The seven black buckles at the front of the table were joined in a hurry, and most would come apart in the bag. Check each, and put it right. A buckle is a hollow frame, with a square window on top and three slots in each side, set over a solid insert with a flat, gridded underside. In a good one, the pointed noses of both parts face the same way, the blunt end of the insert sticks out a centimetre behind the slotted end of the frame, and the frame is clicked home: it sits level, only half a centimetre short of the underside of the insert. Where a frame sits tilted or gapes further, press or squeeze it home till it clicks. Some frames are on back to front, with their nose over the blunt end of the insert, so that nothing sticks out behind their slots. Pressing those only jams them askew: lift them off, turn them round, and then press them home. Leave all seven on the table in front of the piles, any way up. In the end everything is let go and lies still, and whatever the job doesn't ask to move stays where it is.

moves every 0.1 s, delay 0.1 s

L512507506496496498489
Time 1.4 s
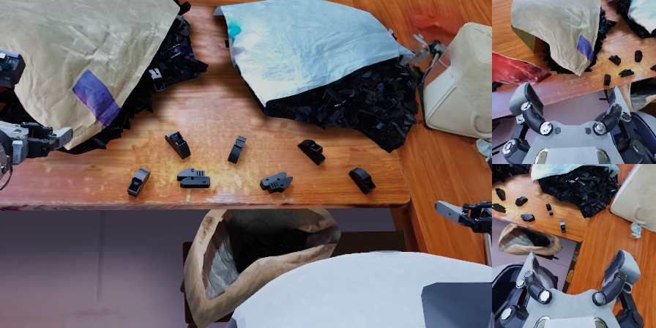C557 R622670356469555578593500537127e627661235 L448663363511558581599500486126e462655244

L524514511492492496488
L531513513493494495492
L530513514493494496486
L530517514492492496488
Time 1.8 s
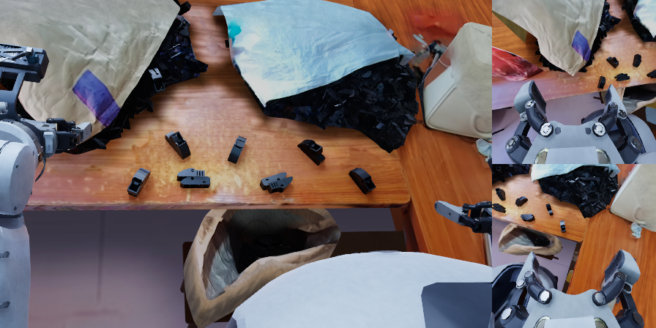C557 R622670356469555578593500537127e627661235 L456669368505566575600494499111e466657250

L531515513493493496492
L531516513493492496486e510501520
L530517514492491496487e510500522
L530518513492493497493
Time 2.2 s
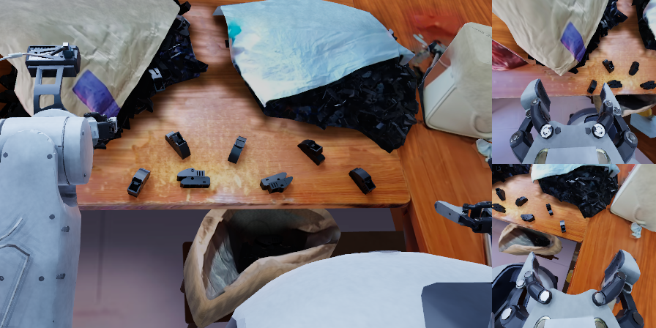C557 R622670356469555578593500537127e627661235 L467676373499574567599489514092e472658259

L530518513493492497487
L530519513493491497487
L531519513493491497492
L530519513494491498486
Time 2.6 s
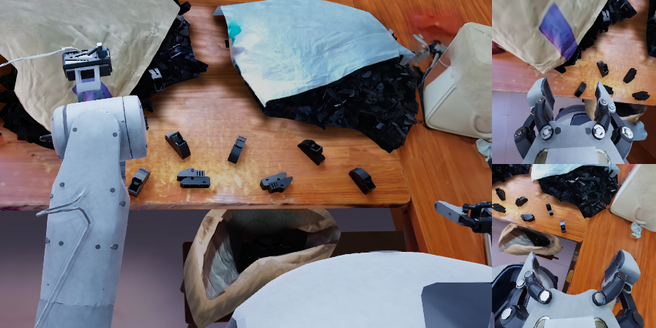C557 R622670356469555578593500537127e627661235 L478683378493581559595488529079e480658268

L530520513494491498487
L530521512494491498492
L529521513494490498486
L529521513494490499488
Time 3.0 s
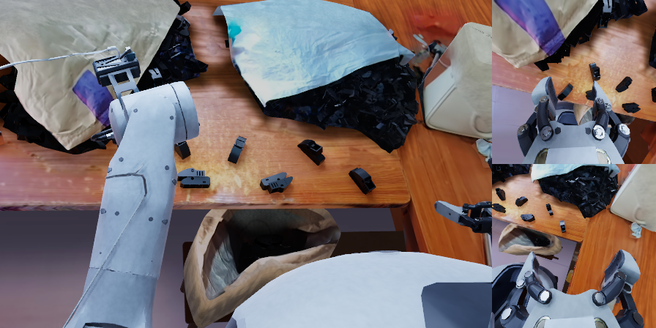C557 R622670356469555578593500537127e627661235 L489692383487586550589488544062e489655276

L527520512494491499493
L519513507496495499500e509492516
L514510506497496500487e506493513
L511511506497495501487
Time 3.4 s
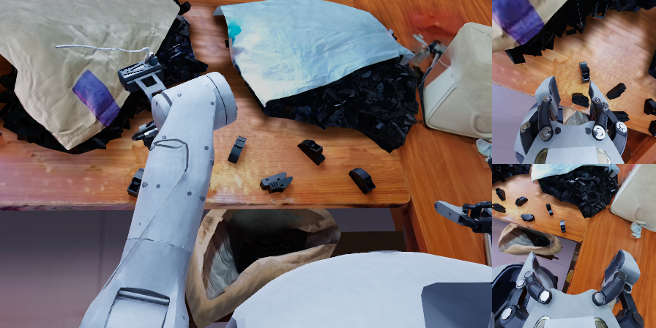C557 R622670356469555578593500537127e627661235 L497698387483588543584490554051e496652284

L514511505497495500492
L511509505498496500500
L508507504498497500500
L506506503
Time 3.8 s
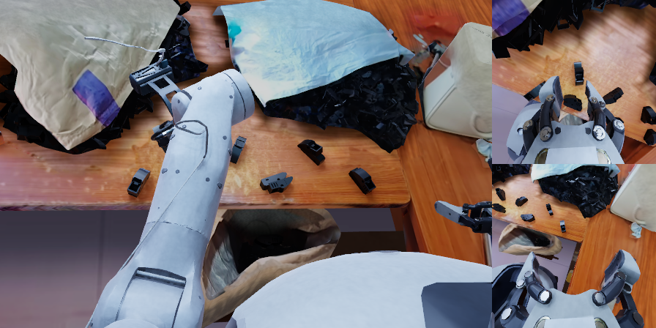C557 R622670356469555578593500537127e627661235 L502702389480590539580492559043e499648288

L506505503499498500500
L505505502499497500500
L506504502499498500500
L506504502499498500500
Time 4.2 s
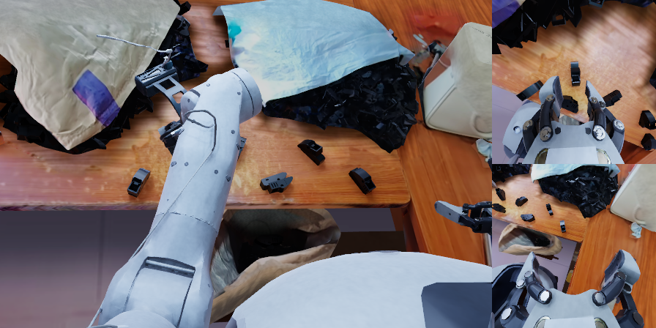C557 R622670356469555578593500537127e627661235 L504703390478590538579493561043e501647290

L504503501
L502502500
hold
hold
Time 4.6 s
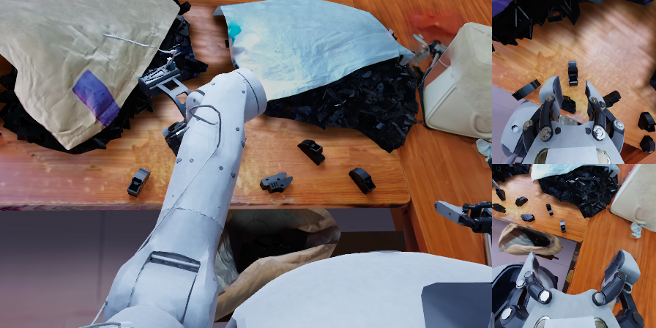C557 R622670356469555578593500537127e627661235 L505704390478590537578493562043e502646291

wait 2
L499507500
L499513500
L499515500
L499514501
L499509501
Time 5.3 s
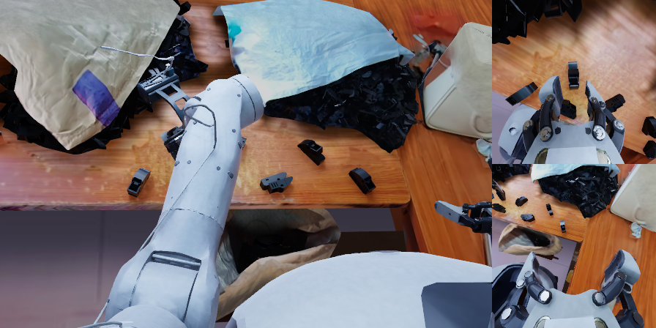C557 R622670356469555578593500537127e627661235 L504709391478590537578493562043e503645291

L500506500
L500503501499500499460
L500501500499500499460
L500499500500500500472
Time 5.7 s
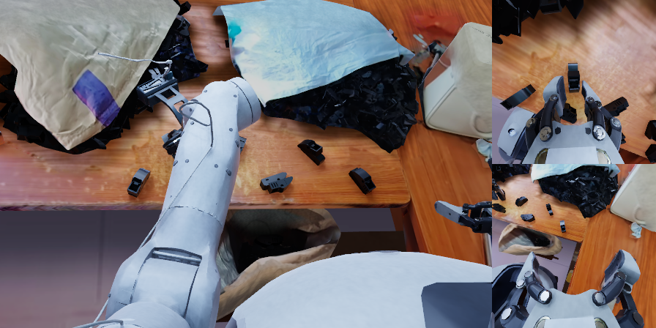C557 R622670356469555578593500537127e627661235 L504711391479591536578493563020e503645293

L500500500500500500482
L499500500500500500482
L499500500500500501482
L499501500494500495490
L500502500488500490490
L497500502485500488490
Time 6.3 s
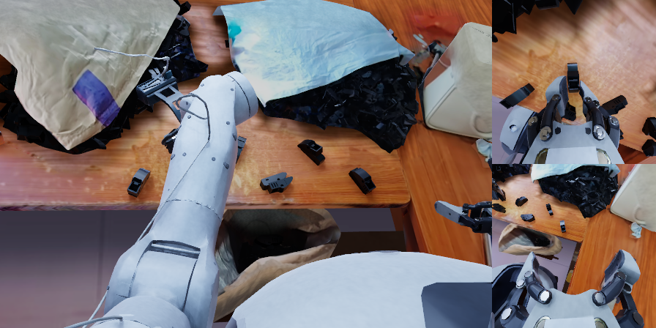C557 R622670356469555578593500537127e627661235 L505711391486595529577493563020e501641297

L496501502485500488490
L496503502491499493490
L496505500497499499490
L499507496
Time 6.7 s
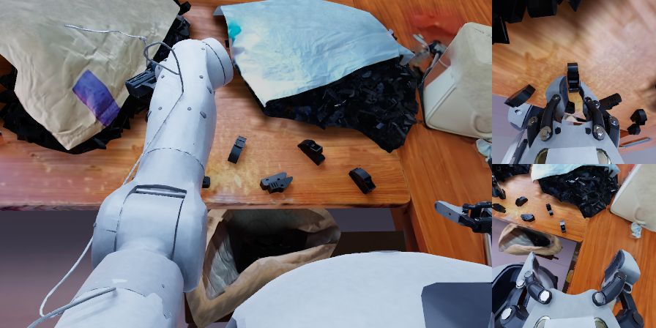C557 R622670356469555578593500537127e627661235 L504711392496599516576492564020e498633306

L499509494
L499510493
L499507494
L500507494
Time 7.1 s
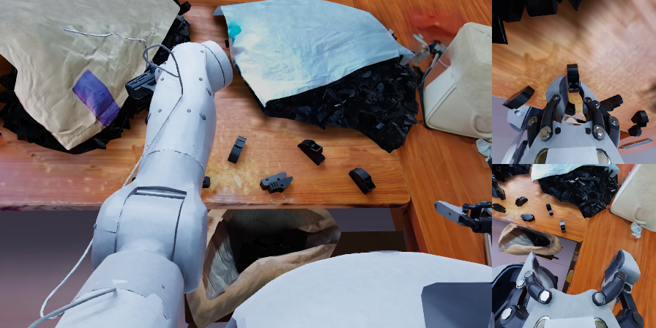C557 R622670356469555578593500537127e627661235 L504712392496598517576492564020e498633306

L500507494
L500507494
L500507494
L500507494
L500507494
L500507493
L500503497498500500522
L500500500498500500522
L500495500499500500517
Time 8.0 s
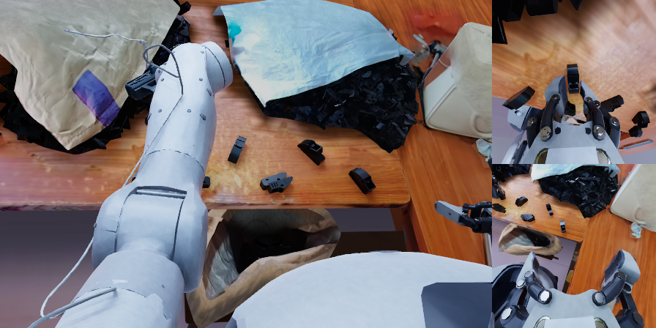C557 R622670356469555578593500537127e627661235 L504713391496599515576493564037e498633306

L499488503
L499485502
L499483500
L494484495499508501500
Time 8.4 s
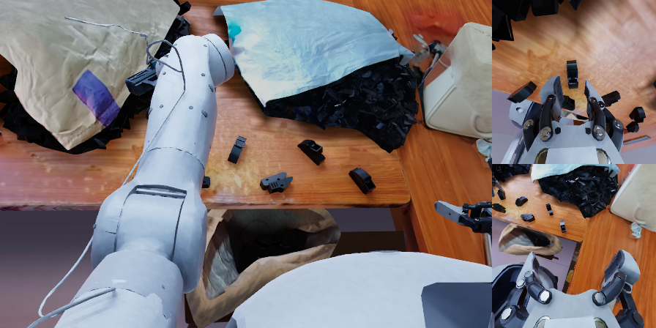C557 R622670356469555578593500537127e627661235 L504707391496599515576493564040e497634305

L489488490499515502500
L486492487499517502500
L488494486499518502500
L488494486499518502500
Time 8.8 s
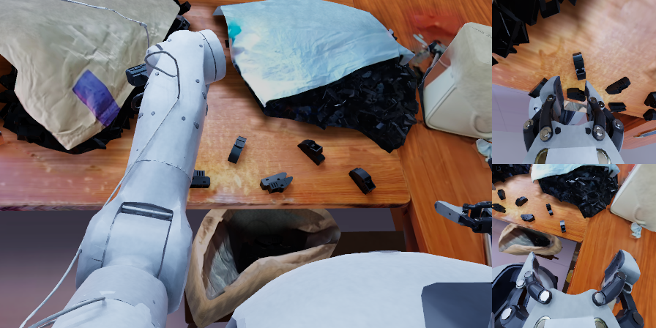C557 R622670356469555578593500537127e627661235 L500703386498599513590496544040e490638301

L488495486499518502500e449503496
L487497486499518503500
L479499485499520507500e447491499
L484499485499519505500
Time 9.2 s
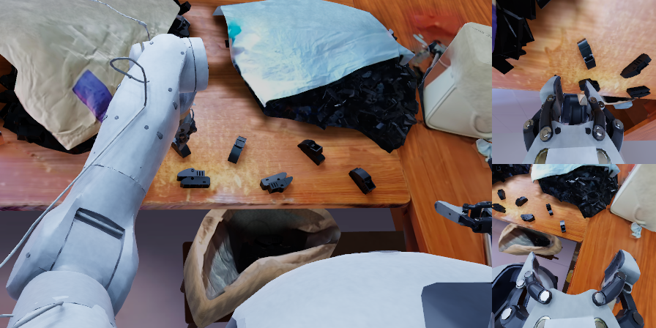C557 R622670356469555578593500537127e627661235 L496702380501599511598497520040e474640299

L486499487499519503500
L488501486499519502500
L488503485499518502500
L490504485499516501500
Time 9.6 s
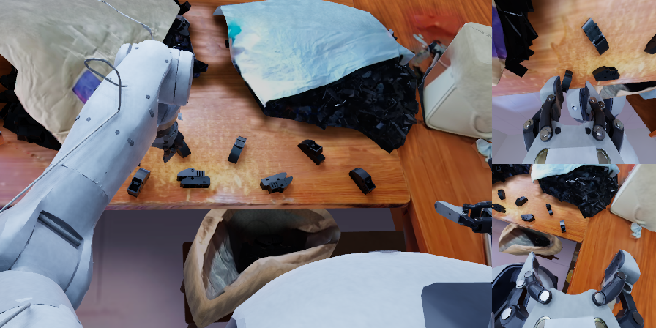C557 R622670356469555578593500537127e627661235 L491702375501600510600500492040e463638297

L491504488499514501500e478492496
L493504490499511501500e479489499
L491503493500509502500
L495503494499508501500
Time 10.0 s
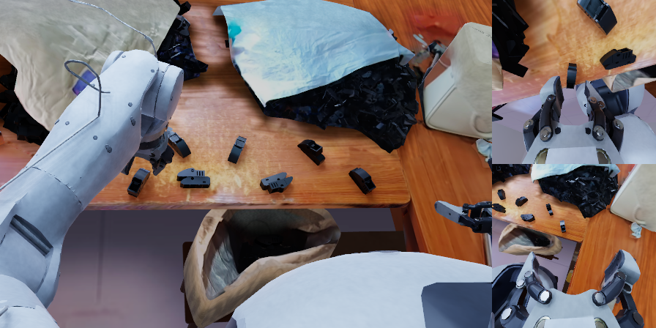C557 R622670356469555578593500537127e627661235 L488703371502600508597500476040e456635295

L496503494499507500500
L496503494499507500500e486489501
L495504494500507500500e484487502
L493502497500505502500
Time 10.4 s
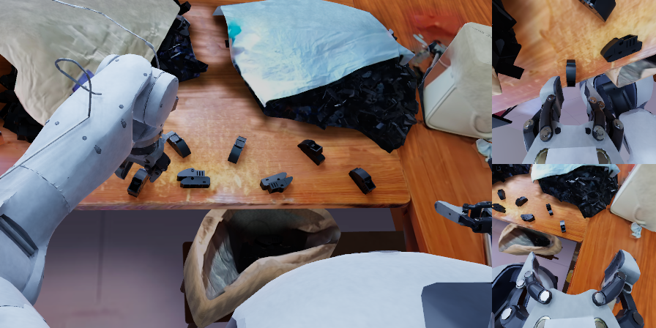C557 R622670356469555578593500537127e627661235 L487704369504600507594499466040e453633294

L497501498
hold
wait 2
L499506499
L499512498
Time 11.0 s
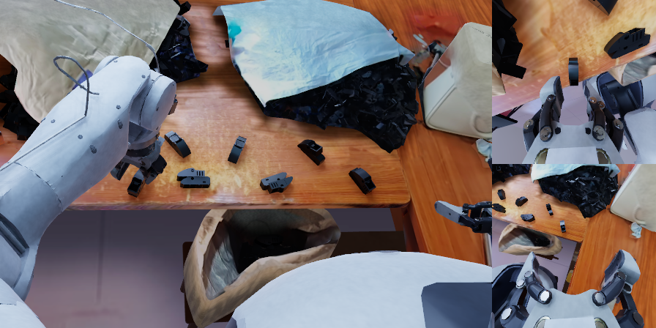C557 R622670356469555578593500537127e627661235 L486705368503600507593500464040e451632294

L500514498
L500514498e499496503
L500510500e497493504
L497505500
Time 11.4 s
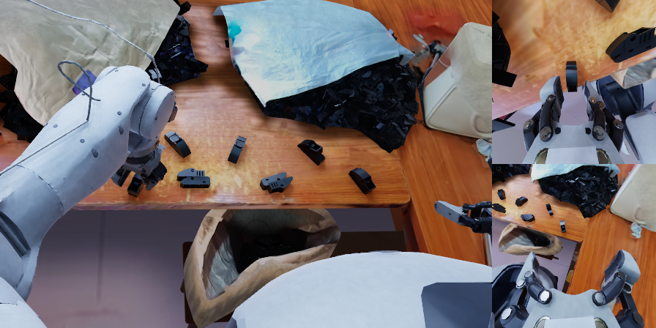C557 R622670356469555578593500537127e627661235 L487710368503600506593499464040e452632295

L499502501501500501460
L499501500501500500460
L499500500500500500474
L500500500500500500482
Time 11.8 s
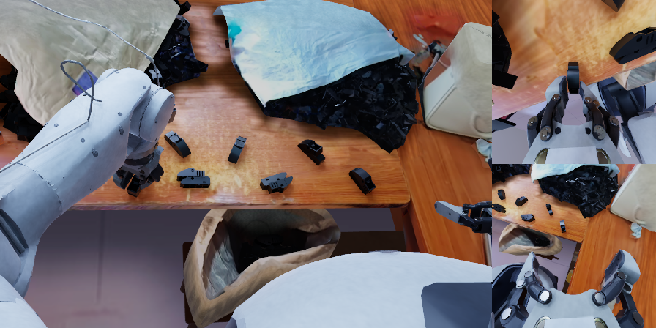C557 R622670356469555578593500537127e627661235 L486711368503600507593500464020e451631295

L501500500500500500482
L501500500500500500482
L501496500
L500491500
L500486501
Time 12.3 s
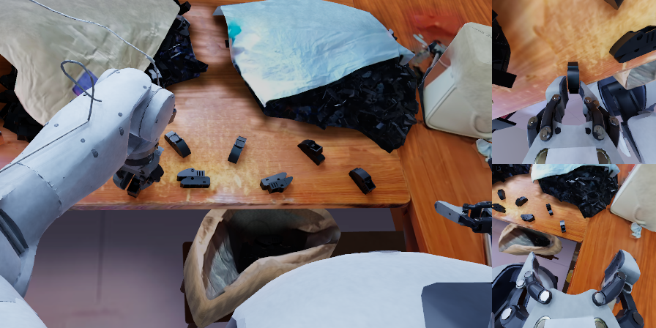C557 R622670356469555578593500537127e627661235 L486710367503600506593500464020e451630295

L499484502e491486505
L500490502501522501490e490482508
L497496502502546504490
L498500500502552505490
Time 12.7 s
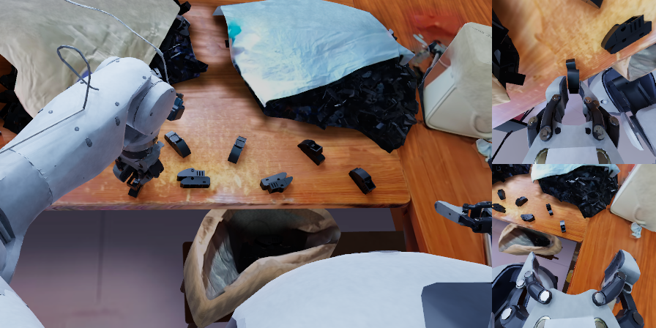C557 R622670356469555578593500537127e627661235 L487706368504600507576501435020e448625297

L498500500502551504490
L498499499501551504490
L497499500501551504490
L498499500501551504490
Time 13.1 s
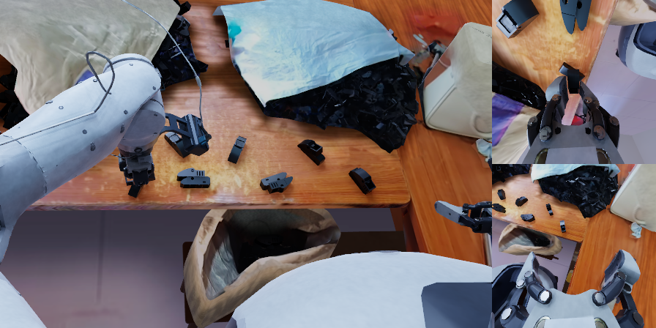C557 R622670356469555578593500537127e627661235 L487706368504600507508506401020e446619300

L498500499501550504490
L495500498501551505490
L491499498501558507490e510442526
L491500495501565508490e516446524
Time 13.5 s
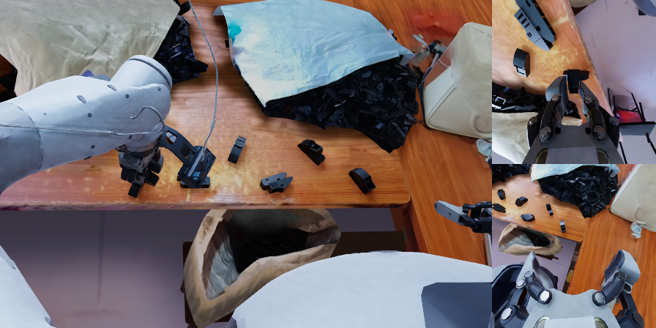C557 R622670356469555578593500537127e627661235 L489706370506599509450510414020e447606307

L490499493500571509490e520450522
L487500490499574510490e521457518
L485500490498571511490e520466514
L486499493499563509490e517476510
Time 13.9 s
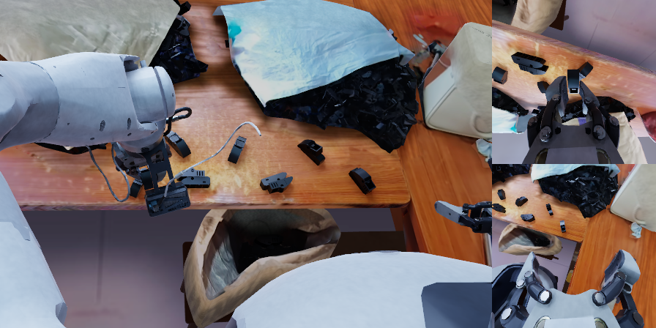C557 R622670356469555578593500537127e627661235 L489706368504600507401505490020e453592313

L492499498501553506490
L495499500501528504490
L497500499500506502490
hold
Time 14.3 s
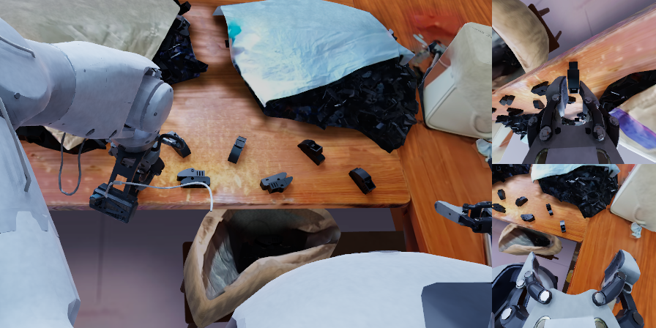C557 R622670356469555578593500537127e627661235 L487706368502600506406500535020e457587315

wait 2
L500504498
L499507497500499500490
L499509497
L500509498
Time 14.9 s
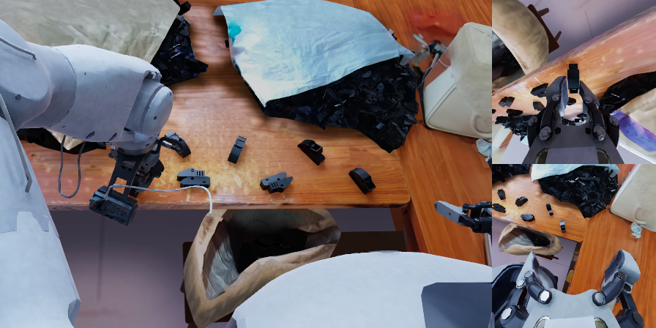C557 R622670356469555578593500537127e627661235 L487708367502600506406500535020e457588315

L500508500
L500508500
L499508500
L499508500
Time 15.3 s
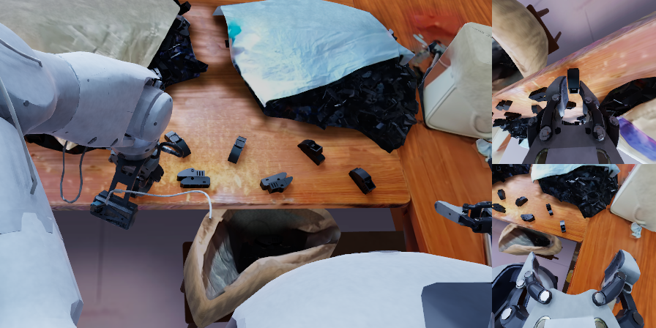C557 R622670356469555578593500537127e627661235 L487711367502600506406500535020e458590316

L499506500
L500506498
L500508496
L499507495
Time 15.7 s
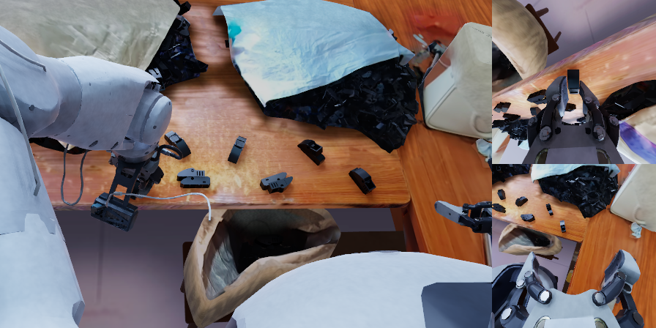C557 R622670356469555578593500537127e627661235 L487712367502600506406500535020e459592316

L499504497
L499504497
L499504497
L499504497
L499504497
L499504497
L499504497
L499504497
L499502499499500500522
L500500500499500500522
L500495500500500500517
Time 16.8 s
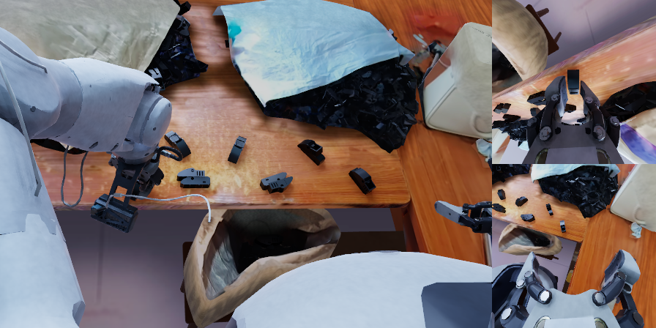C557 R622670356469555578593500537127e627661235 L487713367502600506406500535037e458591316

L500490501
L499485501
L500481500
L506484502500507500500
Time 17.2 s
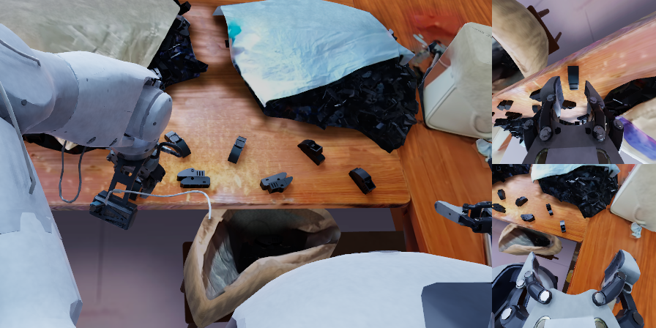C557 R622670356469555578593500537127e627661235 L487707367502600506406500535040e458589316

L513488504500516500500
L515492504501519500500
L514494505501518500500
L514495505501518500505
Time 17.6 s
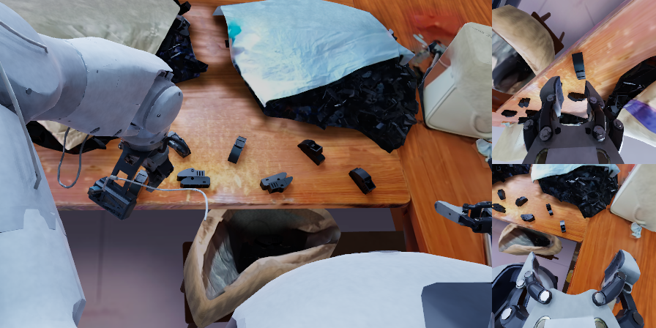C557 R622670356469555578593500537127e627661235 L493704368504600506418500557040e461585317

L514496505501519500505
L513497506501518500505
L513498506501518500500
L514499506501518500500e525492507
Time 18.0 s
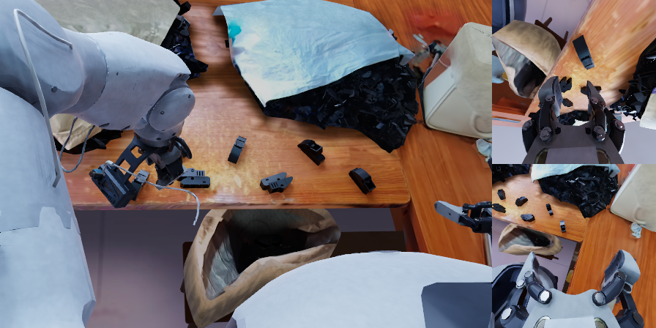C557 R622670356469555578593500537127e627661235 L499703370506600506437499578046e466584318

L514500505502518500500e528491507
L510501506502519502500
L510503505502518501500
L513504506502517500505
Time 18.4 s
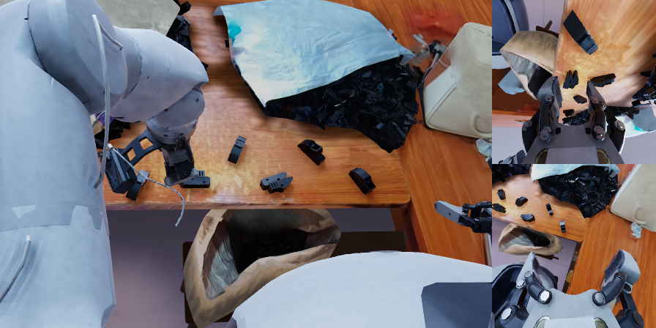C557 R622670356469555578593500537127e627661235 L505703372508599507461497592046e475582321

L511505503501514500505e526499503
L509504503501511500500e528497503
L502503504501510502500
L502503504501508502500
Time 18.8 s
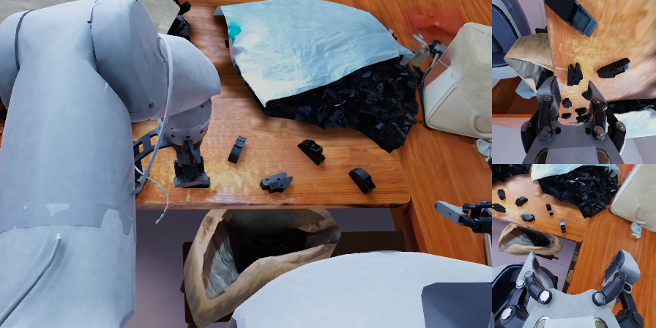C557 R622670356469555578593500537127e627661235 L509705373509599506479496598051e483583322

L505504502501507501500
L506504501501508500500e521500500
L505504502501507500500e524500500
L498501503501504502500
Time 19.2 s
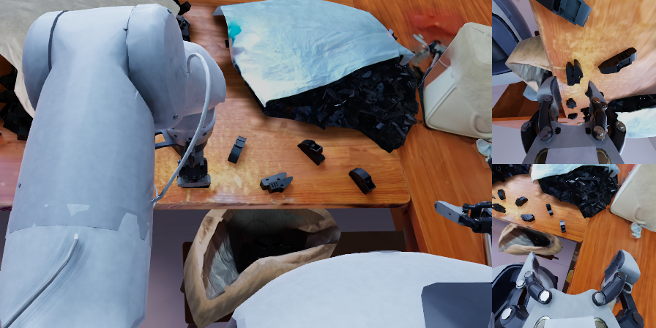C557 R622670356469555578593500537127e627661235 L512706373510599506490495599051e487583322

L497500502
hold
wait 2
L501504501
L502509501
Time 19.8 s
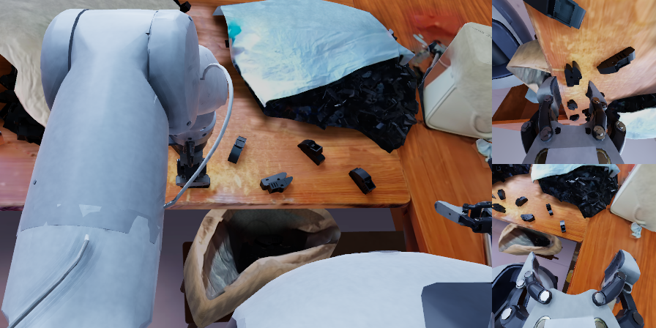C557 R622670356469555578593500537127e627661235 L511707374509599507490494599051e490584322

L503511500
L501506499e517504499
L500505500e520503498
L496506502
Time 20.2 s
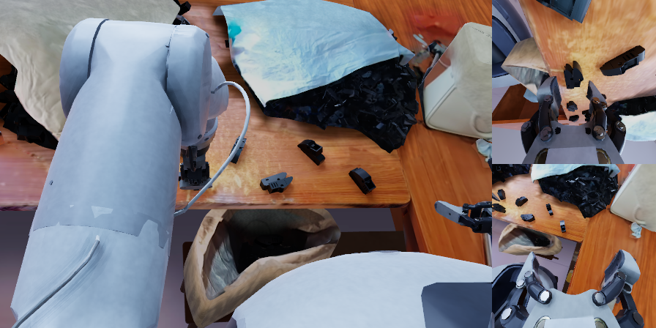C557 R622670356469555578593500537127e627661235 L513710374510599507490494599051e493586322

L498507501
L500506499
L500505500e511506498
L500505500e513506498
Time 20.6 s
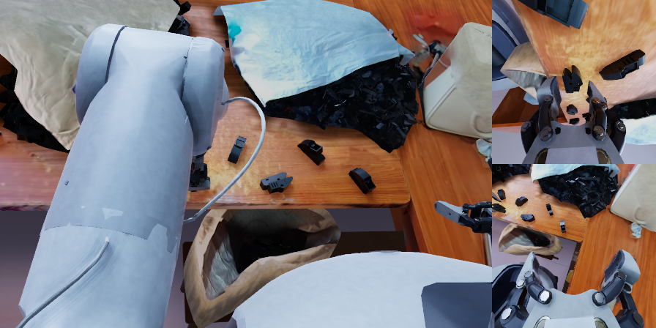C557 R622670356469555578593500537127e627661235 L513712374510599507489494599051e496588322

L498503500500502501460
L498501500499501500460
L499501500500500500462
L499502499500500500478
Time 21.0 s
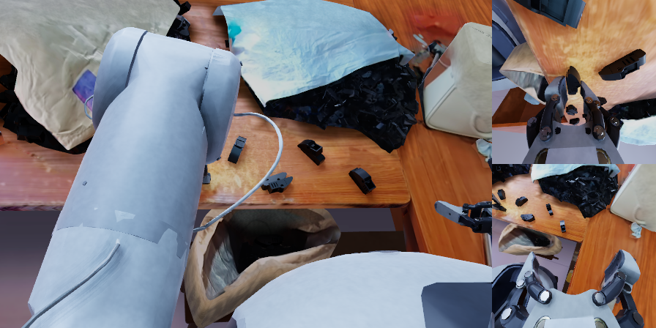C557 R622670356469555578593500537127e627661235 L512712374510599507491494599023e499589321

L499502498500500500478
L499502498500500500478
L499502498
L499502498
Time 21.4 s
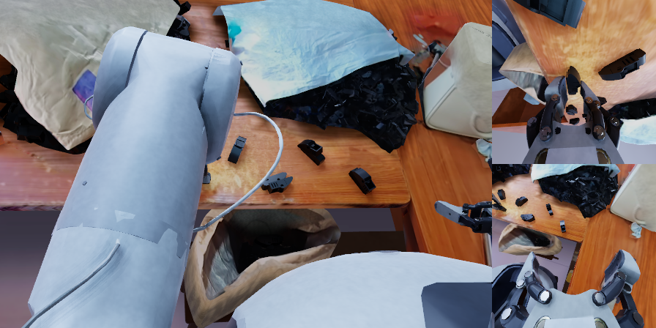C557 R622670356469555578593500537127e628662236 L512712374510599507491494599023e499589321

L499502498
L499502498
L499502498
L499502498
L499502498
L499502498
R495506506495499497490 L500501499499500501522
R489511511490499494490 L500500500499500501522
R485511515489497494485 L500496500500500500517
R484511516489497494490 L500491500
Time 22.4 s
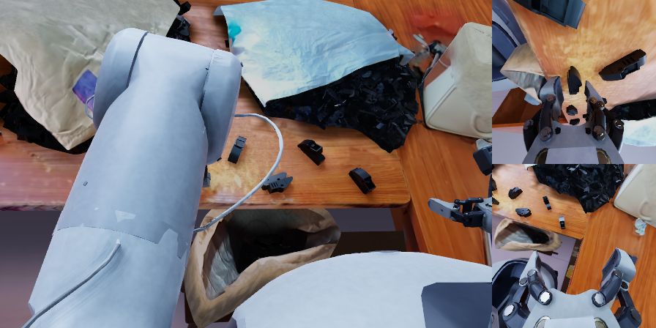C557 R618674359472566570592499538114e633662243 L512712374509599506491495599043e499588321

R486513516489497493485e532495537 L500485500
R484513516489497494489e536490538 L501482501
R488515513489497494485 L489481496501494500507
R488512513491497495490 L477481491501489500507e496471497
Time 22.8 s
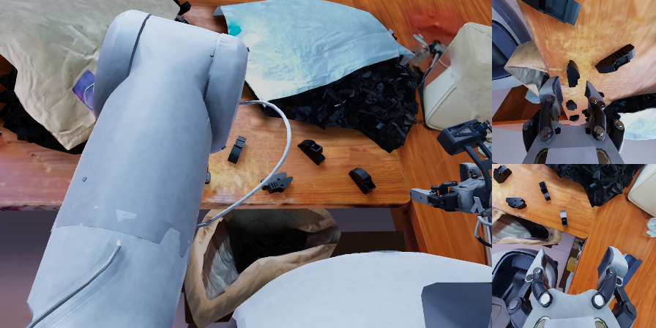C557 R613680365477579557591497541095e643660258 L511705374509599508488493599046e499581321

R491509511493498496494e520488529 L473484488500490501500e494474497
R491510511493498496489e523484530 L471484490501490502507
R492514510491497494490 L470483489501488501506
R491511509492497496494 L474486490501490501500
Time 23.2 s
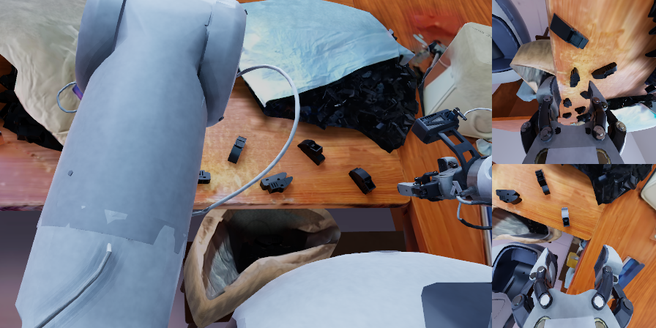C557 R609686368481587546590496544081e648656271 L500699370507599510472492596055e496571319

R491510511492498496489e507488531 L473486489501490501507
R491513512491498496490e511483535 L471486487501488501507
R494511510493498495494 L473488490501489501505
R493512510492498495490 L474488490502489501508e483483494
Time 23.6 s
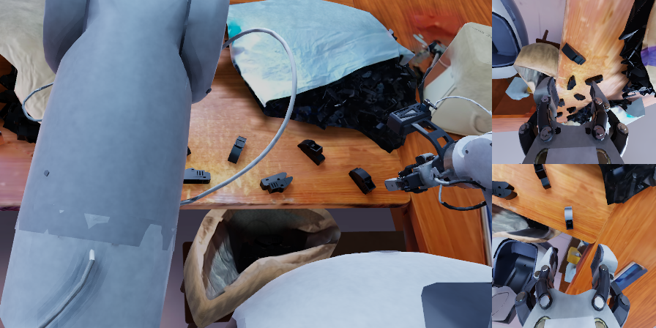C557 R606691372485592536588497547071e650652283 L489693366504599513458490590062e491563317

R491515512491498496490e506478537 L470487488502488500507e480482493
R495512511493498496494 L477489489501490499500
R495512510493498495490 L476490490502490500507
R491513510492498496490e495483531 L474491490502489500506
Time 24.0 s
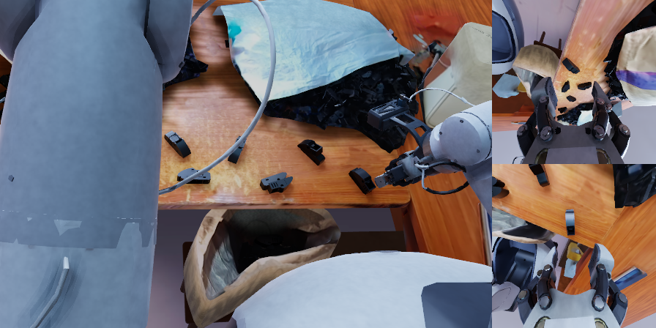C557 R602696376489596524587497550058e650646295 L479689362501599517445487582071e485558315

R492511510492498496494e494482529 L475492489501490500500
R499506507496499497500 L486495494501495500500
R497505506497500498490 L489496495501496500507
R496507505496499499490 L488497495501495500507
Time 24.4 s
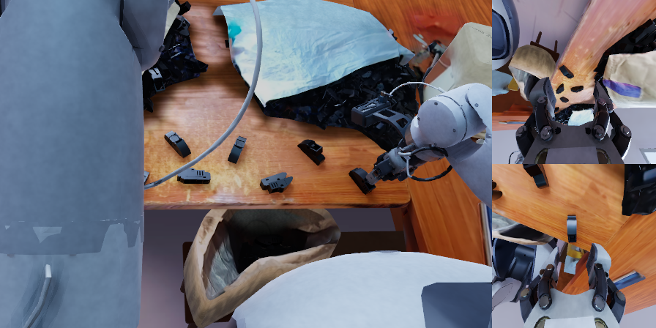C557 R600700379493598516586498551048e647641304 L472686359499598518437485577076e482554313

R495506505496499499494e496488515 L487497495501494500500
R497505504497500498500e499486514 L490497496501495500500
R501504504498499497500 L492498496501497500500
R500503503 L493498497500497500500
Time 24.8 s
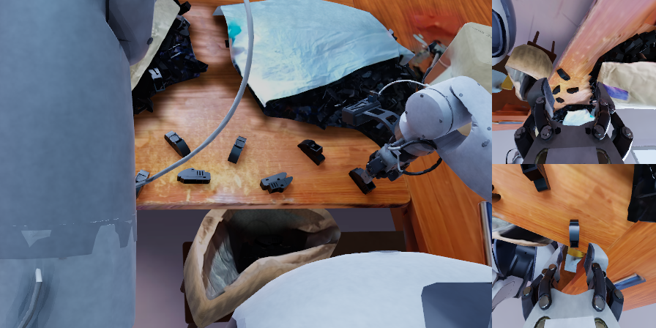C557 R599703380495599511585499553042e645638308 L468685358498598520433484572080e480553312

R497503502498500500500 L493498497
R497503502498500500500e500487511 L494498497501498500500
R497503503498499499500e501484512 L494499497501497499500
R504501504499499497500 L495499497
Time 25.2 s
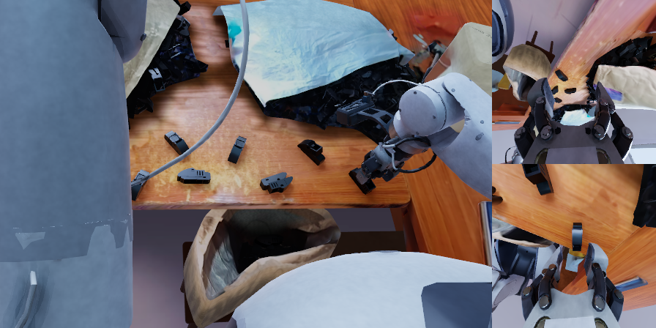C557 R597704381495600508585500553042e644636311 L465685357498598520430484570080e479552312

R502501502 L497499498
hold
hold
hold
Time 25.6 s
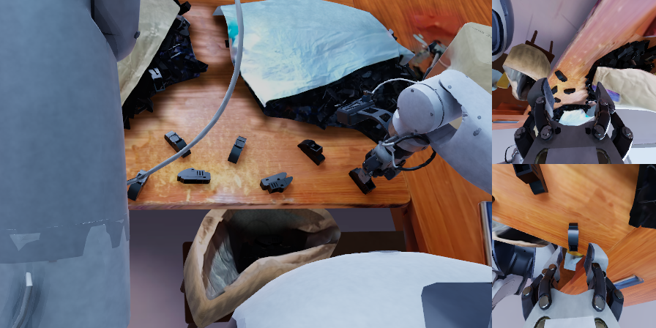C557 R597705381496600508585500553042e644635312 L465684356498598520429484569080e478552311

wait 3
R499505500
R498511500
R499514499
R500515498e500495503
R501511499e502492505
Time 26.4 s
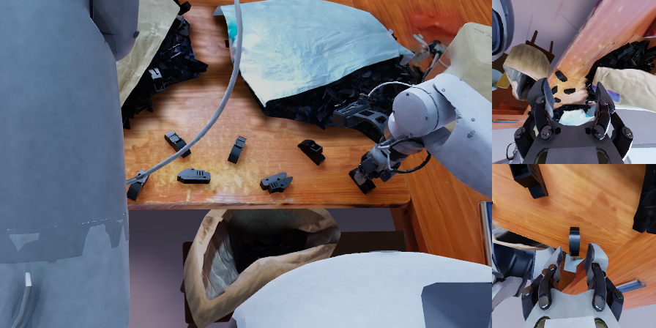C557 R595709381494600508584501554042e643635313 L465684356498598520429484569080e478552311

R505505501
R504502501500500499460
R502501500500500500460
R501500500500500500473
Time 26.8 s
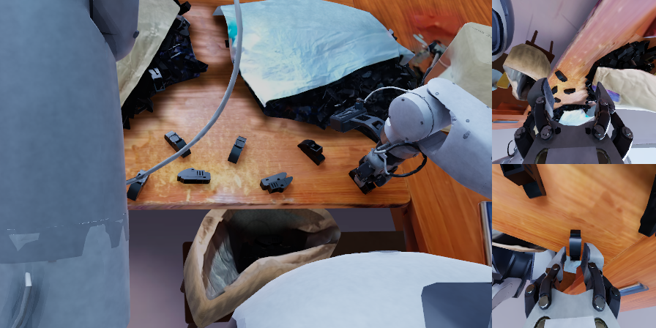C557 R596711381495600508584500554021e643634314 L465684356498598520429484569080e478552311

R501500500500501500481
R501500500500501500481
R501500500500500500481
R501495500
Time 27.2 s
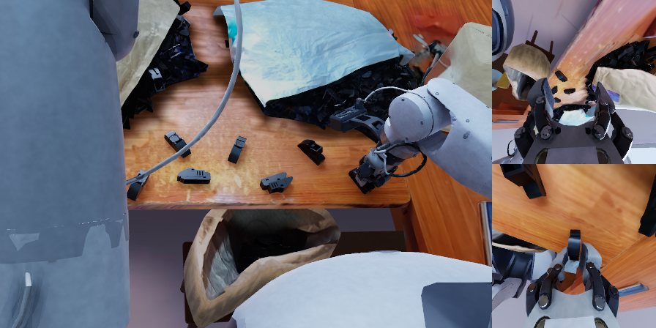C557 R596711381495600508584500554020e644633314 L465684356498598520429484569080e478552311

R501491500
R500486501
R499485501e507485505
R499490501501478499490e506482507
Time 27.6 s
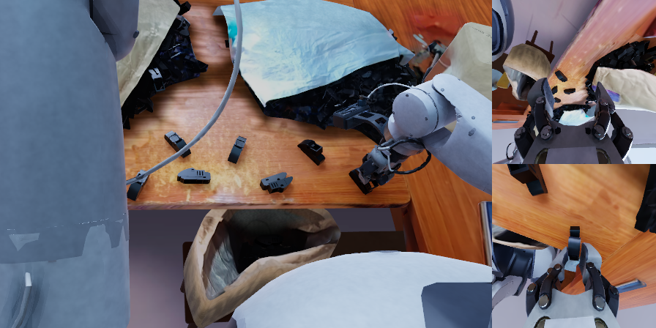C557 R596706381494600507585501553020e645631314 L465684356498598520429484569080e478552311

R502496502503455496490
R502500501503449496490
R501500500502449497490
R501499500502449496490
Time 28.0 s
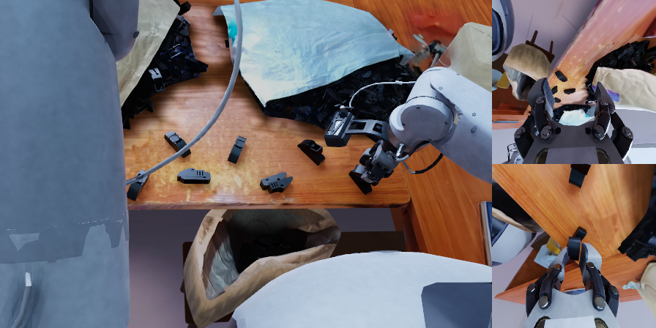C557 R596706380494600506518495598020e646625317 L465684356498598520429484569080e478552311

R501499500502449496490
R500499499502449497490
R500500499502449497490
R508498499502442494490e488427526
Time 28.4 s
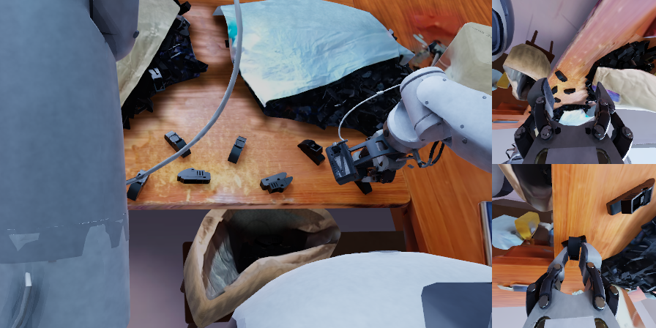C557 R594706381491599507464490593020e646617320 L465684356498598520429484569080e478552311

R513499496501434492490e482434522
R515499492500426490490e479440519
R518499489500419488490e476444516
R521499485499414486490e476451513
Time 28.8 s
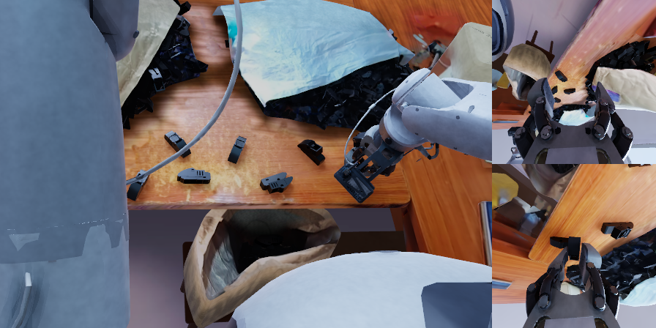C557 R591706383488599511418484554020e642602325 L465684356498598520429484569080e478552311

R524500483498414484490e477459510
R524500484499418485490e480469507
R519500489500428488490e484478505
R511499495500464493490
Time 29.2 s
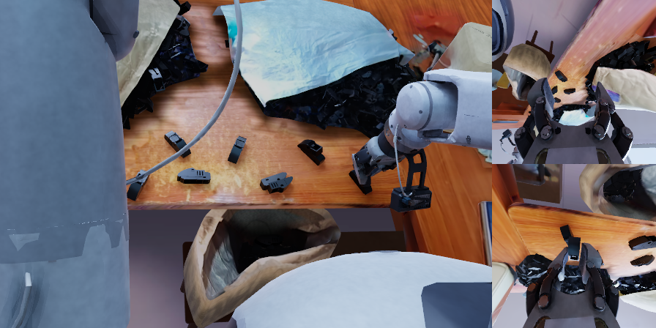C557 R598706380495600505412498452020e636591328 L465684356498598520429484569080e478552311

R503500499500492498490
hold
hold
hold
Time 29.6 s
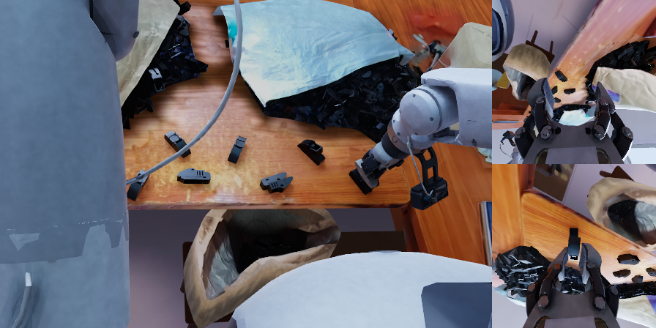C557 R599705380497600504416500446020e634589329 L465684356498598520429484569080e478552311

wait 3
R502502498
R504503497499501500490
R503505496
R501506498
R501507499
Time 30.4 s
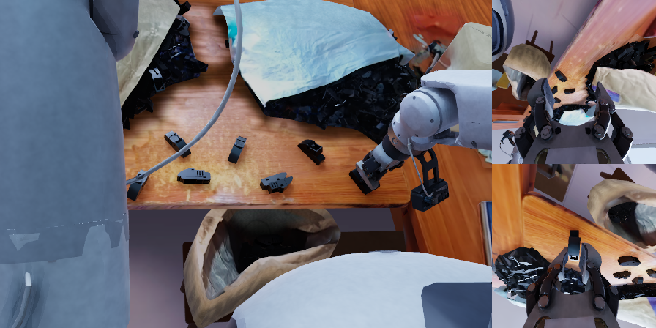C557 R600707379497600504415500447020e634590329 L465684356498598520429484569080e478552311

R500508499
R499508498
R499508498
R500508499
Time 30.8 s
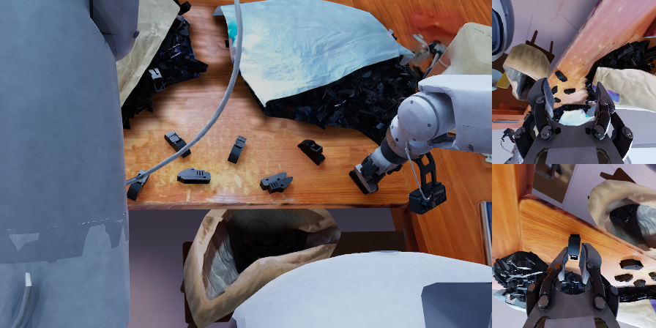C557 R600710379497600504415500447020e634591329 L465684356498598520429484569080e478552311

R500508499
R499506499
R499506498
R500507496
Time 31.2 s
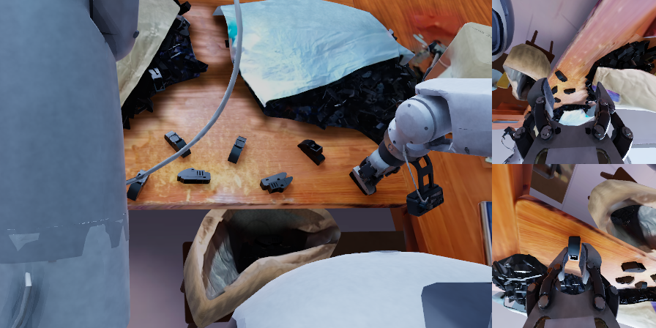C557 R600711379497600504415499447020e633593329 L465684356498598520429484569080e478552311

R500508494
R501505495
R501504496
R501504496
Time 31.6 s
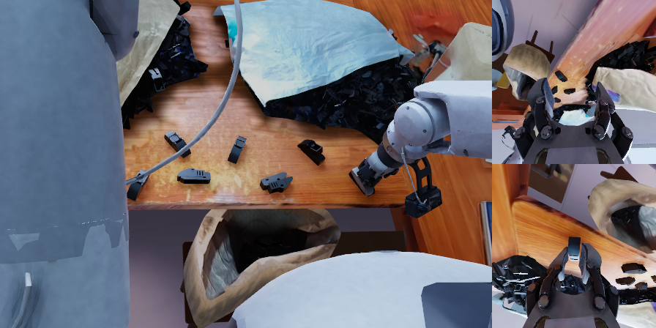C557 R599712379496600504415499447020e633593330 L465684356498598520429484569080e478552311

R501504496
R501504496
R501504496
R501504496
R501504496
R501501498500500499522
R500499500500500499522
R500495499499500500517
R499490500
R499484501
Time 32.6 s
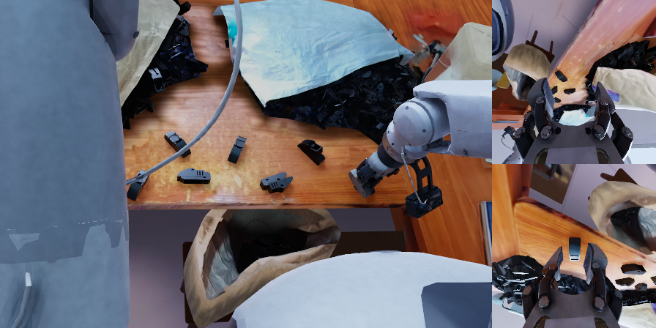C557 R600711379497600504415500447040e633592329 L465684356498598520429484569080e478552311

R500481500
R489482508500498499500
R477484515499496497500
R468484520499494497500
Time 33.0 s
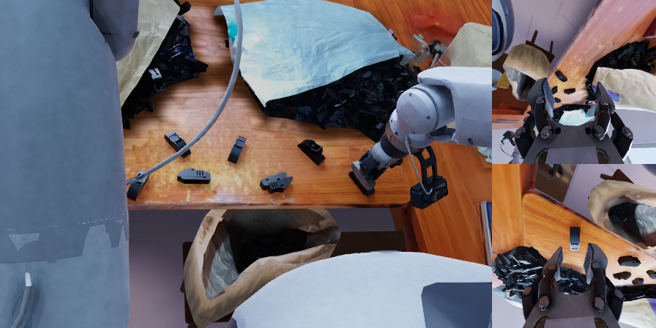C557 R596704382500600503417501444041e630589330 L465684356498598520429484569080e478552311

R479491513500496498500
R480497513500497498500
R476499515498496497500
R470498518499495497500
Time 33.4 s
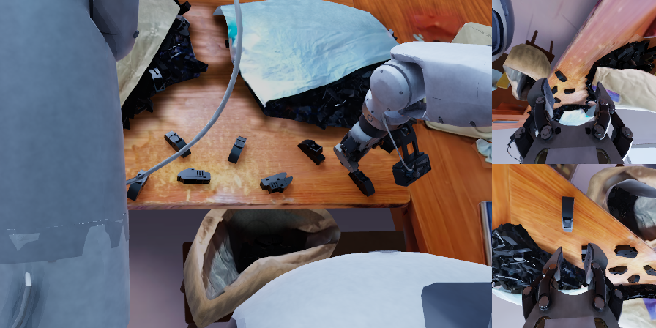C557 R586701388504600502421504438041e620591333 L465684356498598520429484569080e478552311

R482499512500497498500
R486503508499498499500
R487505508498498498500
R484506508
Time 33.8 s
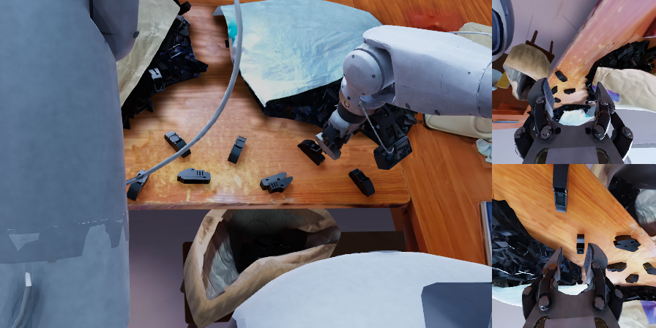C557 R579701393507600501424506435041e610596334 L465684356498598520429484569080e478552311

R487505507500498499500
R491504505
R493503504499499499500
R495503503
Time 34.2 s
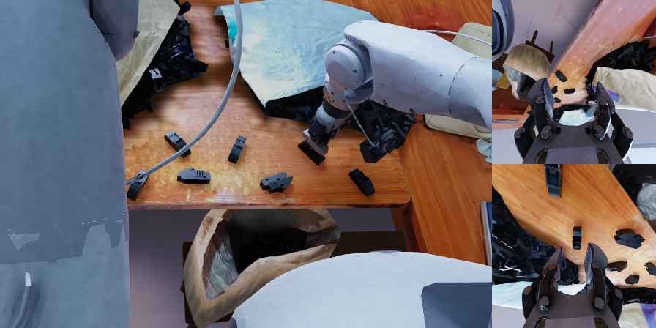C557 R575702395509600501426507433041e603600334 L465684356498598520429484569080e478552311

R494503503
R494502502499499500500
R494502501
R494502502
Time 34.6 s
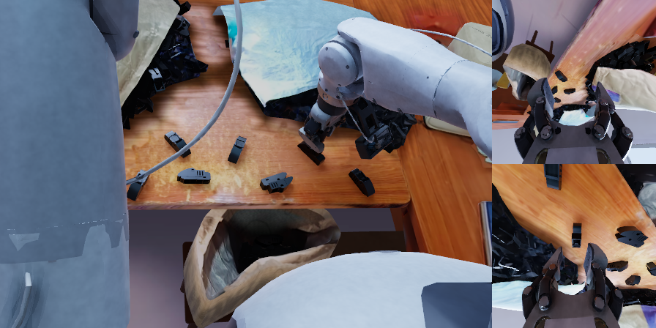C557 R573703397509600500427507432041e600604334 L465684356498598520429484569080e478552311

R497502500
R498502499
hold
hold
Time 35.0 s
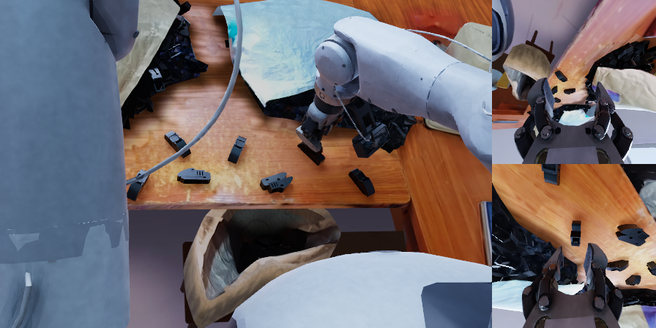C557 R572703397509600500427507432041e598606333 L465684356498598520429484569080e478552311

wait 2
R499507499
R499514498
R500517498
R501515499
R502510500
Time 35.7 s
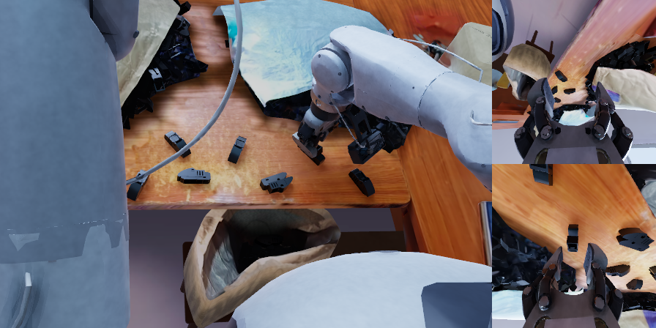C557 R572709396508600500427506432041e597609332 L465684356498598520429484569080e478552311

R501506500
R501503501500499499460
R501501500500499499460
R501500500500500499474
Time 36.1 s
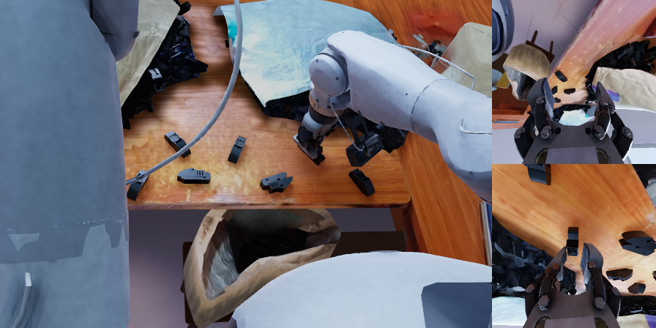C557 R572710397509600500427506432020e596612332 L465684356498598520429484569080e478552311

R501500500500500500481
R501500500500500500481
R501500500500500500481
R502501500506500505490
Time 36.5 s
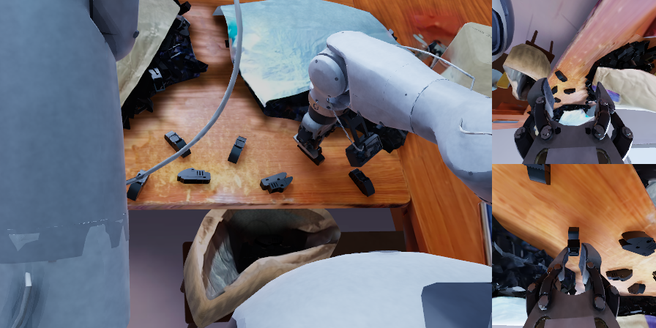C557 R572710396509600500427506432020e599609332 L465684356498598520429484569080e478552311

R502501499512500511490
R504500495513499512490
R503501493513499512490
R502503494506499507490
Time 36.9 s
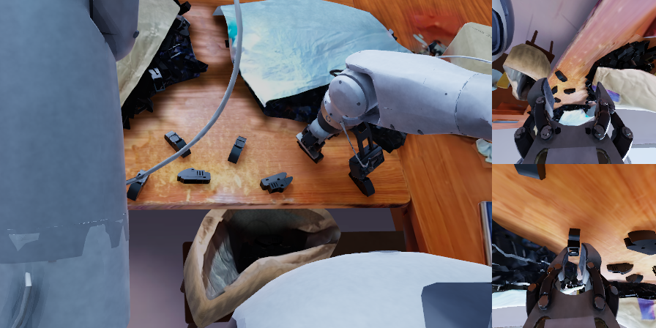C557 R572711398491597521426507433020e610601334 L465684356498598520429484569080e478552311

R503506494
R502507495
R502509494
R502510492
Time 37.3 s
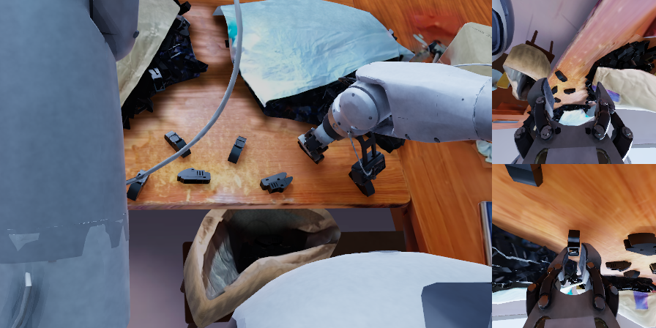C557 R572711397489597522426507433020e615600334 L465684356498598520429484569080e478552311

R502510492
R501507494
R501507494
R501507494
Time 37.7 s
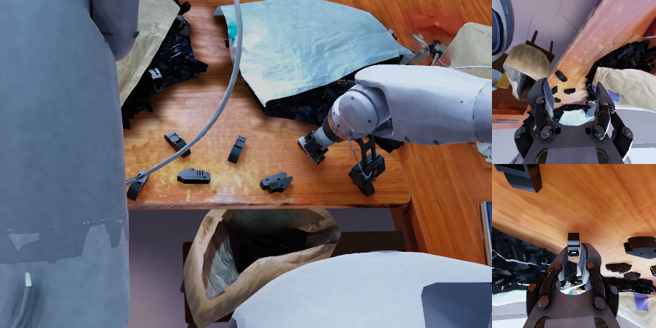C557 R573712397489597522426507433020e615600334 L465684356498598520429484569080e478552311

R501506494
R501506494
R501506494
R501506494
R501506494
R500503497499500500522
R500499500499500500522
R500495500499500500517
R500489502
R499483502
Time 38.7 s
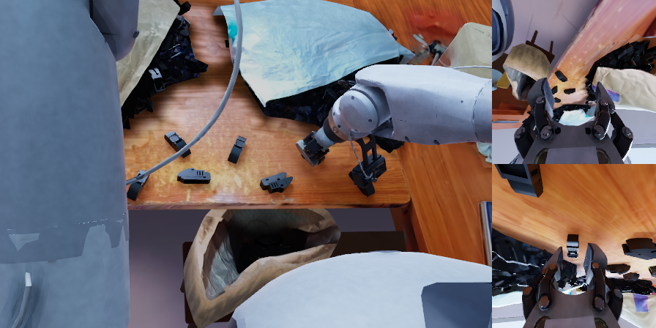C557 R573711396490597520426506433040e615599334 L465684356498598520429484569080e478552311

R499480502
R496483499499508502500
R494489495497516503500
R492494492496518503500
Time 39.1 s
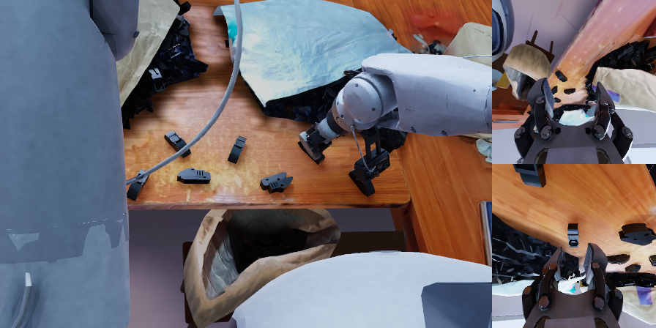C557 R572706395491598519419504442040e616595334 L465684356498598520429484569080e478552311

R491494492496519503500
R491495492496519503500
R491496492496518503500
R492498491495518503500
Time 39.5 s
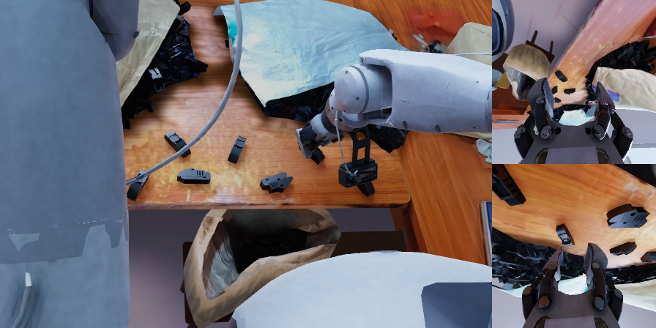C557 R569703392492598516406498467040e617596334 L465684356498598520429484569080e478552311

R492498491495518503500
R492498492496518503505
R492498493497519502505
R491500491497519502500
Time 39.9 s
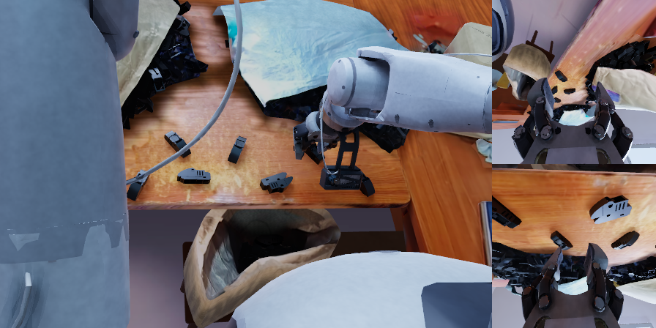C557 R566703388494599512400494495044e617598334 L465684356498598520429484569080e478552311

R490500491496518502500
R491500491496518502500
R492500493497519502500
R492501492497519502500
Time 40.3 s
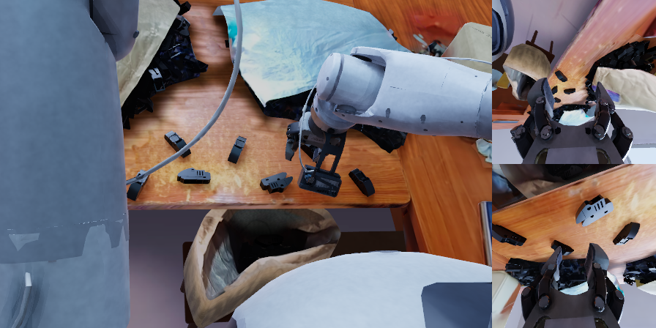C557 R563702385495599509403493523045e617601334 L465684356498598520429484569080e478552311

R492502491496519502500
R491502491496519502500e491498501
R493502493497519501500e485489503
R496501497499518498505
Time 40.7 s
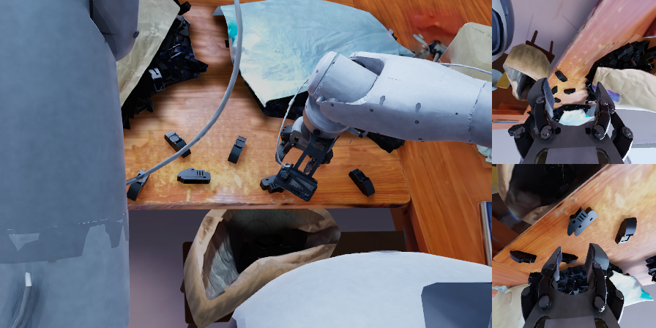C557 R559704380494600504414493551045e616604334 L465684356498598520429484569080e478552311

R496501497499518498505
R493503493497518500500
R492504492497518500500
R493504494498517500500e486495501
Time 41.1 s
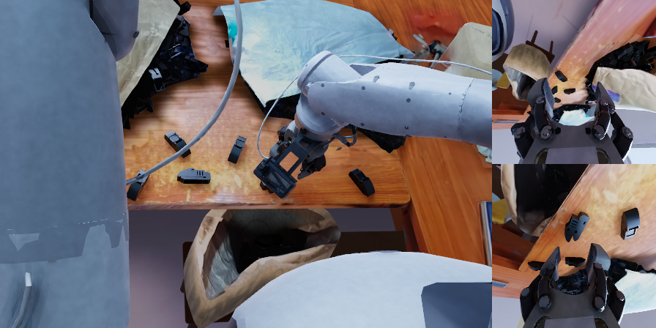C557 R557705378497600502432496573049e612603334 L465684356498598520429484569080e478552311

R493503494498514500500e484491501
R499501500500511497500
R499501501500510498500
R496502498500509499500
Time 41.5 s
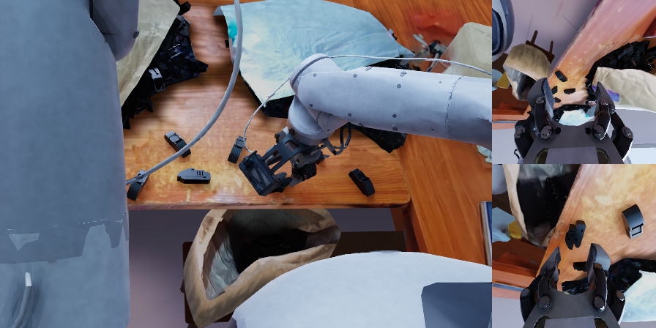C557 R554706376497600500446499584049e608602334 L465684356498598520429484569080e478552311

R497503497499509500500
R496504496499509500500
R498503498500506499500e492496500
R498501499e493495500
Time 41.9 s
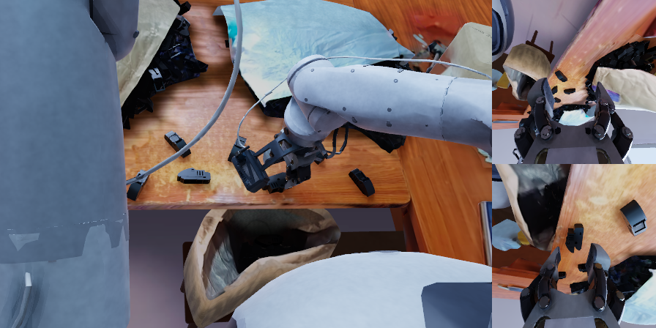C557 R553707374498600499457500590049e606602334 L465684356498598520429484569080e478552311

R501498503
R500498503
hold
hold
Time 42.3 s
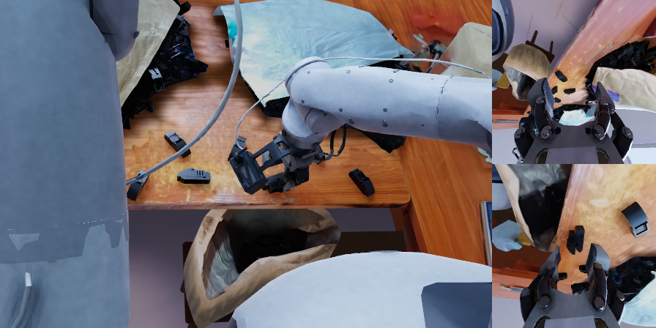C557 R553707375498600500457500590049e605602334 L465684356498598520429484569080e478552311

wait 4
R501505500
R501509500
R501512499
R500510498
R501509499
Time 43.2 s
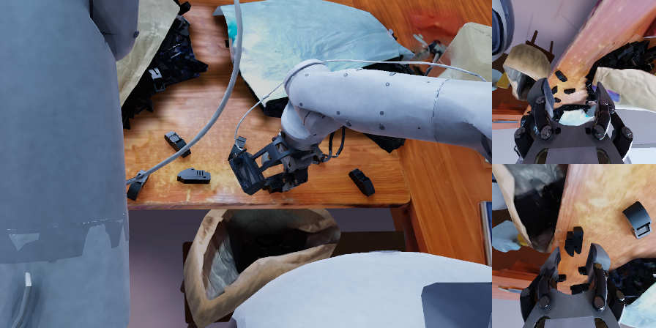C557 R553710375498600500457500590049e604603334 L465684356498598520429484569080e478552311

R500508499
R500508498
R500507498
R501507499e493499500
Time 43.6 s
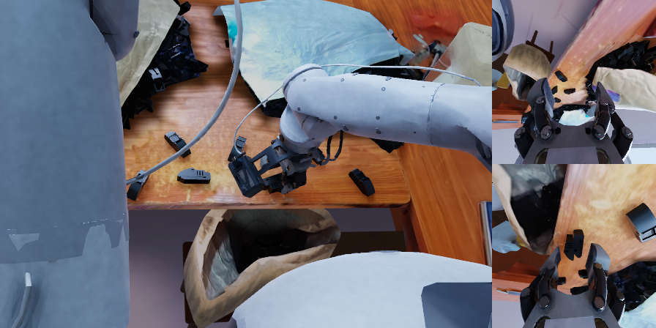C557 R553712375498600500457500590049e603604334 L465684356498598520429484569080e478552311

R500505499499500500460e494498500
R502501501500499500460
R501500501500500500464
R501501499500500500475
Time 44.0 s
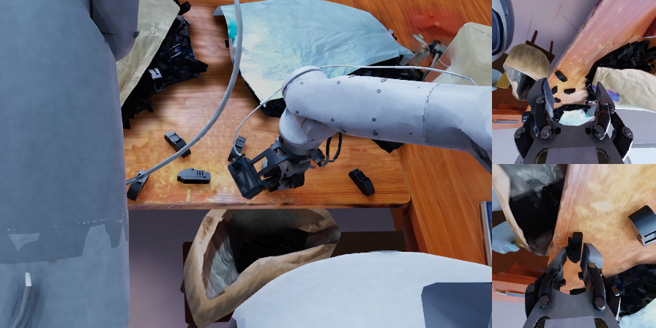C557 R553713375498600499457500590025e602604334 L465684356498598520429484569080e478552311

R501502499500500500476
R500502499500500500476
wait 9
R500500500500500500522
R500499500500500500522
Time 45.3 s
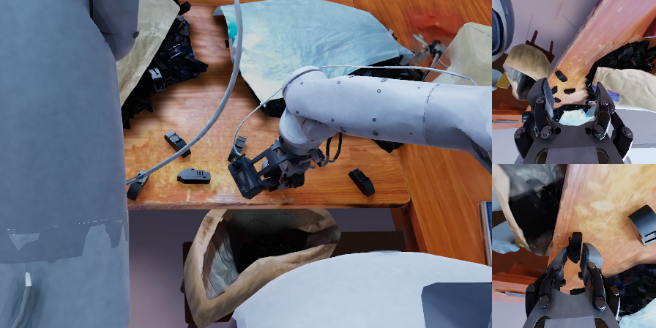C557 R553713375498600499457500590027e602604334 L465684356498598520429484569080e478552311

R500495500500500500517
R500490500
R500475498500500500511
R500463496500500500511
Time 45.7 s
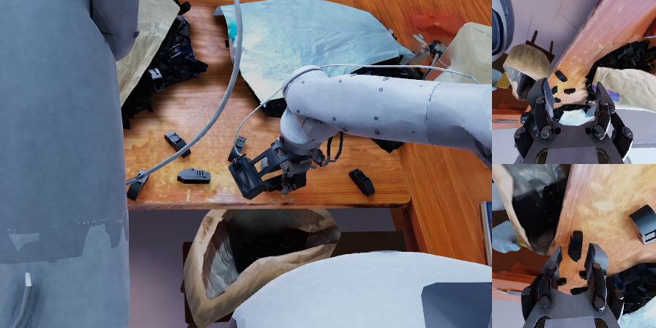C557 R554710374499600498457501590048e603600334 L465684356498598520429484569080e478552311

R499456496501500501516
R499456495501500501511
R500457494501499500516
R500457494501499500512
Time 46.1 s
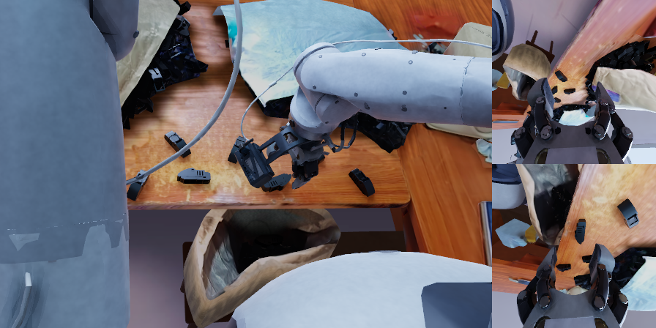C557 R554693371499600499457501590068e608590334 L465684356498598520429484569080e478552311

R499473497501500501507
R499489501
hold
hold
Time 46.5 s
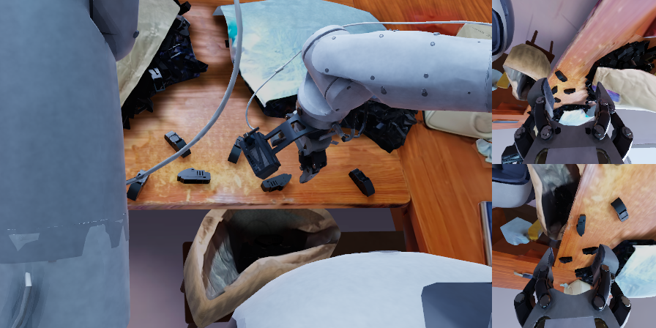C557 R554687370498600500457499590075e610584333 L465684356498598520429484569080e478552311

hold
hold
hold
hold
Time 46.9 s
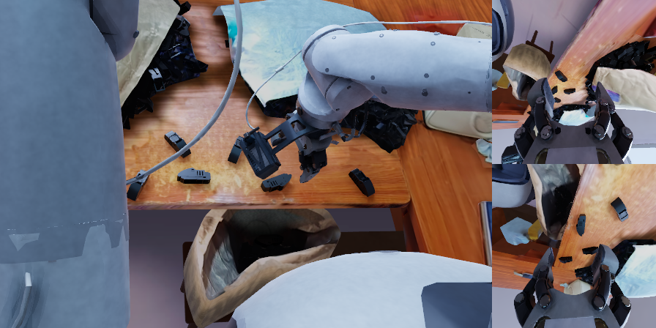C557 R554687370498600500457499590075e610584333 L465684356498598520429484569080e478552311

hold
hold
hold
hold
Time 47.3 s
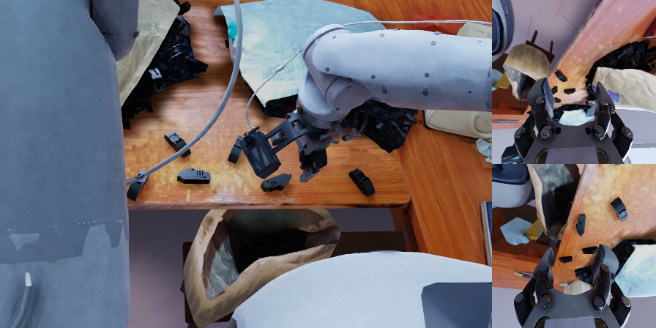C557 R554687370498600500457499590075e610584333 L465684356498598520429484569080e478552311

hold
hold
hold
hold
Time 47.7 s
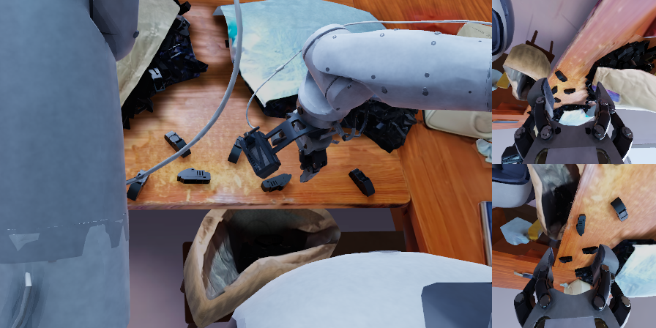C557 R554687370498600500457499590075e610584333 L465684356498598520429484569080e478552311

done
